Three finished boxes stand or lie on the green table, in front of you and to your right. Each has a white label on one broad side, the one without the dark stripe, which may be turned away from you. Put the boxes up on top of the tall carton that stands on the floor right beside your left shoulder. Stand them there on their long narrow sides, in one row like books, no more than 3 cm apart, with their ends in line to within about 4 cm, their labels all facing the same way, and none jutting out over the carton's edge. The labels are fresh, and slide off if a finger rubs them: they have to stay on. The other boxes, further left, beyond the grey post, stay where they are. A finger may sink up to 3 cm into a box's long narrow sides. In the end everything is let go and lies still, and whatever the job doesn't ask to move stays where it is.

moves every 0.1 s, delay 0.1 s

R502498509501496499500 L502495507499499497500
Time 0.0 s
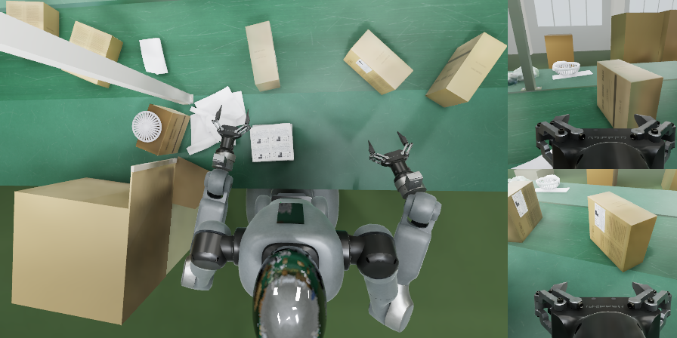C599 R581793254475559577596502529102e581752110 L447793283516527595599500483102e416765123

R503497519502492497500 L505490515497498493500
R509492539502485495500 L511475532495497487500
R512488555502480493500e589498563 L515466545493496483500e510541560
R521482564500480492500e597483580 L517462547495496485500e508538568
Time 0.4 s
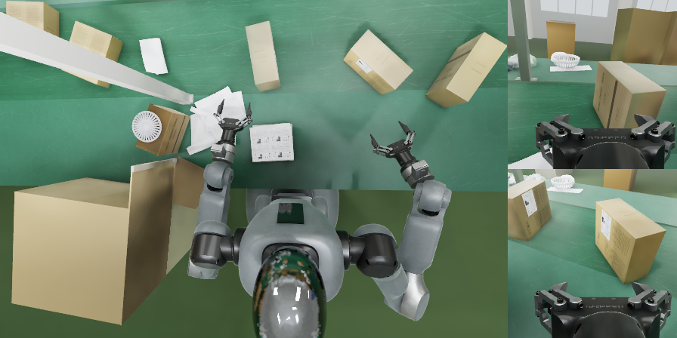C599 R582790265466558574590497544102e597754122 L450789292517533593598484488102e419773133

R523480562496481493500 L518470541495498489500
R525478560493485495500 L518478536495499491500
R525479558491488496500 L516482533495499495500
R518489546492491496500e544431570 L522486535493500499500e458491581
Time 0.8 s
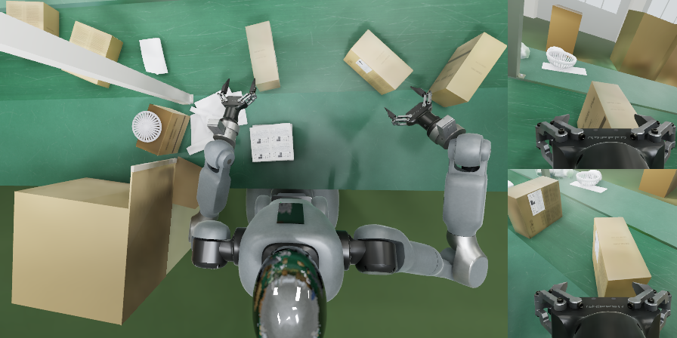C599 R589782289452565559574495567102e629742155 L457777308519538591594467494102e415782163

R513497536495495496500e527441552 L528485540492501502500e467485593
R505510525496497497500 L531490540492503510500
R499512523497498498500 L534496537492505515500
R493511517 L530501530488503516500e492456593
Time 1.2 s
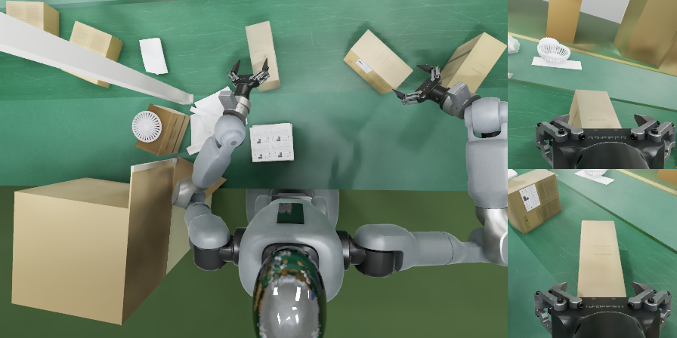C599 R592782303451571550569497573102e640726176 L470772323518550585596473495102e405776198

R491508513 L521504526486500516500e504452587
R496506506e500499506 L508503515486496513500
R498502502e503491502 L500505505485492509500
R503500500 L496507499487491505500e475421550
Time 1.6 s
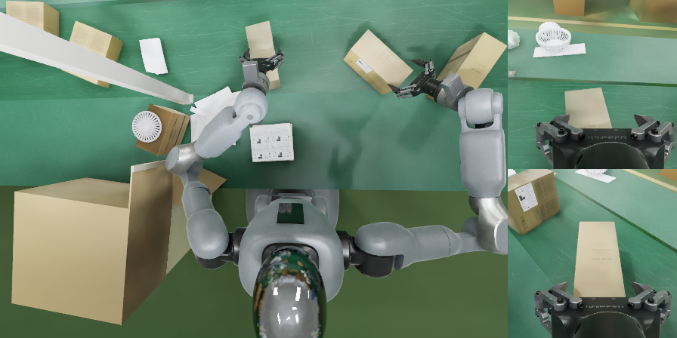C599 R589785307450571549568498573102e638731182 L478774329506570572600491501102e406759230

L483505502490490506500
L481519508491491505500
L485530515491492504500
Re503491500 L490530512493495502500e505485510
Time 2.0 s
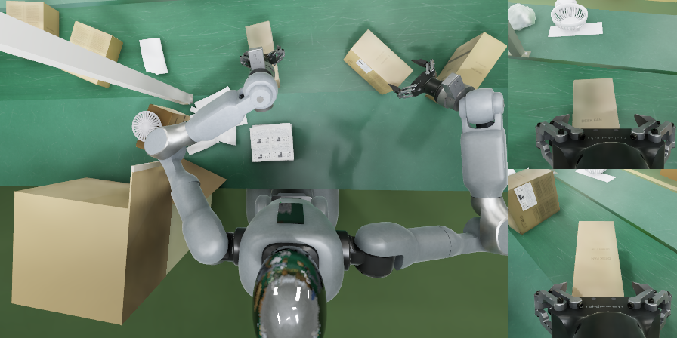C599 R590785307450572549568498573102e639729182 L474779330494580560599497514102e400735244

Re503489501 L494517511498498501500e499481508
L494506507
L496503502
hold
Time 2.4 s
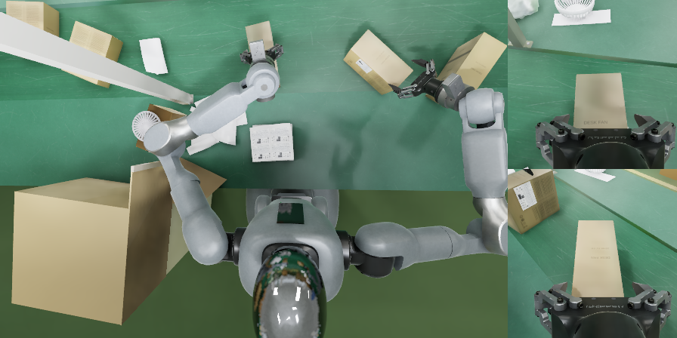C599 R590785307450572549568498573102e639727182 L472786333491582556599499516102e401731247

hold
hold
hold
hold
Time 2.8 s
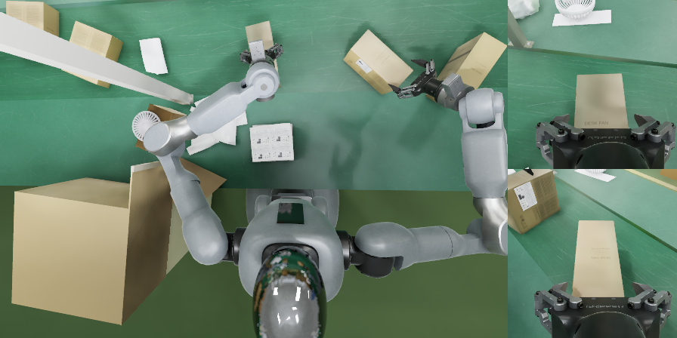C599 R590785307450572549568498573102e639727182 L472786334491582556599499517102e401731247

hold
hold
R498502500 L499503503500499500500
R496505501499500502500 L499506505
R493507502 L499507506e500487505
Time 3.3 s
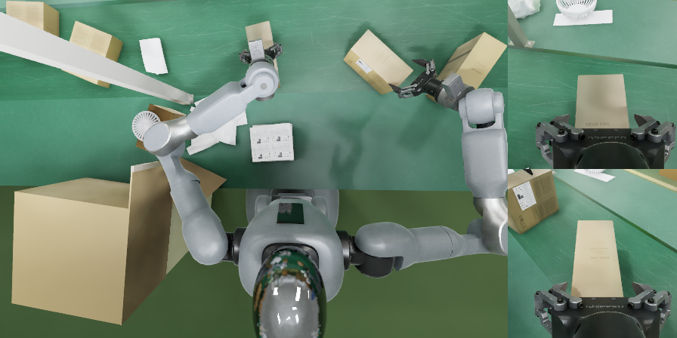C599 R590785307450572549569498573102e639727182 L471786335491582556598499518102e401731247

R493508503 L501508504e499484505
R494507504e499501505 L497506506
R495507504e500499505 L498508505
R495508505 L498510506
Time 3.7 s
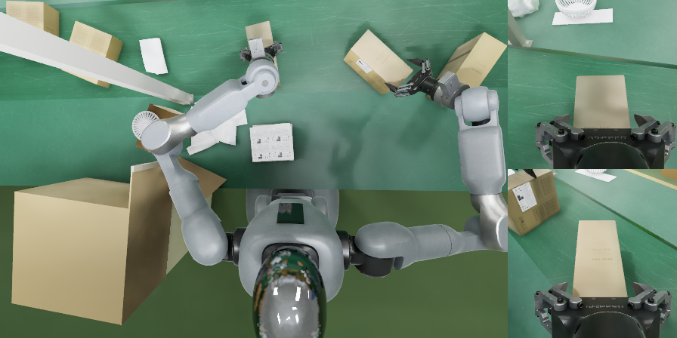C599 R587788308449571548568499573102e638729184 L471789337491582556598499518102e401727248

R494509506 L500512505e502491504
R488516510 L499520510e504492505
R484522513 L497523516
R485518511 L496520513
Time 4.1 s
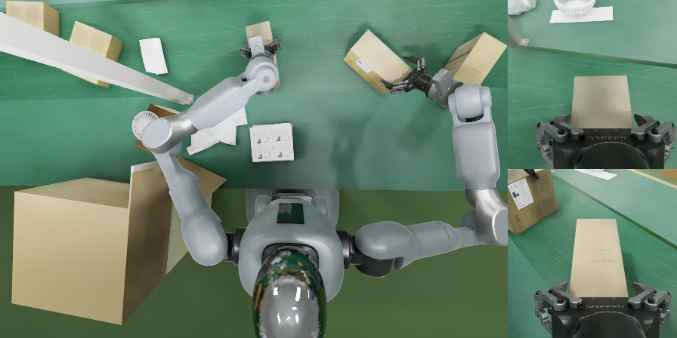C599 R584793312449571549568499573102e637732187 L471795341491582557598499518102e402726249

R490511507 L498515507
R497504504500500500460e500498505 L500507503500499500460
R499503501500500500460e502495502 L502504500500499500460
R501501500500500499460 L502502499500500500460
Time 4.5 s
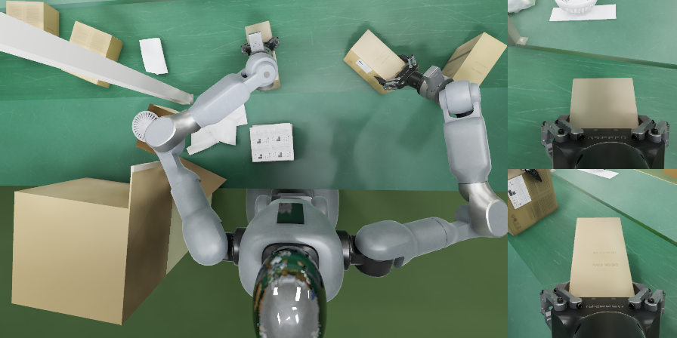C599 R581797314449571548568499573091e635736191 L470799344490582557598499519091e403727250

R500501499500500499460 L501503498499501500460
R500501500500500499460 L501503498499501500460
R501501500500500500460 L501502499500500500460
R501496500 L501497499
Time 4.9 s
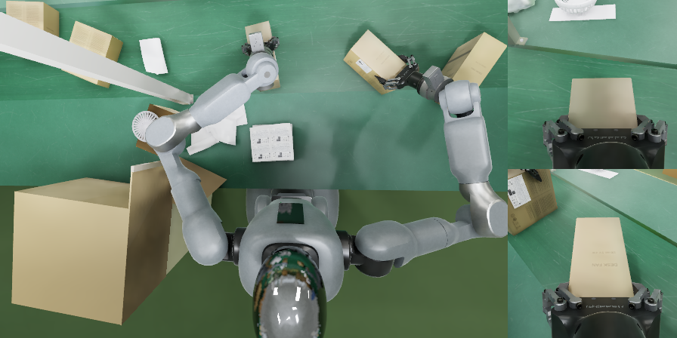C599 R581796314449571548568499573088e636735191 L470799344490582557598499519090e404727250

R501491500 L500493499
R500479500 L501480499
R498466501 L501467501e497480504
R497464503 L502464505e497477505
R497470504 L501470505
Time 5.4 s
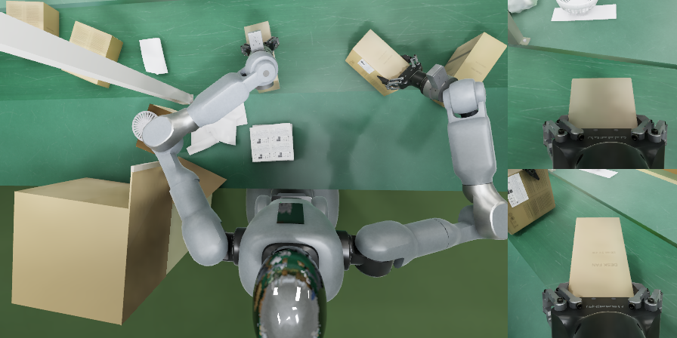C599 R582790314450572548569500573088e636732191 L470793343490583555598499519089e403723250

R497483502e503489501 L500485501
R496489502e503491501 L501491502
R498494501 L501493503
R497494501 L501493503
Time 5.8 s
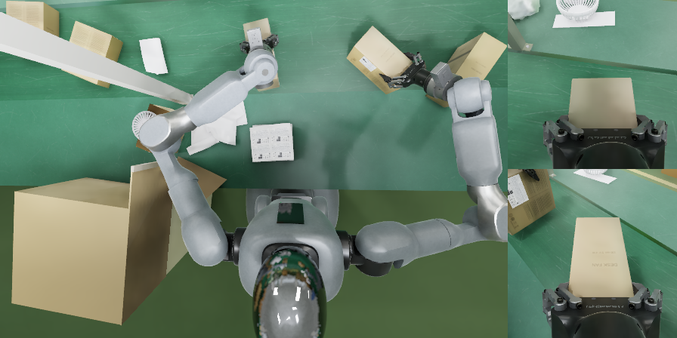C599 R582786314450572548569500573088e637729191 L470789343490582556598499519090e402720251

R497493502 L501493503
R497494502 L501493503
R497495501 L501495502
R498497501 L501497501
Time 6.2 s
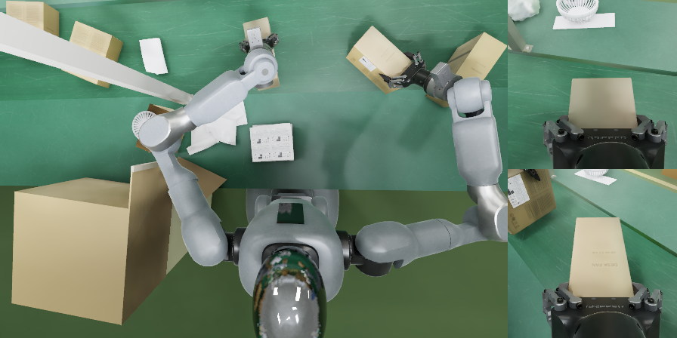C599 R581785314449572548568499573088e638729191 L470788343490582556598499519089e402720251

R500497501
R501498501
hold
hold
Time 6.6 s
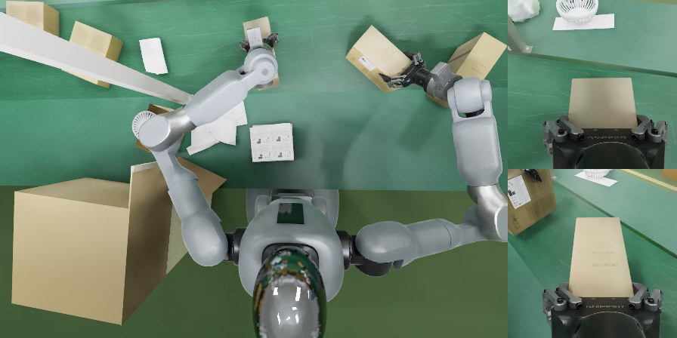C599 R581785314449571548568499573088e638729191 L470788343490582556598499519090e402720251

hold
L498491496501503500490
L497482492503506501490
L493463484506511500490
L493450474508516499490
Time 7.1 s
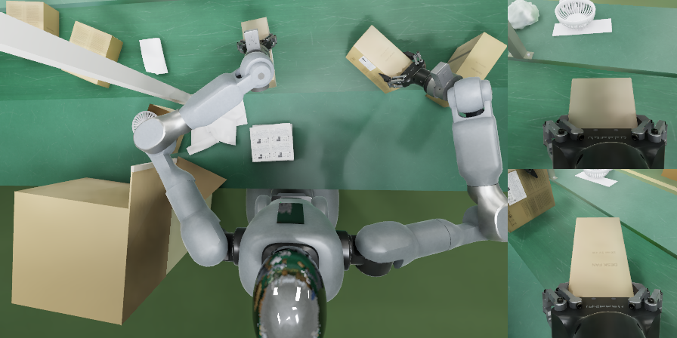C599 R581785314449571548568499573088e638729191 L468783341493580559599499512090e397717247

L488442467510516498490
L489442462510517497490e449476452
L487446457510516495490e450479442
L483449455510513494490
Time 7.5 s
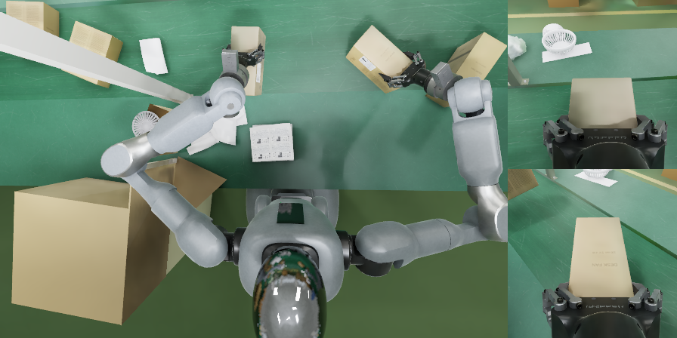C599 R581785314449571548568499573088e638729191 L462759328511571569599495489090e377709230

L481456450508511492490
L480457448507509490490
L475463447506506488490
L473468445505504486490
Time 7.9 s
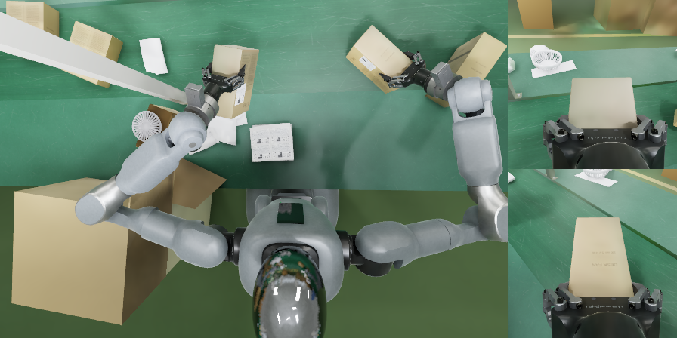C599 R581785314449571548568499573088e638729191 L453741308530560574595484474090e362704196

L470476443503502484490
L469479442502500482490
L466482444501498482490
L464484445500497483490e548471397
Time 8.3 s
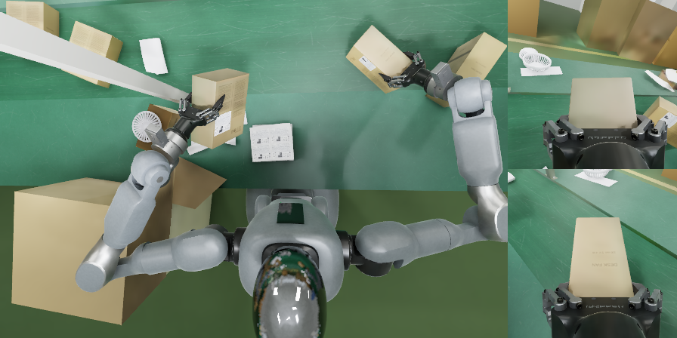C599 R581785314449571548568499573088e638729191 L440730285545547576588463470090e364700150

L461483448500495485490e558463410
L457483450499493487490
L455479453499493488490
L450475456500492489490e560477455
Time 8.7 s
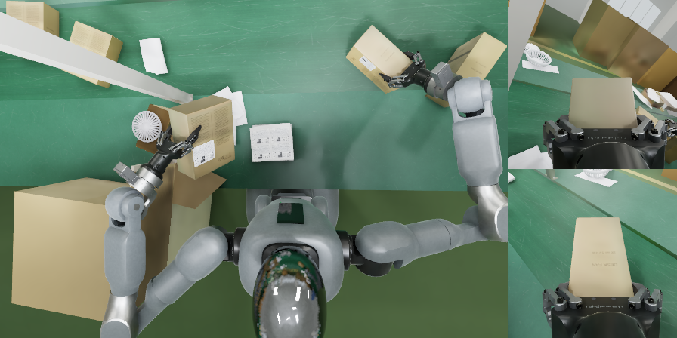C599 R581785314449571548568499573088e638729191 L426722262550537578580445475090e386691114

L447473459501490491490e559466465
L444475460500489493490
L445472462500488494490
L442471464500487496490e545451496
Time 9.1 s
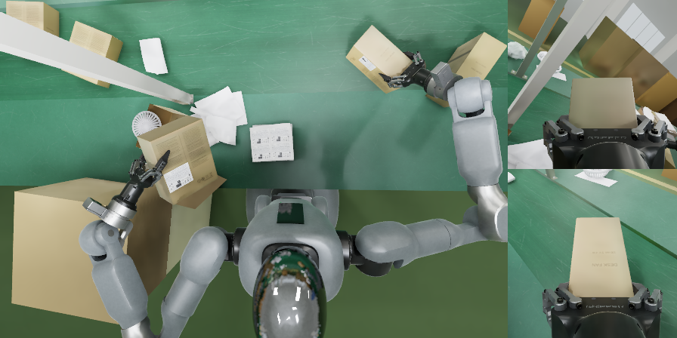C599 R581785314449571548568499573088e638729191 L406711244544531584576436484089e409682100

L442471465500487497490e538450504
L440471466500487498490
L439469467499486500490
L439466468499486501490e522458517
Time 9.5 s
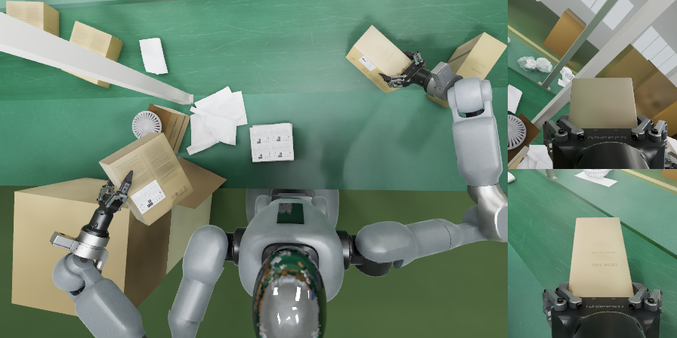C599 R581785314449571548568499573088e638729191 L384700230530530590575434497089e424666101

L440467467499486501490e519456522
L439470466498485501490
L439473462496484502490
L440474459495484503490e511461529
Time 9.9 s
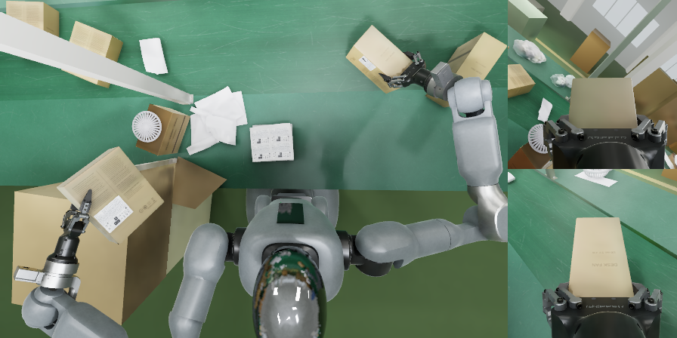C599 R581785314449571548568499573088e638729191 L361688217512534593575435514089e430651108

L441479455493483503490e508461533
L443483452492483503490
L446487448490484503490
L447490446489484503490e495472534
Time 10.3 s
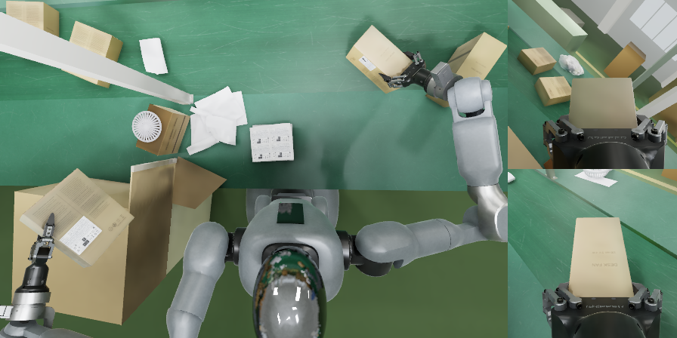C599 R581785314449571548568499573088e638729191 L339682199490544589571441537089e432639119

L449495445487484504490e492475534
L452498443485484504490
L455501441484484504490
L456503441484485504490
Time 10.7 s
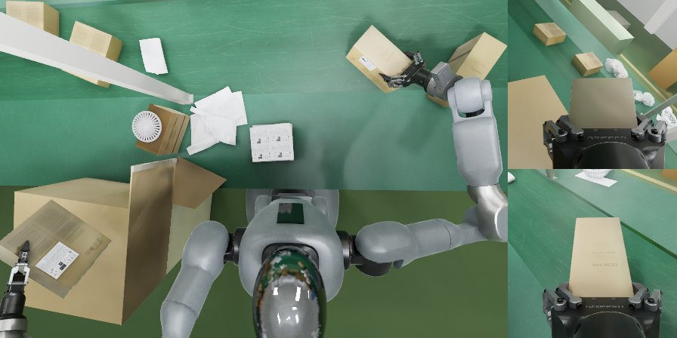C599 R581785314449571548568499573088e638729191 L319683176470560574563454563089e429630130

L459506440483485504490e483487530
L461508439482485504490e481487532
L465511438481485503490
L466513439482486503490
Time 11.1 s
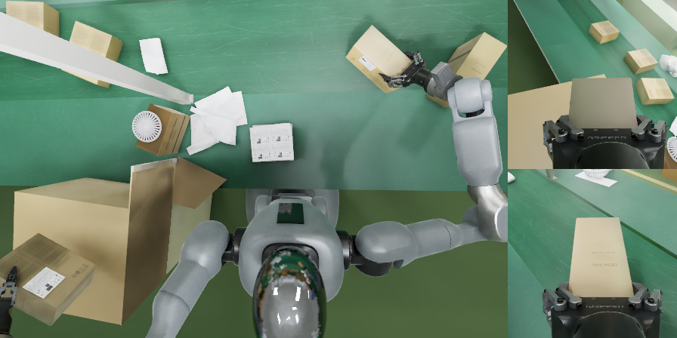C599 R581785314449571548568499573088e638729191 L303688151454574549549475584089e422627139

L472511448484488502490e480496524
L477509455486490502490e479495529
L485504468489493502490
L491501478493495501490
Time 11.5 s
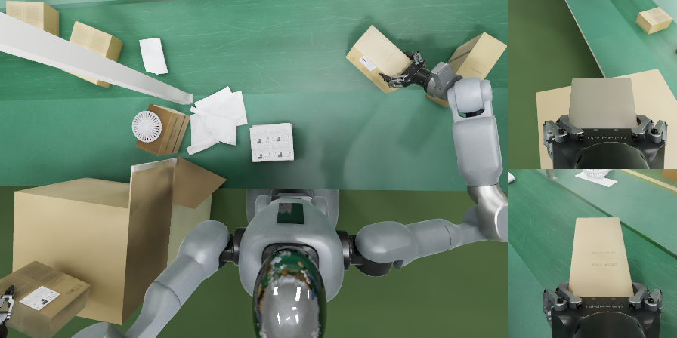C599 R581784314449571548568499573088e638729191 L293695132447581525535495594089e415626147

L495497491497498501490
L497495496e495498512
L498493497e497497512
L499494496
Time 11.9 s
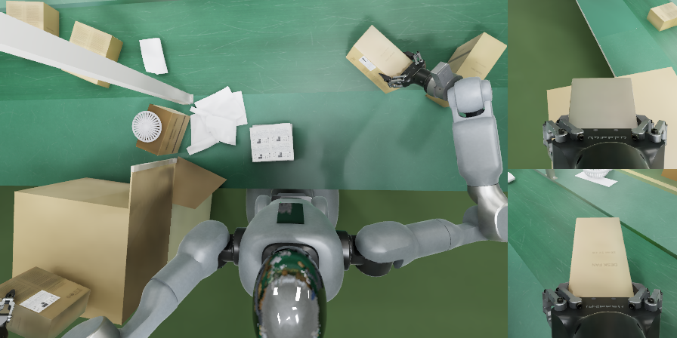C599 R581784314449571548568499573088e638729191 L291697129446582521533498594089e413626149

L499494497
L499494498
L499494498
L499496498
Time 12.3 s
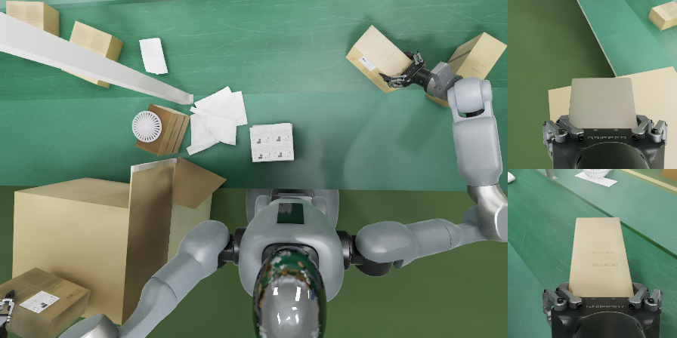C599 R581784314449571548568499573088e638729191 L291696128446582520532499595089e412626151

L500498499
hold
hold
hold
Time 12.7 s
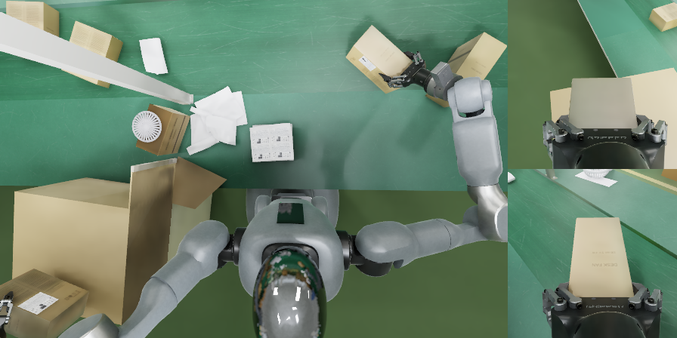C599 R581784314449571548568499573088e638729191 L291695128445581519532499595089e412626151

hold
L500505500
L500509498
L500516497e492500510
L500520497e490501512
L501521497
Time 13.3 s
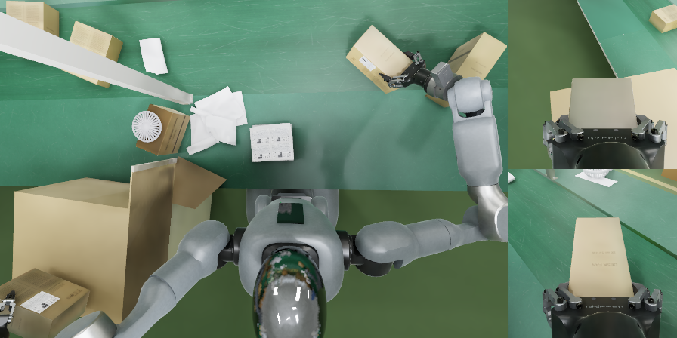C599 R581784314449571548568499573088e638729191 L290698127444581520533499595089e411626152

L501517497
L500511499
L500509500e492501510
L500505500500500500514e492500511
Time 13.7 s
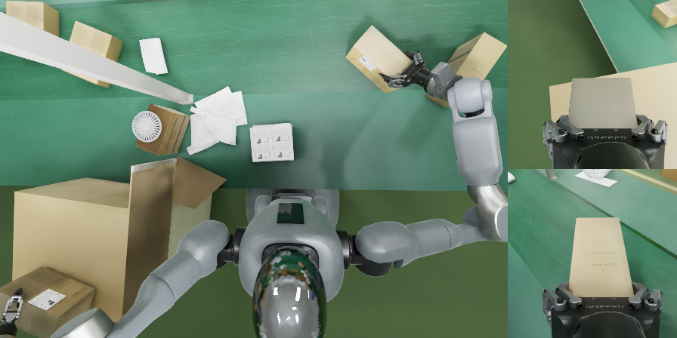C599 R581784314449571548568499573088e638729191 L290703127445581520532499595089e410626154

L501504499499500499514
L501503499500500500511
L501504499
L502505500
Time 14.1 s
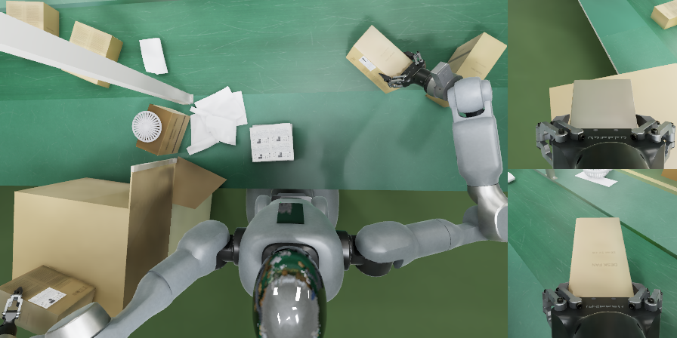C599 R581784314449571548568499573088e638729191 L290703126444581519533500595102e408626156

L501504500
L501503500
L500502500
hold
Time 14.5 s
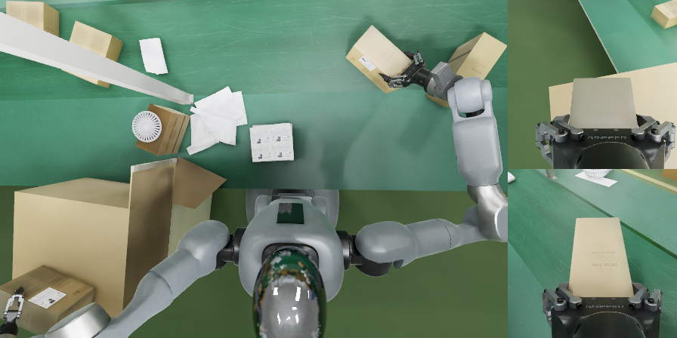C599 R581784314449571548568499573088e638729191 L290704126445581520533499595102e408626156

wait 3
R493497497499500504490 L503497499
R486494494497499508490 L506492498
R472488488495497516490 L512481496
R460483485493497523490 L516473494e508493512
R453480484492496527490 L523459490e513491515
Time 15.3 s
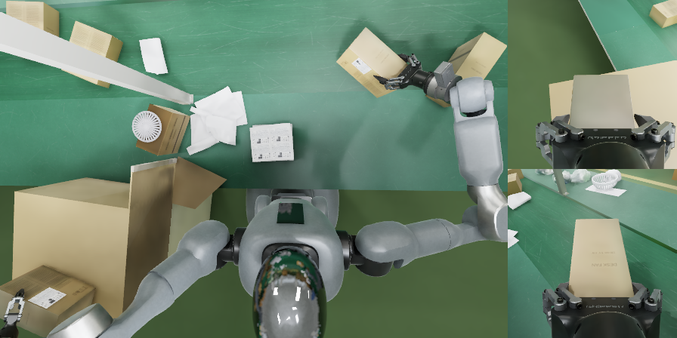C599 R573780311436564543565515574088e637730191 L294700126445581520533499594102e411625157

R452479484491496528490e495511504 L529450488
R451478485491496528490e494512506 L536453505504507501500
R450478484490496527490 L541464526510514500500
R447476484490496528490 L540483542514520500500
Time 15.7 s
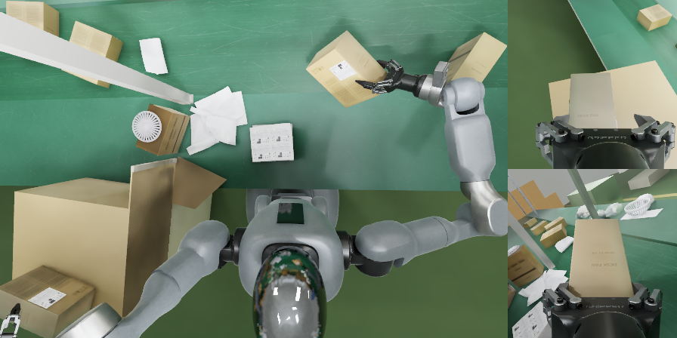C599 R553769305413537533549548573088e635736192 L308684127448581528540494592102e419621158

R447475484490495529490 L537495553516523501500
R446473485490495529490 L535506559518525499500
R446472487489495528490e484524511 L535508560518525499500e530520432
R445471487489494528490e482522513 L533506562520525500500
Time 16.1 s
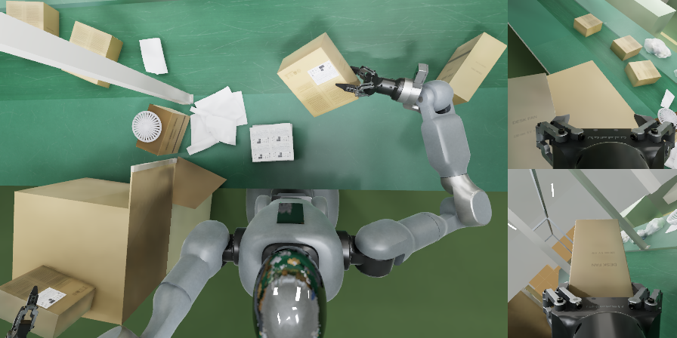C599 R532758300403503526519573566088e628748195 L324683148464571560567475570102e428624145

R444470486489494528490 L534505564519525500500
R443469487489494528490 L535506564518524500500
R443468486489494528490 L537505562518523500500
R443466487489494529490e463533513 L539508559516522498500e488542464
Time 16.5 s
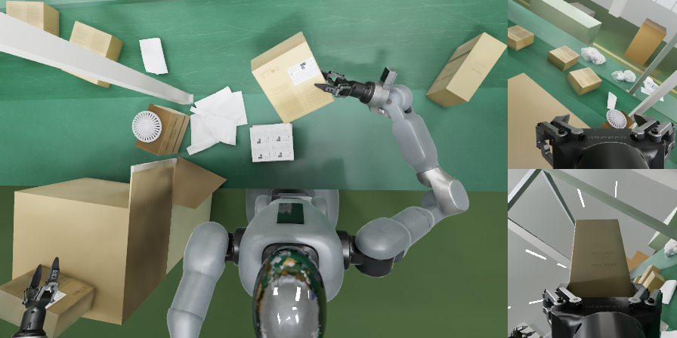C599 R511745296408468522484583554088e618759200 L337686173489552585585461535102e433640117

R443466487489494529490e458531514 L541510559515521497500e483531478
R442466488489493527490 L543509558513519497500e485519489
R442464489488493528490 L543511556511517497500
R450468490490494525490 L545511554510515497500
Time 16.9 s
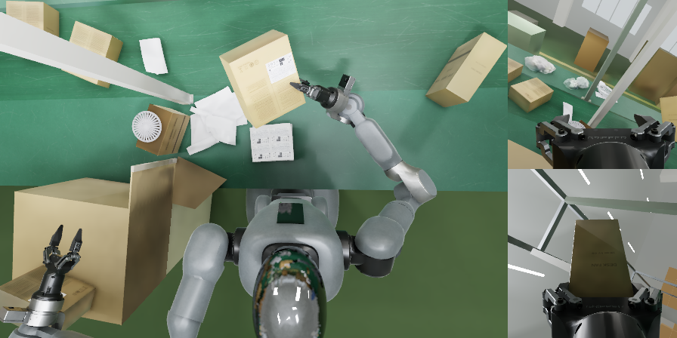C599 R490731294425438525449577538088e600773204 L353690196516534593589454502102e427654107

R458474491492495521490 L547512553510513496500
R472483494494496514490 L549511551508511495500e487522491
R481488494496497509490e482503509 L551512550506510495500e486521492
R491495497498498504490e498497510 L552510549505509495500
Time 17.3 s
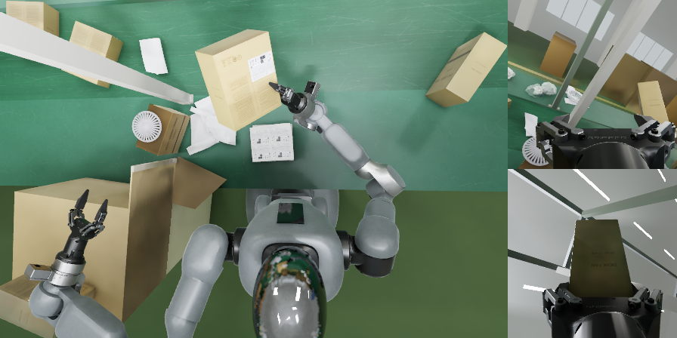C599 R476722292442424529429565528088e581781206 L371696218532521592585450482102e421661104

R494497495 L554511548504508495500
R498499496 L555510546503506495500
R499499496 L556508545502506495500
R498498496 L557506544501506495500
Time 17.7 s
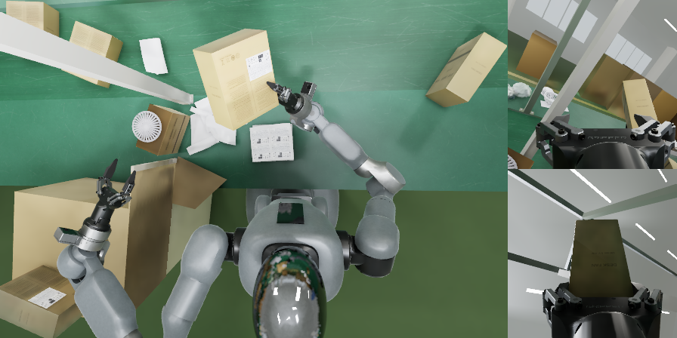C599 R474722292443423529428564526088e581780208 L391700238541513590579446472102e415665104

R498498497e505495508 L558504543501506495500
R499498497e506494509 L559501541499505496500
R499499498 L560498540498504497500
L561493536496503499500
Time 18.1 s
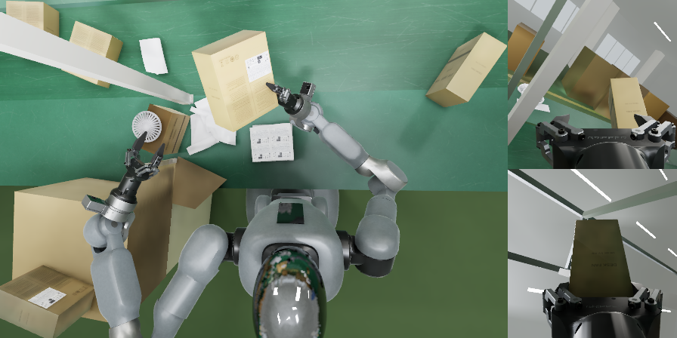C599 R474722291443423529427564526088e583779210 L412700257546510588574441468102e405664109

L562489534494502499500
L560489535494501500500
L559492536495502501500
L549497534496502501500
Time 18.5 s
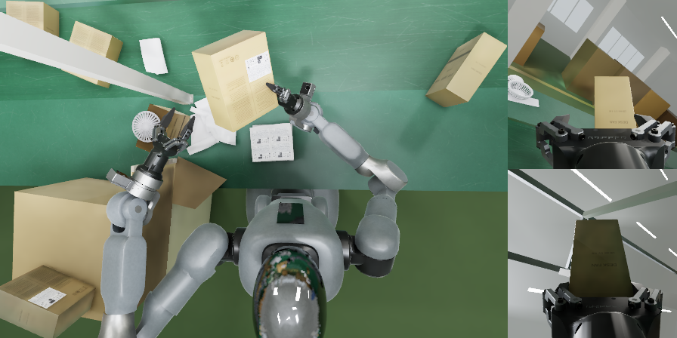C599 R474721291443423529427564526088e583779210 L435696273546516587573437473102e396658120

Re504496506 L538501532e457502547
Re504496506 L523502523e463512536
L514500515
L504499509
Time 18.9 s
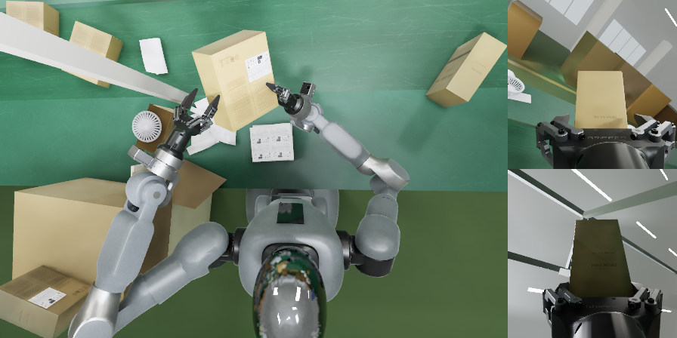C599 R474721291443423529427564526088e584778211 L449696284548519586573437473102e382658135

L501500503
hold
hold
hold
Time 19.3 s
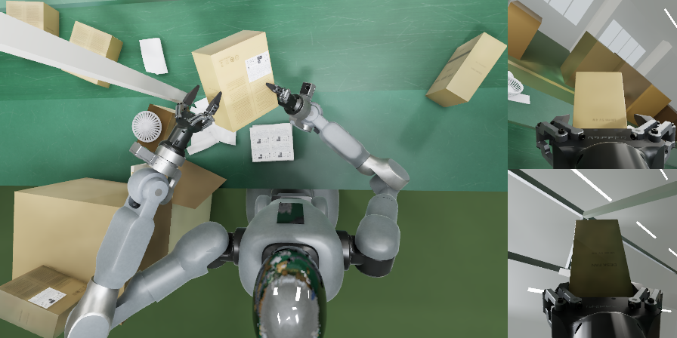C599 R474721291443423529427564526088e584778211 L450696285548518586573437473102e380658138

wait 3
L498499503
L497498506500499499500
L500499507
L503501507e483517511
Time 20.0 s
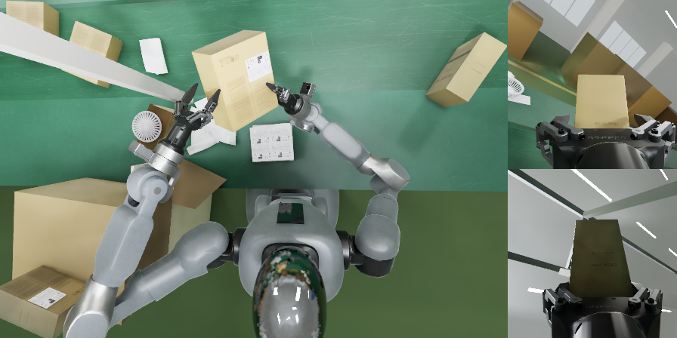C599 R474721291443423529427564526088e584778211 L449696287547518586573436474102e379659140

L504502507e480522513
L505499507
L506500509
L506502511
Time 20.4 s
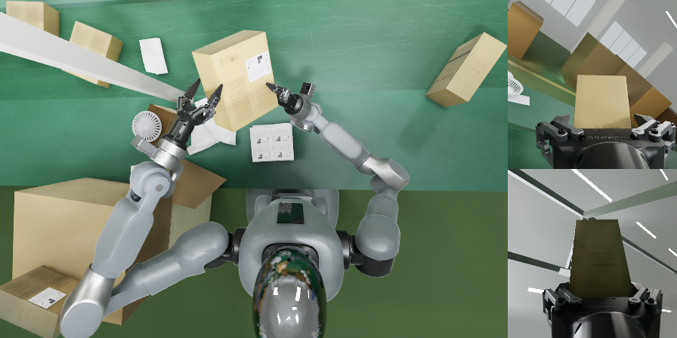C599 R474721291443423529427564526088e584778211 L451696290547518586572436474102e373665146

L510504518e477524533
L513505525e471535546
L512503519
L507501512
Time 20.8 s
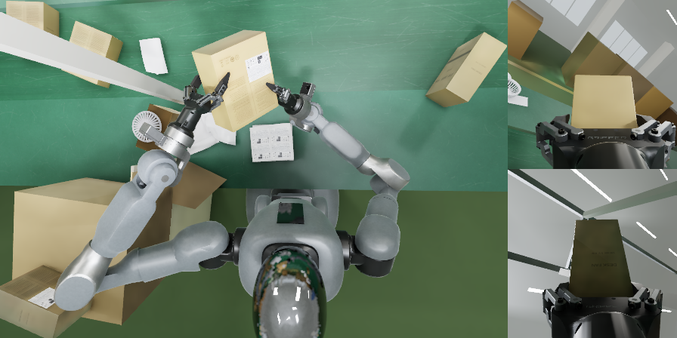C599 R474721291443423529427564526088e584778211 L455698298547518586573436474102e365673158

L503500506500500500460
L501500502500500500460e497507504
L500500500501500500460
R500500500500500500460 L499500500500500500460
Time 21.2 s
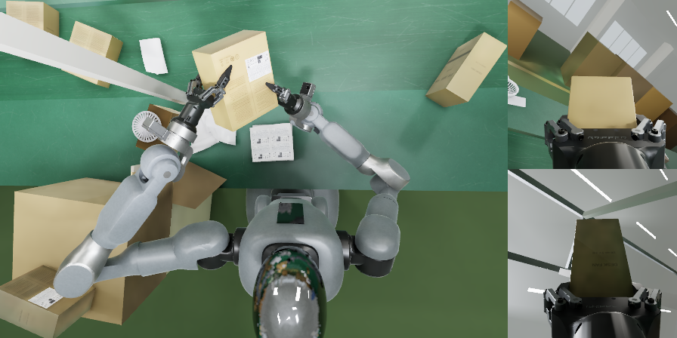C599 R474721291443423529427564526086e584778211 L456698300547518586572436474087e363677164

R500500500500500500460 L499500500500500501460
R500500500500500500460 L499500500500499501460
hold
hold
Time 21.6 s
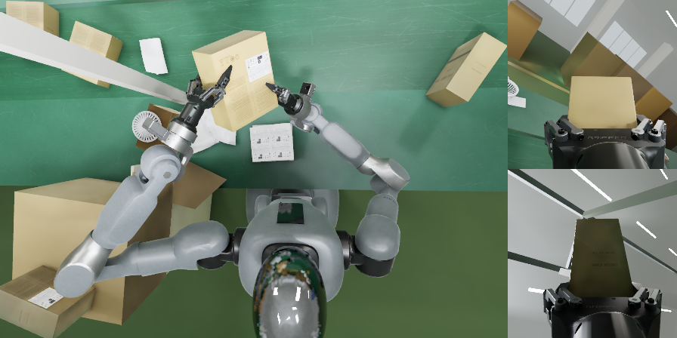C599 R474721291443423529427564525087e584778211 L457698300547518586572436474087e363677164

hold
hold
R500500501500501500516
R500500501500501500516
R501500501500500501514
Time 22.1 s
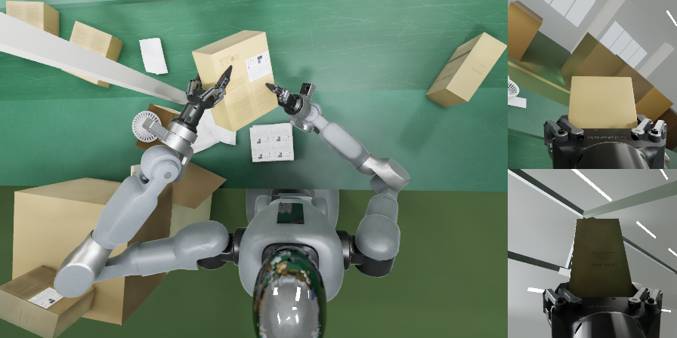C599 R474721291443423529427564526092e584778211 L456699300547518587573437474088e363677164

R501502501500500500505 L501497500
R500502501 L501497500
R499502500 L501497500
R499502500 L500497500
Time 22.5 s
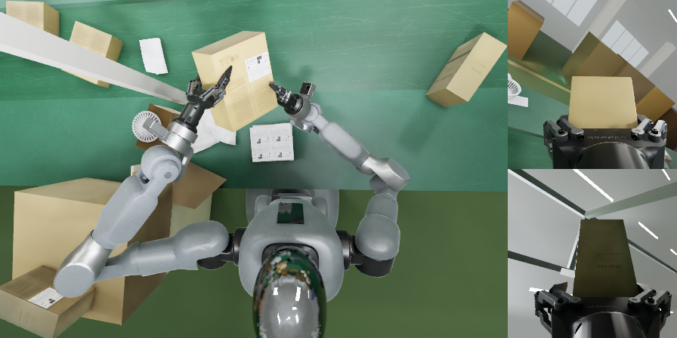C599 R474721291444422529427563526102e584778211 L456699300546519587573437475089e363677164

R502506498 L500498500
R505509497
R511519494
R515526491 Le497509502
R524540487 Le497511502
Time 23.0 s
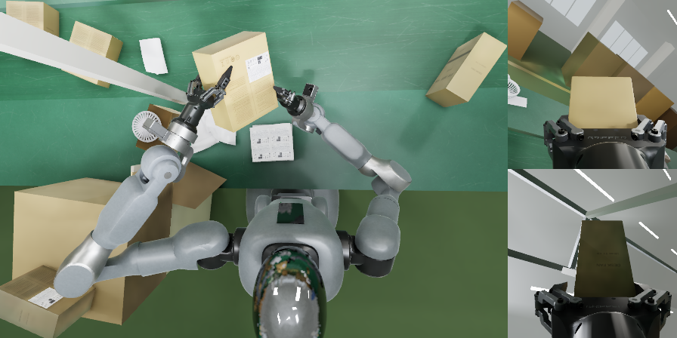C599 R478725290444422528427563527102e586778209 L456699300547518587573437474088e363677163

R531548483
R536552488505500491500 L495500495
R538548493512499483500 L491501490
R539536503516500478500 L475502476499501501490
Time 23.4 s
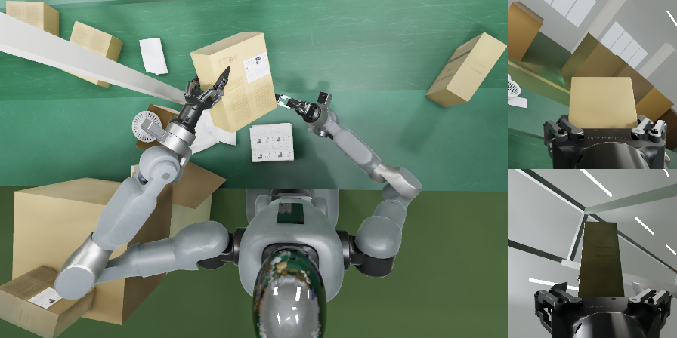C599 R491742283438425523431566530102e596775204 L454698299546518587573437474088e365676159

R534527507518500476500 L463503463
R532521507519499477500 L451501459498499501490e541487423
R531520508519499477500 L450503456497498501490e543499429
R530519509519499476500 L448499457498497500490
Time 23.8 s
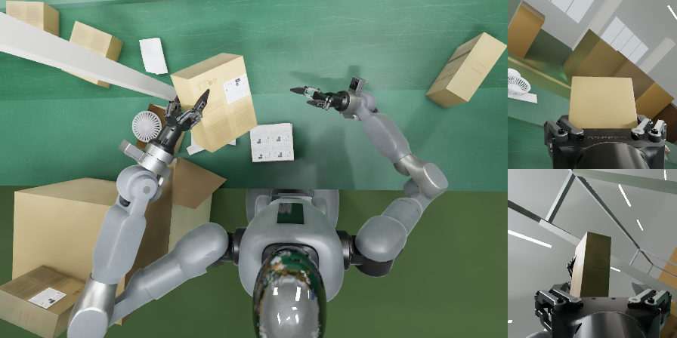C599 R505753285416446504454574549102e609763210 L439699284548521585574438474088e379667134

R530517510519500476500 L447498458497496499490
R530515510520500476500 L446497459496495498490
R529515508519499477500 L445496459496494498490
R529513509519499477500 L444495460495492498490e548484477
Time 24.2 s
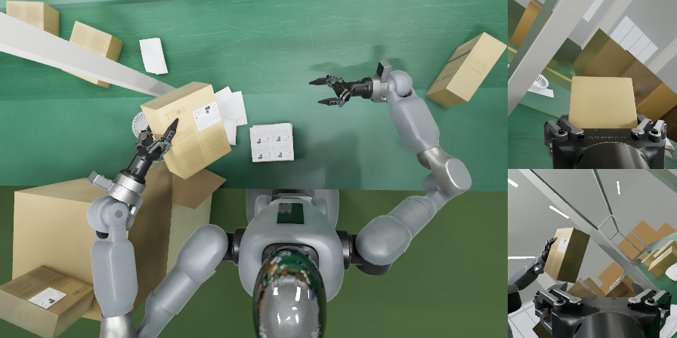C599 R516761288403479491479568570102e618750215 L418698265544525586575436481088e398667112

R529514509519499477500 L444494460495492498490e547475486
R531511508520498477500 L443496459493491498490
R531511507519497477500 L442494460493490497490
R533509507519496477500 L443491460493489497490e541449519
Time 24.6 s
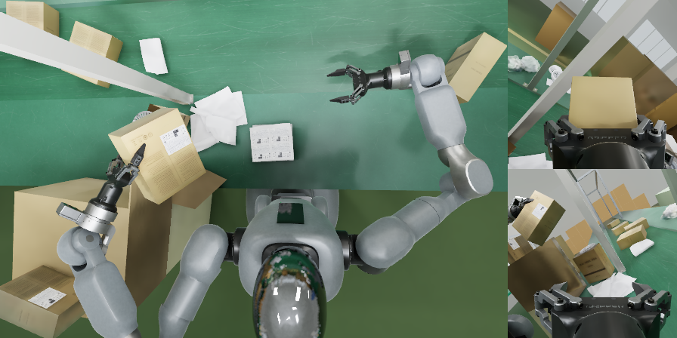C599 R529767291402516488498549587102e625738216 L397695248535532588575434494088e416659107

R535510507519496477500 L442493460491488496490e540437535
R538508507519495477500 L441496458489486497490
R539509507518494477500 L441497456489485498490
R541507507518492477500 L443497454489485500490e517460545
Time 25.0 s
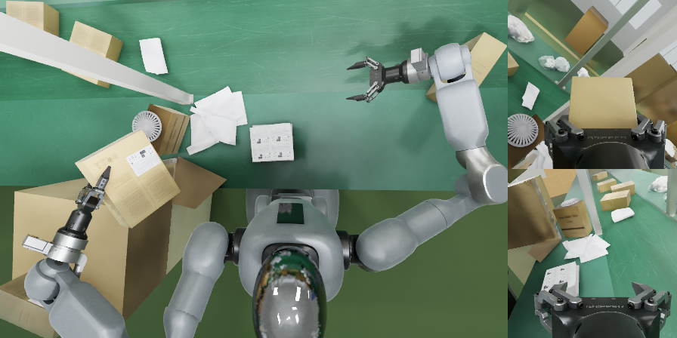C599 R545772295415551492505523597102e630726215 L375691231522542588572432514088e430639119

R543507506518491477500e509473495 L443499452488485501490e510465546
R546505506518490478500e509474494 L444501450487484502490
R550505506517489477500 L445501449486483503490
R552504506516488478500 L447501448486483504490e498481539
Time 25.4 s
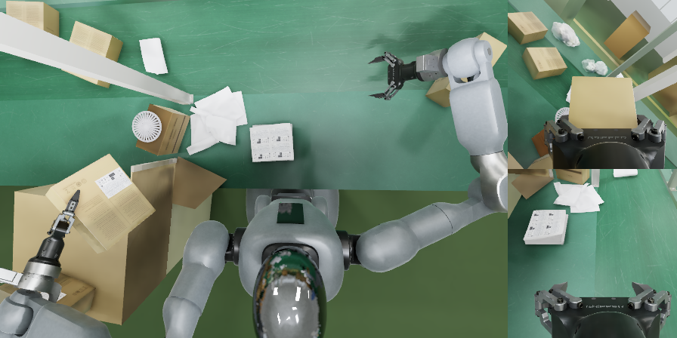C599 R564775298438578500494496600102e634717213 L353690213503557582569439540088e435626136

R552503506515487478500 L448503447485483504490e494484538
R557503506514486478500 L448505445485483505490
R558501505513485478500 L449507445485483506490
R562500505512485478500 L451507444484482506490e489492533
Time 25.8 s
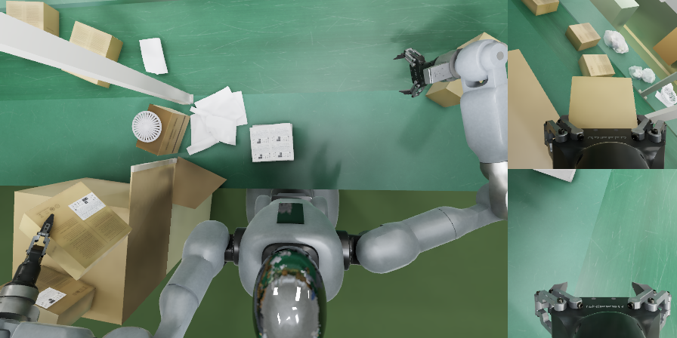C599 R588777302465593510470479593102e636712209 L333690192480572567561456566088e434620150

R563500505511484478500 L453507444484482506490e486492541
R565500506510484477500 L454509442483482507490
R565501506510484477500 L455510440483482508490
R565503507510484478500 L462510448485484507490e482499535
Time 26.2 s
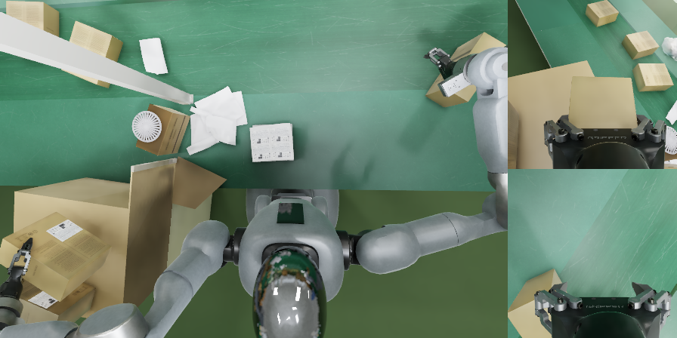C599 R616776305495598522441480578102e639709202 L313691171458581541547480586088e430618163

R566506506509484478500 L469509455487486505490e479501540
R562511506508485479500 L480509464490490503490
R557514507507487481500 L488507473493493502490
R546519507505490486500 L495506484497496500490e487504523
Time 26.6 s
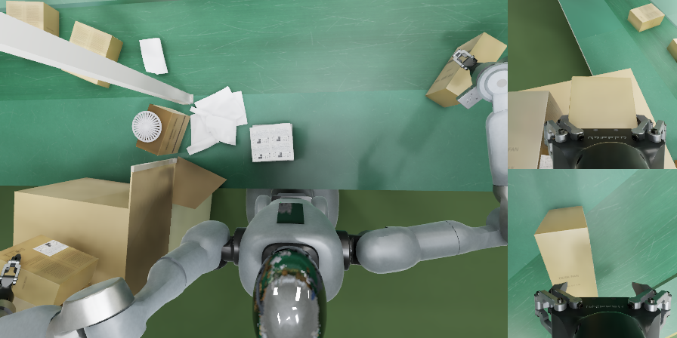C599 R643777311519590538420492560102e641708194 L302692158446581522535498594088e424618175

R538522507504492490500 L500506490499497499490e485504526
R525520505501496494500 L501505488498497499490
R515518502499500497500 L501505488499497499490
R504509503 L501506490e492503508
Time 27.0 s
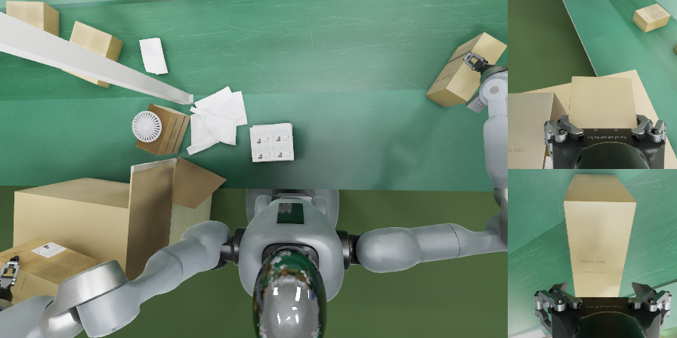C599 R657784314527585545414500552102e641709191 L301692157445581520534500594088e421619182

R500505500 L501506490e492503508
L501503493
L501501496
L501501498
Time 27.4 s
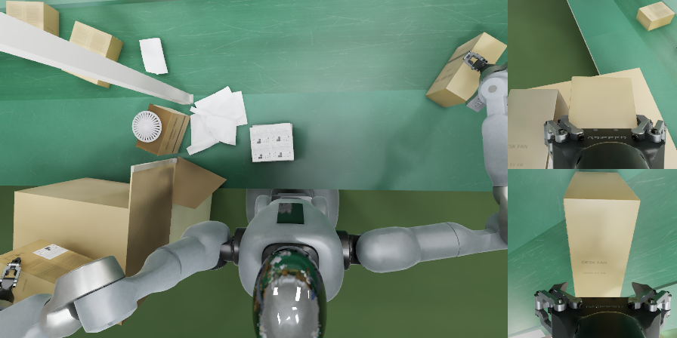C599 R657785314527585545414500552102e641709192 L301694155446582518532500595088e420619183

hold
hold
hold
hold
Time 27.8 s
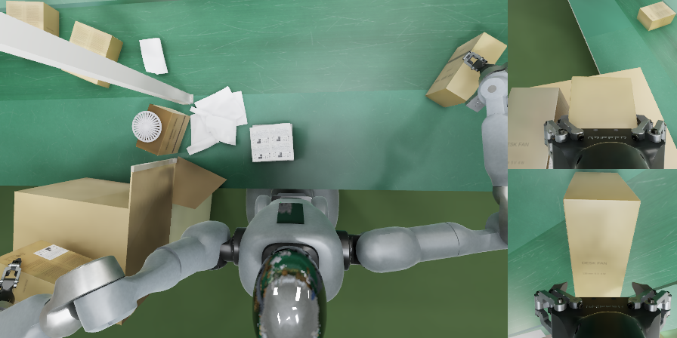C599 R657786314527585545414500552102e641709192 L301694155446582518531500595088e419619183

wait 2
R502502502 L499506499500501500490
R503504504501500501500 L498511498
R503507504 L498518496500502499490
R504508503 L497521496e488504499
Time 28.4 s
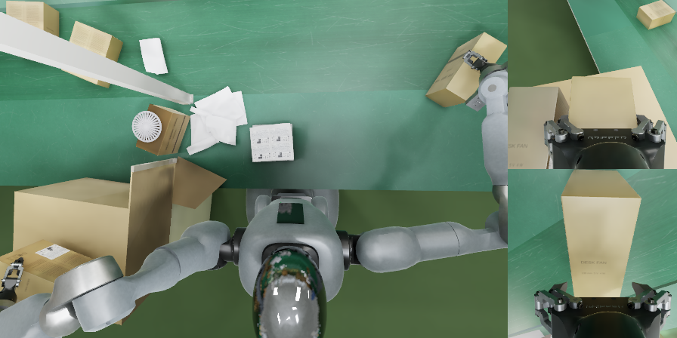C599 R658787315527585546414499551102e641710193 L300697154446582519533500594088e418620183

R503508503 L498519496e490504501
R503507503 L500515498
R503509504 L500509498500500500490
R503511506 L500507499
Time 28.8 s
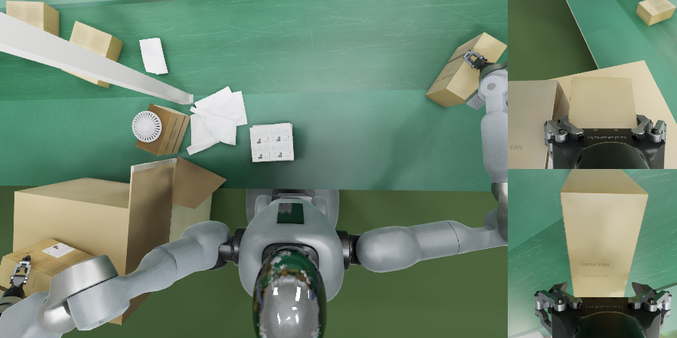C599 R659790317527585546414499551102e641711194 L300703153447582519534500594088e415621183

R506519509 L500503499501500500514
R509524512 L500501500501500500510
R508521509 L500500500500500500507
R506513506
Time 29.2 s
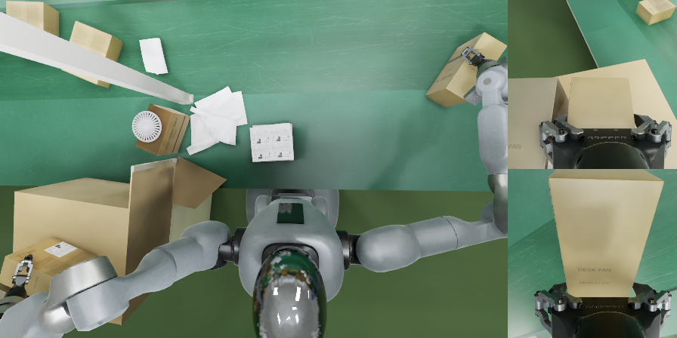C599 R661797321527585546414499551102e639713199 L300704153447582520534499594097e415621182

R503505503500500500460e499497505
R501502500500500500460e500495503
R500499501500500500460
R500498500500500500460
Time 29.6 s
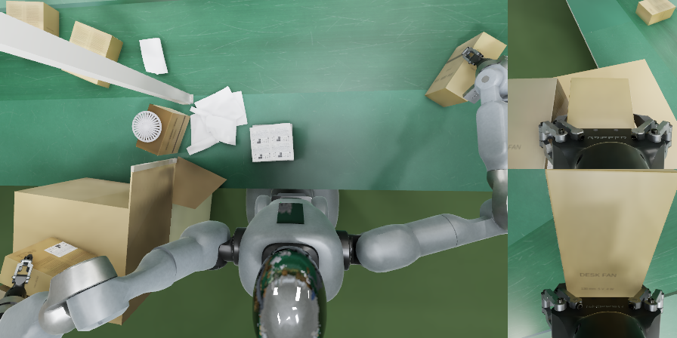C599 R662800322527585545414500551090e639713201 L300704153447582520534499594097e415621182

R500498500500500500460
R500498500500500500460
R500494500
R501489500
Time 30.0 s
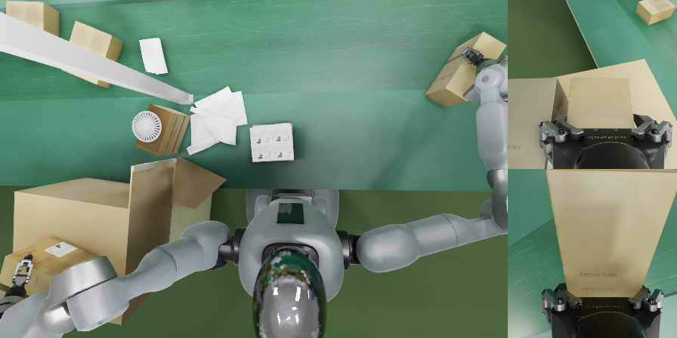C599 R662800322527585545414500551089e639712201 L300704153447582520534499594097e415621182

R501477501
R501466502
R500467504
R499474504
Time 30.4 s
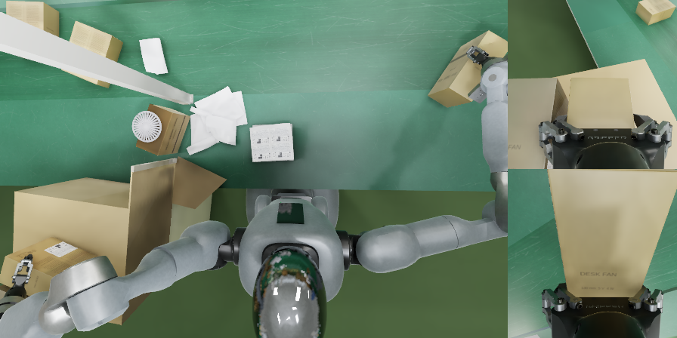C599 R662792321527586544414501551089e639711200 L300705153447582520534499594097e415621182

R500486502
R501492503
R500496502
R500496502
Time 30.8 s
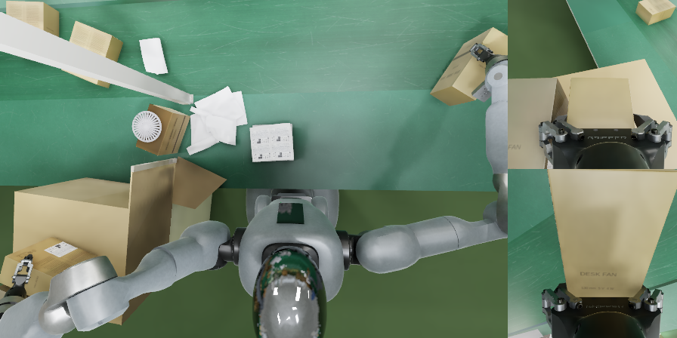C599 R662788322527585545414500551089e639710199 L300705153447582520534499594097e415621182

R500496502
R501496502
R501497501
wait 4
R491499497499501502490 L502496499
R482497494497502504490 L505492498
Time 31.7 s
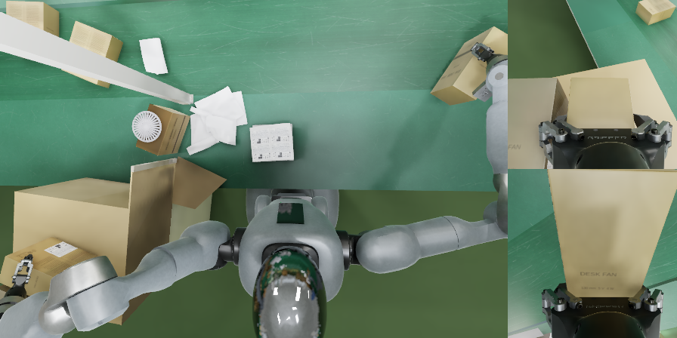C599 R662788321527585545414500552089e640710199 L300704153447582520534499594097e415621182

R461494488494502509490 L510483496
R446491484492503512490 L514476494
R436488483491503514490 L521462491500500501505
R434487482490503514490 L527452489500500501505
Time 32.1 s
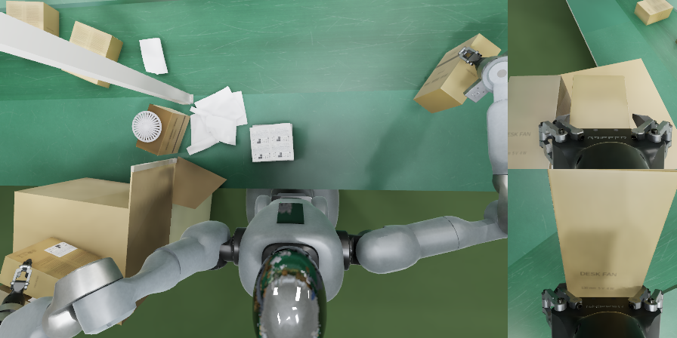C599 R646785314516593534418493557089e639709200 L305697151447583520534499594097e420619182

R434486481490503514490 L534454502503506500500e519496506
R435486481489503514490 L539463517506513497500e517496501
R436486480488503514490 L539482533508519495500
R436486480487504514490 L536493547510524495500
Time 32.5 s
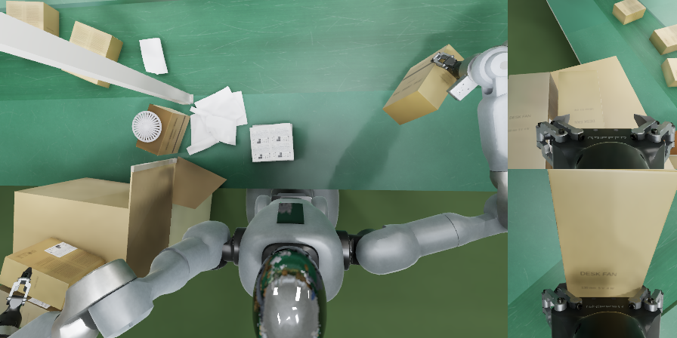C599 R619780305497598517425486564089e638707204 L321682155454583532546492588101e428617181

R436486479486503514490 L534506555511526493500
R437486478486503514490 L533510556512526492500e518502431
R440486477484503513490 L536510557514526493500e516511413
R443485476483503513490 L538509558515526494500
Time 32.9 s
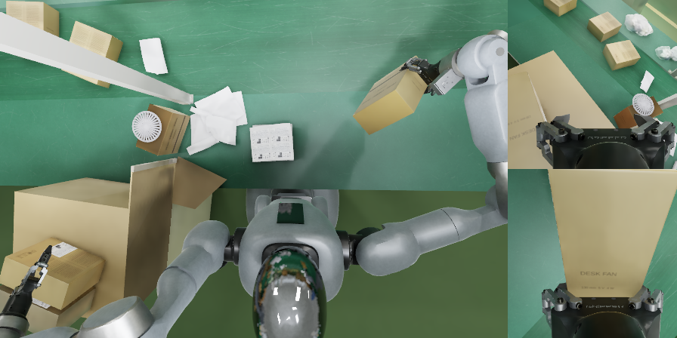C599 R592774295475597497432484572089e635701212 L336684177479580557573474563101e434618162

R444484476482503513490 L543510554515525494500
R445484475481502513490 L548510551516524494500
R445484475480502512490 L552511546516523494500
R445484475480502512490 L555512543516523494500e484534456
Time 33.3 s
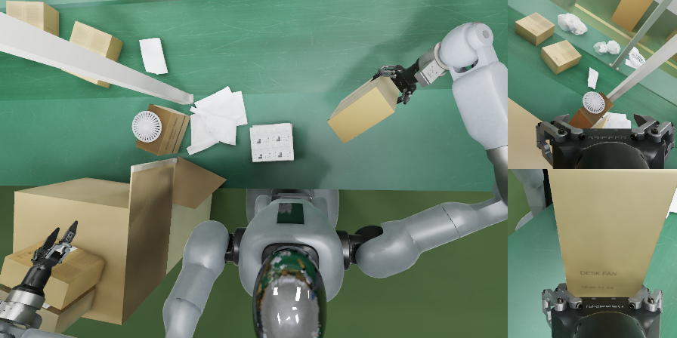C599 R566766284454585474438490577089e629688221 L354688198508566575586458528101e434629131

R445485475481502512490 L557512539516521495500
R445486474481502511490 L559512536516520495500
R443486474482502511490e482495520 L562512532516519495500
R442486473482502511490 L563513530516518495500
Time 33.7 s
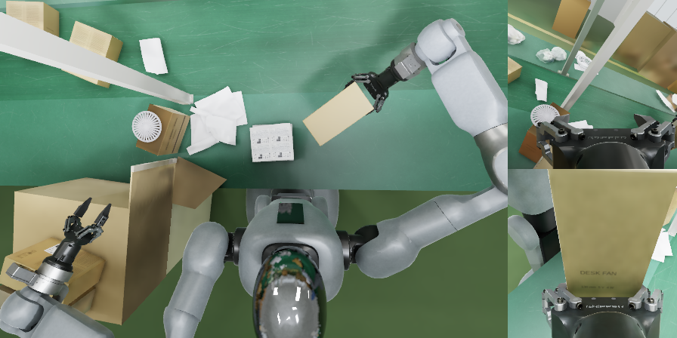C599 R542758274438564455442500581089e621680230 L376693213535547581586450491101e429642116

R440486471482502511490 L564512528516517495500
R439486471483502510490 L565512526516517495500e476546473
R438485471484502510490 L566511525516517495500e469553474
R438485471484503510490e493524514 L566509525516518495500
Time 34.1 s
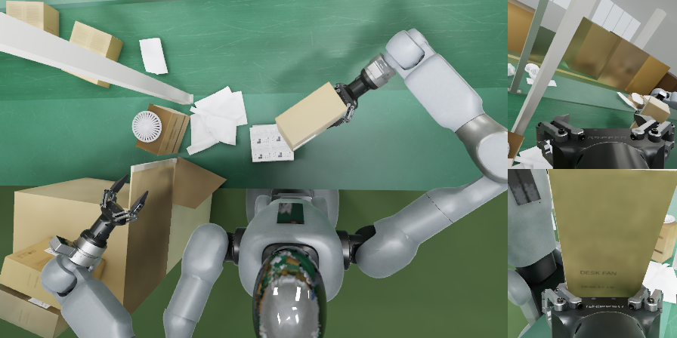C599 R517751264427542446445511583089e616684237 L401698225556525579578451460101e421656107

R439486470484503510490e494528513 L566511524515518496500
R438484470484503510490 L565511523515518496500e451543504
R438485470484503509490 L564510523514518496500e445543514
R439485470485502509490e486530516 L563509523514517496500
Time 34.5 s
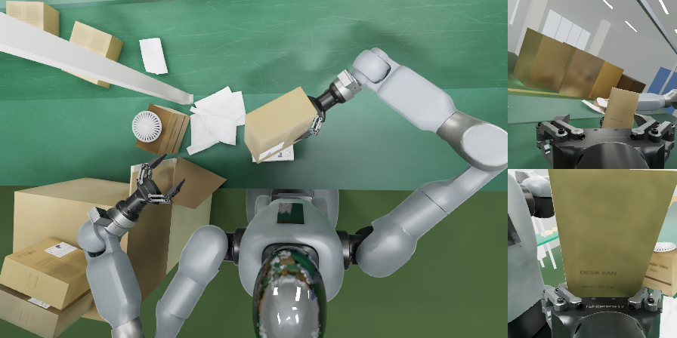C599 R492745255419519445449521583089e612692242 L427703235575506566562460433101e404672106

R448487472487502508490e487532513 L554506521508512497500
R455487476489502507490 L545502520503506498500
R470491483492501504490 L530499514502503499500
R481494487495500503490 L520498507
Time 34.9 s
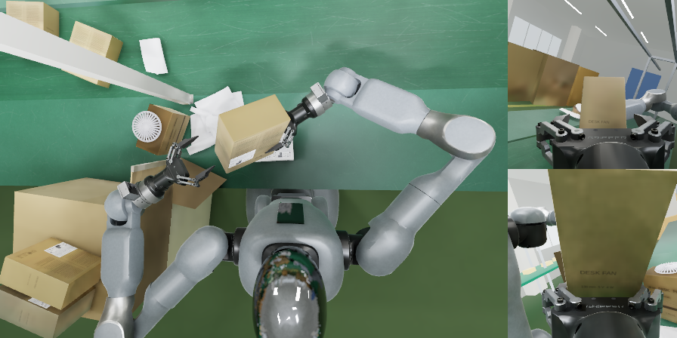C599 R472740246415503447450530581089e607701247 L447705245583498555551466421101e386681116

R491497494497500502490e497510502 L508498504
R497498496e499508500 L503498500
R499499498
hold
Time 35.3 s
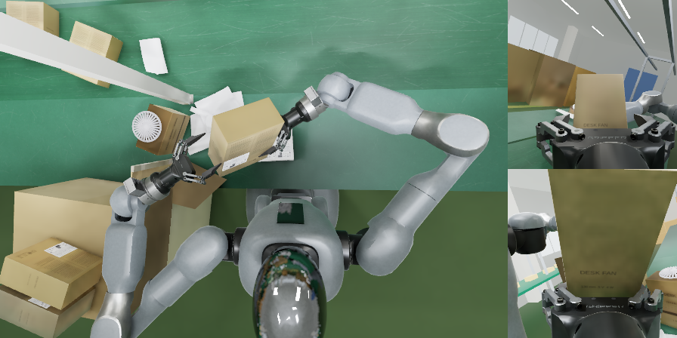C599 R468740244415500447450531580089e605704249 L450705246584498554550466421101e384682118

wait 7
L503500503501499500500
L506500505501498500500
L508501504
L508500503
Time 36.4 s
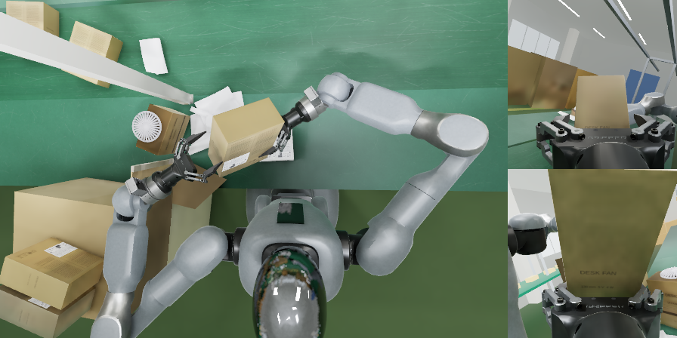C599 R468739244415499447449532580089e605704249 L451705247583497556552467421101e383682118

L508500504
L508500504
L510500505
L512500507
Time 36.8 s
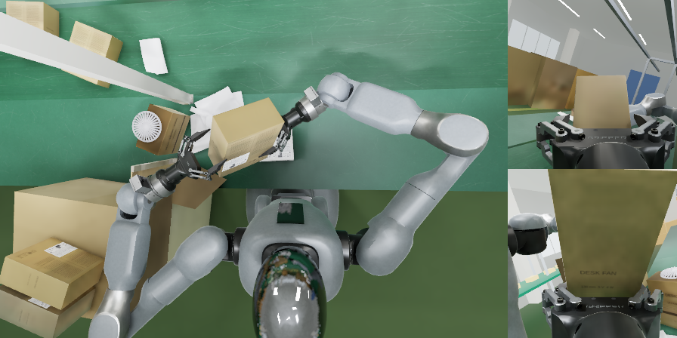C599 R468739244415499447449532580089e605704249 L454705249583497556552467421101e381683121

L519500511
L525500514
L521500510
L514500505
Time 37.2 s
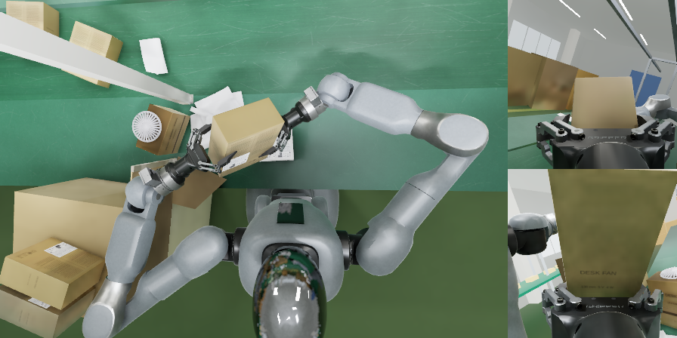C599 R468739244415499447449532580089e605704249 L461704254583496556552467421101e376685126

L506501503500500500460
L503501500500500500460
L500502500500500500460
R500501499500500499460 L500502500500500500460
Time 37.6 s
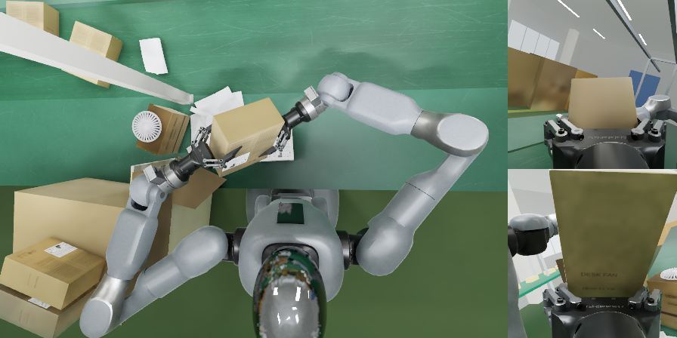C599 R468739244415499447449532580087e605704249 L464704256583496556552467421088e374686129

R500501500500500499460 L500502500499500500460
R501501500500500500460 L500501500499500500460
hold
hold
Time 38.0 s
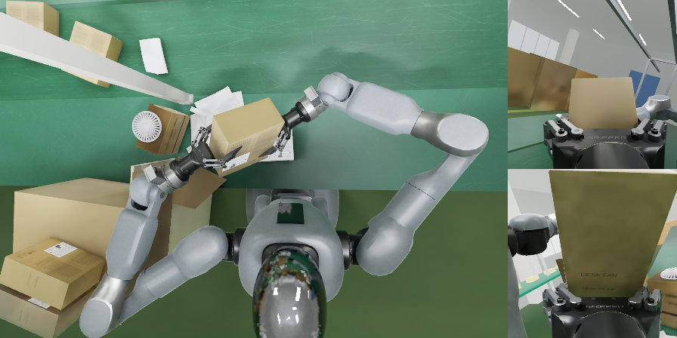C599 R468739244415499447449532580088e605704249 L464704256583496556552467421088e374685129

hold
hold
R500500500500500500515
R500500500500500500515
R500500500500500500513
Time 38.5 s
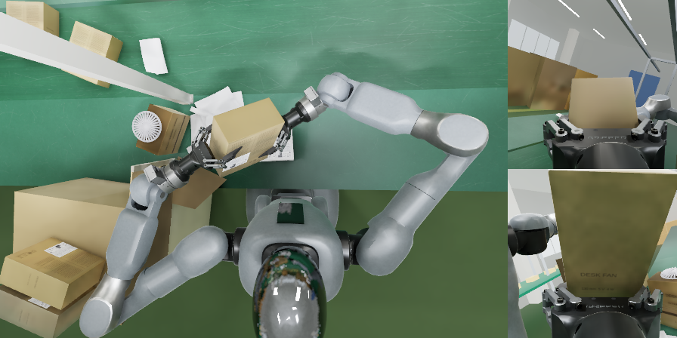C599 R468739244415499447449532580093e605704249 L464705256583497556552467421089e374685129

R500501500500500499505
hold
hold
hold
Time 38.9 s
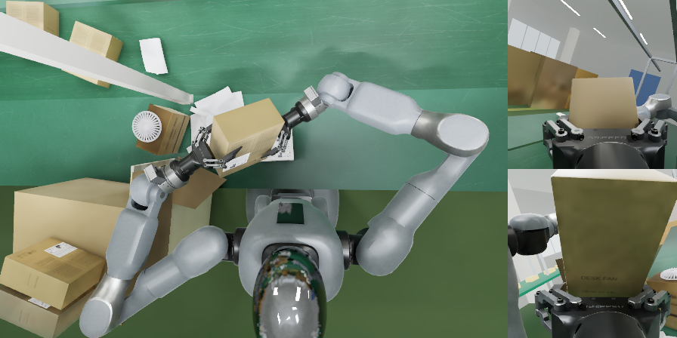C599 R468739244415499447449531580102e605704249 L464705256583497556552467421090e374685129

R505501502
R509501505
R520501513
R528502520
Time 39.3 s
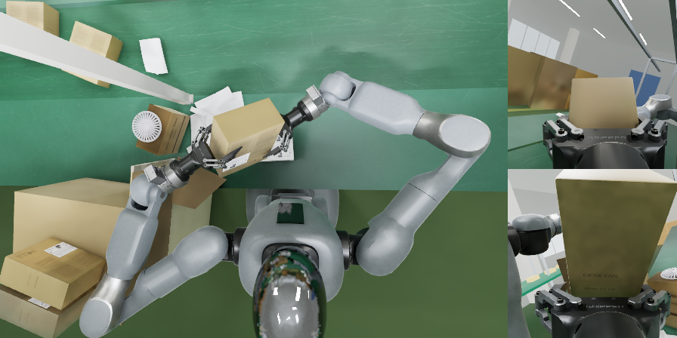C599 R471739244416499446448532580102e607704248 L464705256583497556552467421090e374685129

R536502528
R540502530e516509487
R536503528e514511488 L491499497
R530501525 L482498494
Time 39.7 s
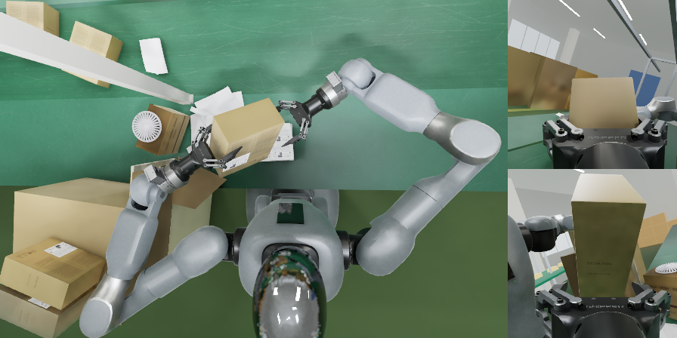C599 R486739254416499446448532579102e612705244 L464704255583496555551467421090e375685128

R520501516 L460497491496496501490
R513501512 L444495487493493501490
R506501505 L434492486491488501490
R502501503 L432492484489486500490e550473466
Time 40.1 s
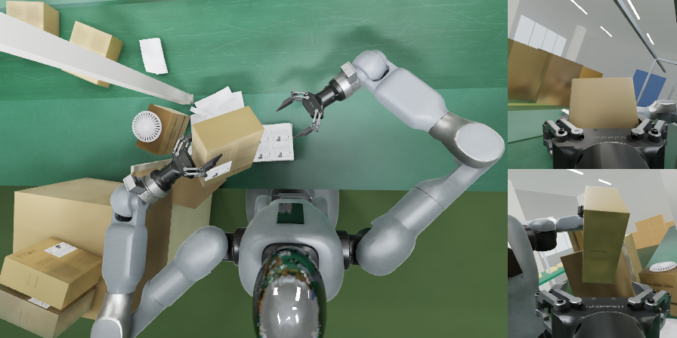C599 R493739259416499446449532580102e614706242 L447702249580500560556462426090e386681117

L432492483486484499490e550468474
L431493484484483499490
L431492483484482499490
L430492482483481498490
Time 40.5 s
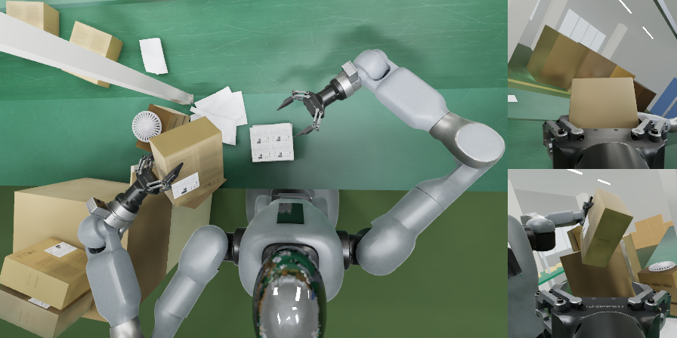C599 R493739260415499447449532580102e614706241 L420699242565513575569448450090e407668107

L431492481482480498490e541447513
L430491481481479498490e539439525
L430493480479478498490
L430492479480478498490
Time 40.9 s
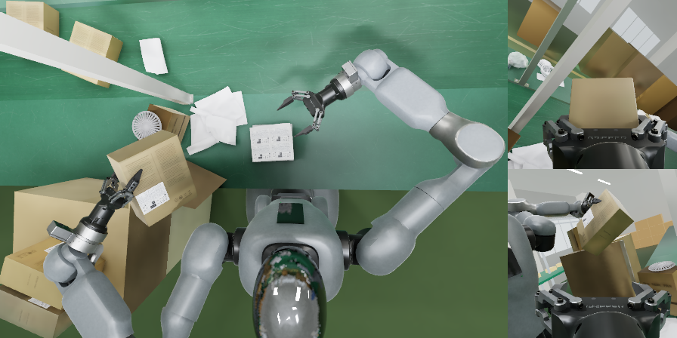C599 R493739260415499447449532580102e614706241 L393695234543532584575436486090e423649112

Re501505499 L430492477480478499490e525444552
Re501505499 L430493474480478500490e526433579
L431495470479477503490
L432496467479477504490
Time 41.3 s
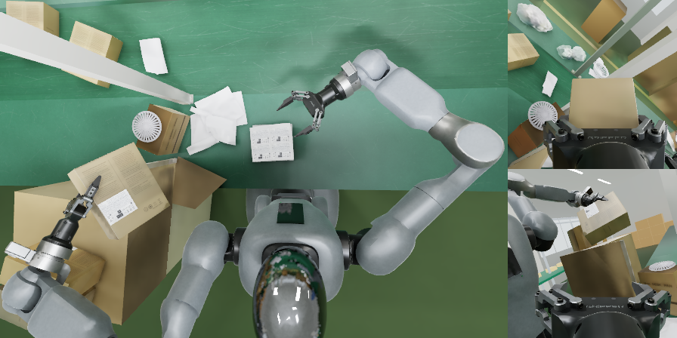C599 R493739260416499446449532580102e614707241 L366693224518555581572436527090e432628135

L436496464480477505490e507469590
L436497461479477507490e500481589
L439499457480478509490
L441500455480478511490
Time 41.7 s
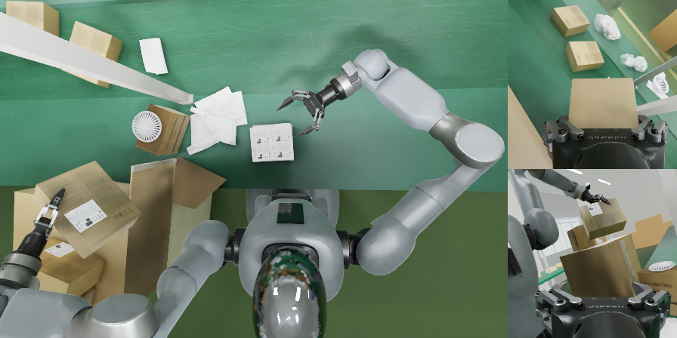C599 R493739260415499447449532580102e615707241 L340692210489576564561454565090e434616169

L446502451481479512490e495503562
L449503450481480514490e493507561
L458505452483483513490
L469505459486486511490
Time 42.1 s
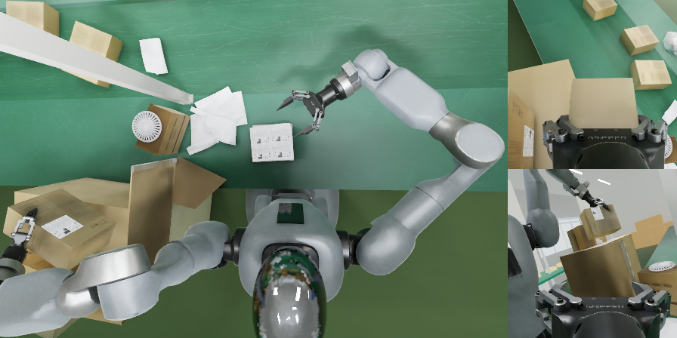C599 R493739260415499447449532580102e615707241 L318693192459584536544484588090e432617192

L481504471491490508490e493510535
L490503481494494505490e492511532
L496502488496497502490
L499500493
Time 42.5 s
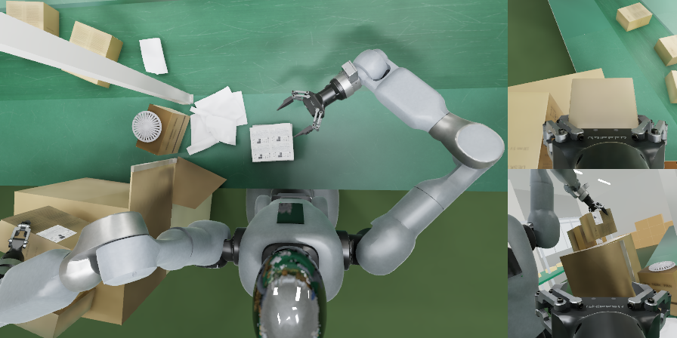C599 R493739260415499447449532580102e615707241 L310694183447582522535498594090e430621204

L500499495
L500499495
L500499496
L500499497
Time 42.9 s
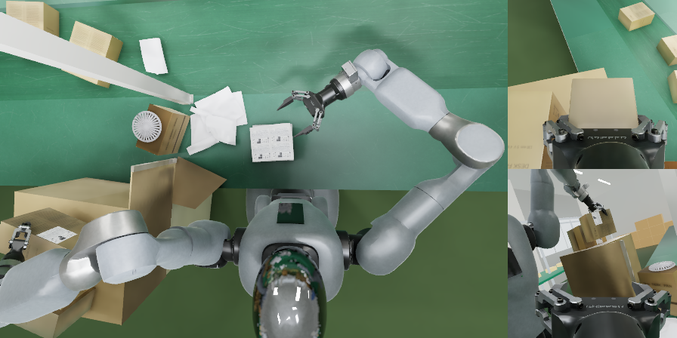C599 R493739260415499447449532580102e615707241 L310694182446582521535499594090e430621204

L500499498
hold
hold
hold
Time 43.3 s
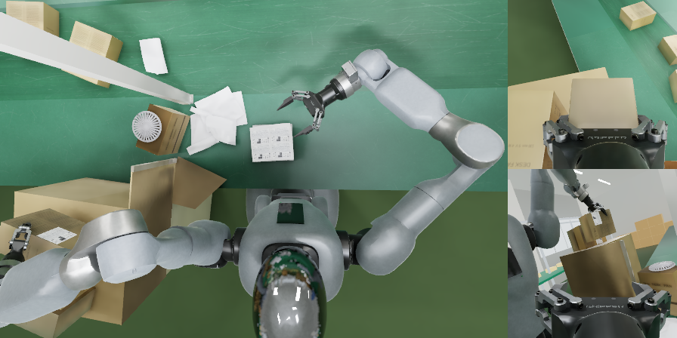C599 R493739260415499447449532580102e615707241 L310694181446582520534499594090e430621204

L498504497
L497509495
L497517493
L498521493e487504502
L499520494e489504503
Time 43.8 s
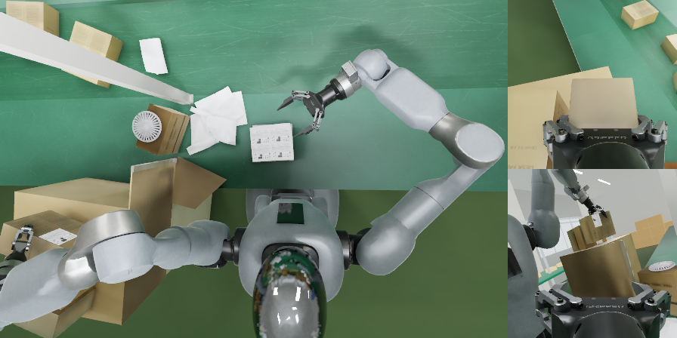C599 R493739260415499447449532580102e615707241 L309698179446582520534500594090e428621204

L500516496
L500510499
L501508500
L501505501500500499514
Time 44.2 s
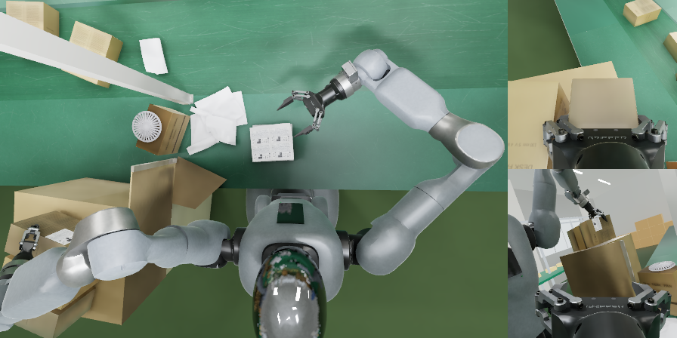C599 R493739260415499447449532580102e615707241 L308703177446582520534500594090e425622205

L501503501500500499510
L500501501500501499507
L501502501
L501503501
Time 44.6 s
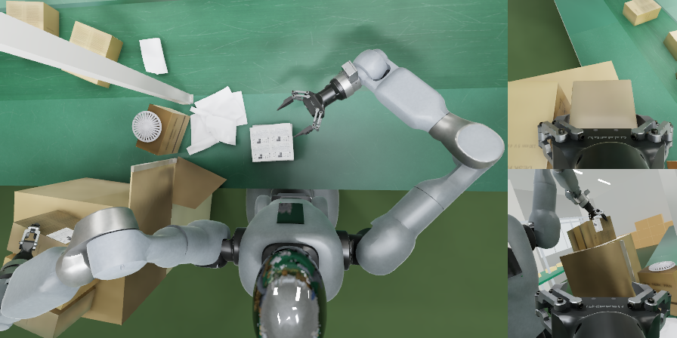C599 R493739260415499447449532580102e615707241 L308703177446582520534500594099e425622205

L501503500
L501503500
L501502500
hold
hold
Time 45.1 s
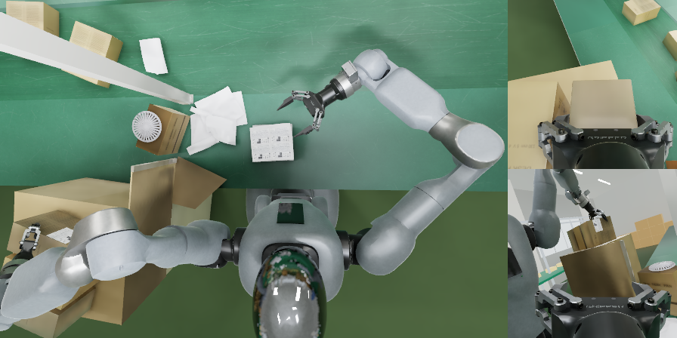C599 R493739260415499447449532580102e615707241 L308704178447582520535499594099e425622205

hold
L503496499
L506492498
L512479496
L517470494
L520460491
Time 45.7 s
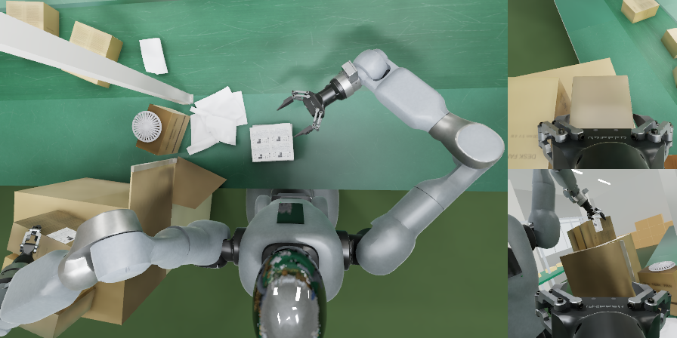C599 R493739260415499447449532580102e615707241 L313700176448583520535499594099e428621205

L522456491e519500509
L519459492e513503514
L516466492
L511476495
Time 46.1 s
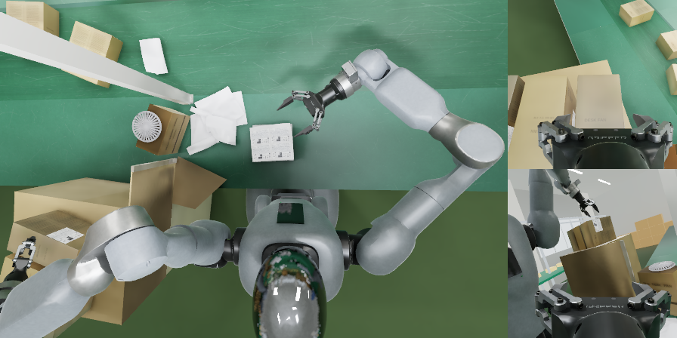C599 R493739260415499447449532580102e615707241 L322685173448583520535499594099e434621206

L506483497e501504510
L503492499e496504511
L499496498
L499498500
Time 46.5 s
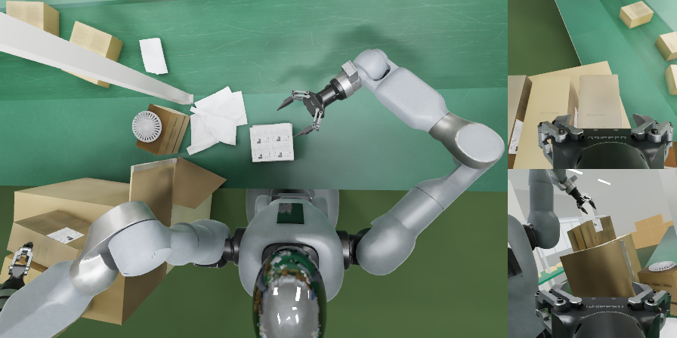C599 R493739260415499447449532580102e615707241 L324680172448583520534499594099e436621208

L499498501
L499498501
L499498501
hold
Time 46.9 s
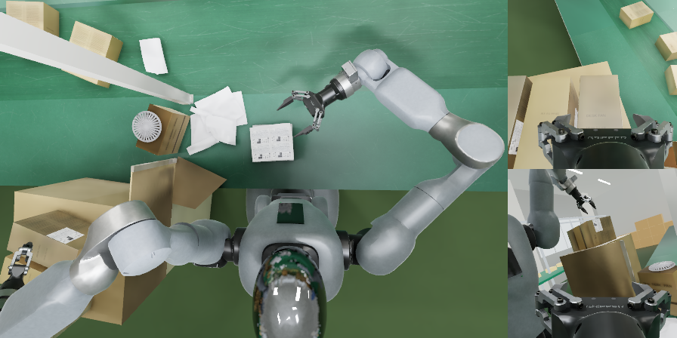C599 R493739260415499447449532580102e615707241 L324680172447583520535499594099e435621208

hold
hold
hold
hold
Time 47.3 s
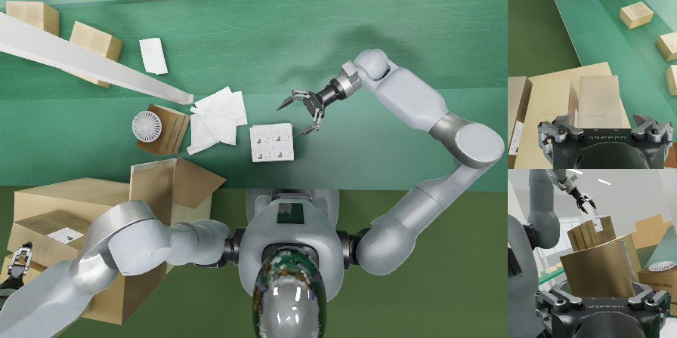C599 R493739260415499447449532580102e615707241 L324679172447583520535499594099e435622209

hold
hold
hold
hold
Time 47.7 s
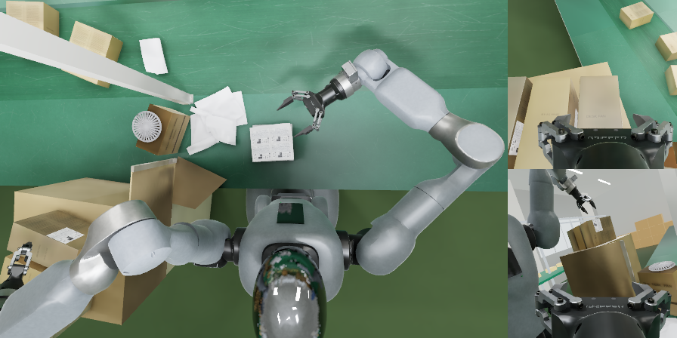C599 R493739260415499447449532580102e615707241 L324679172447583520535499594099e435622209

done
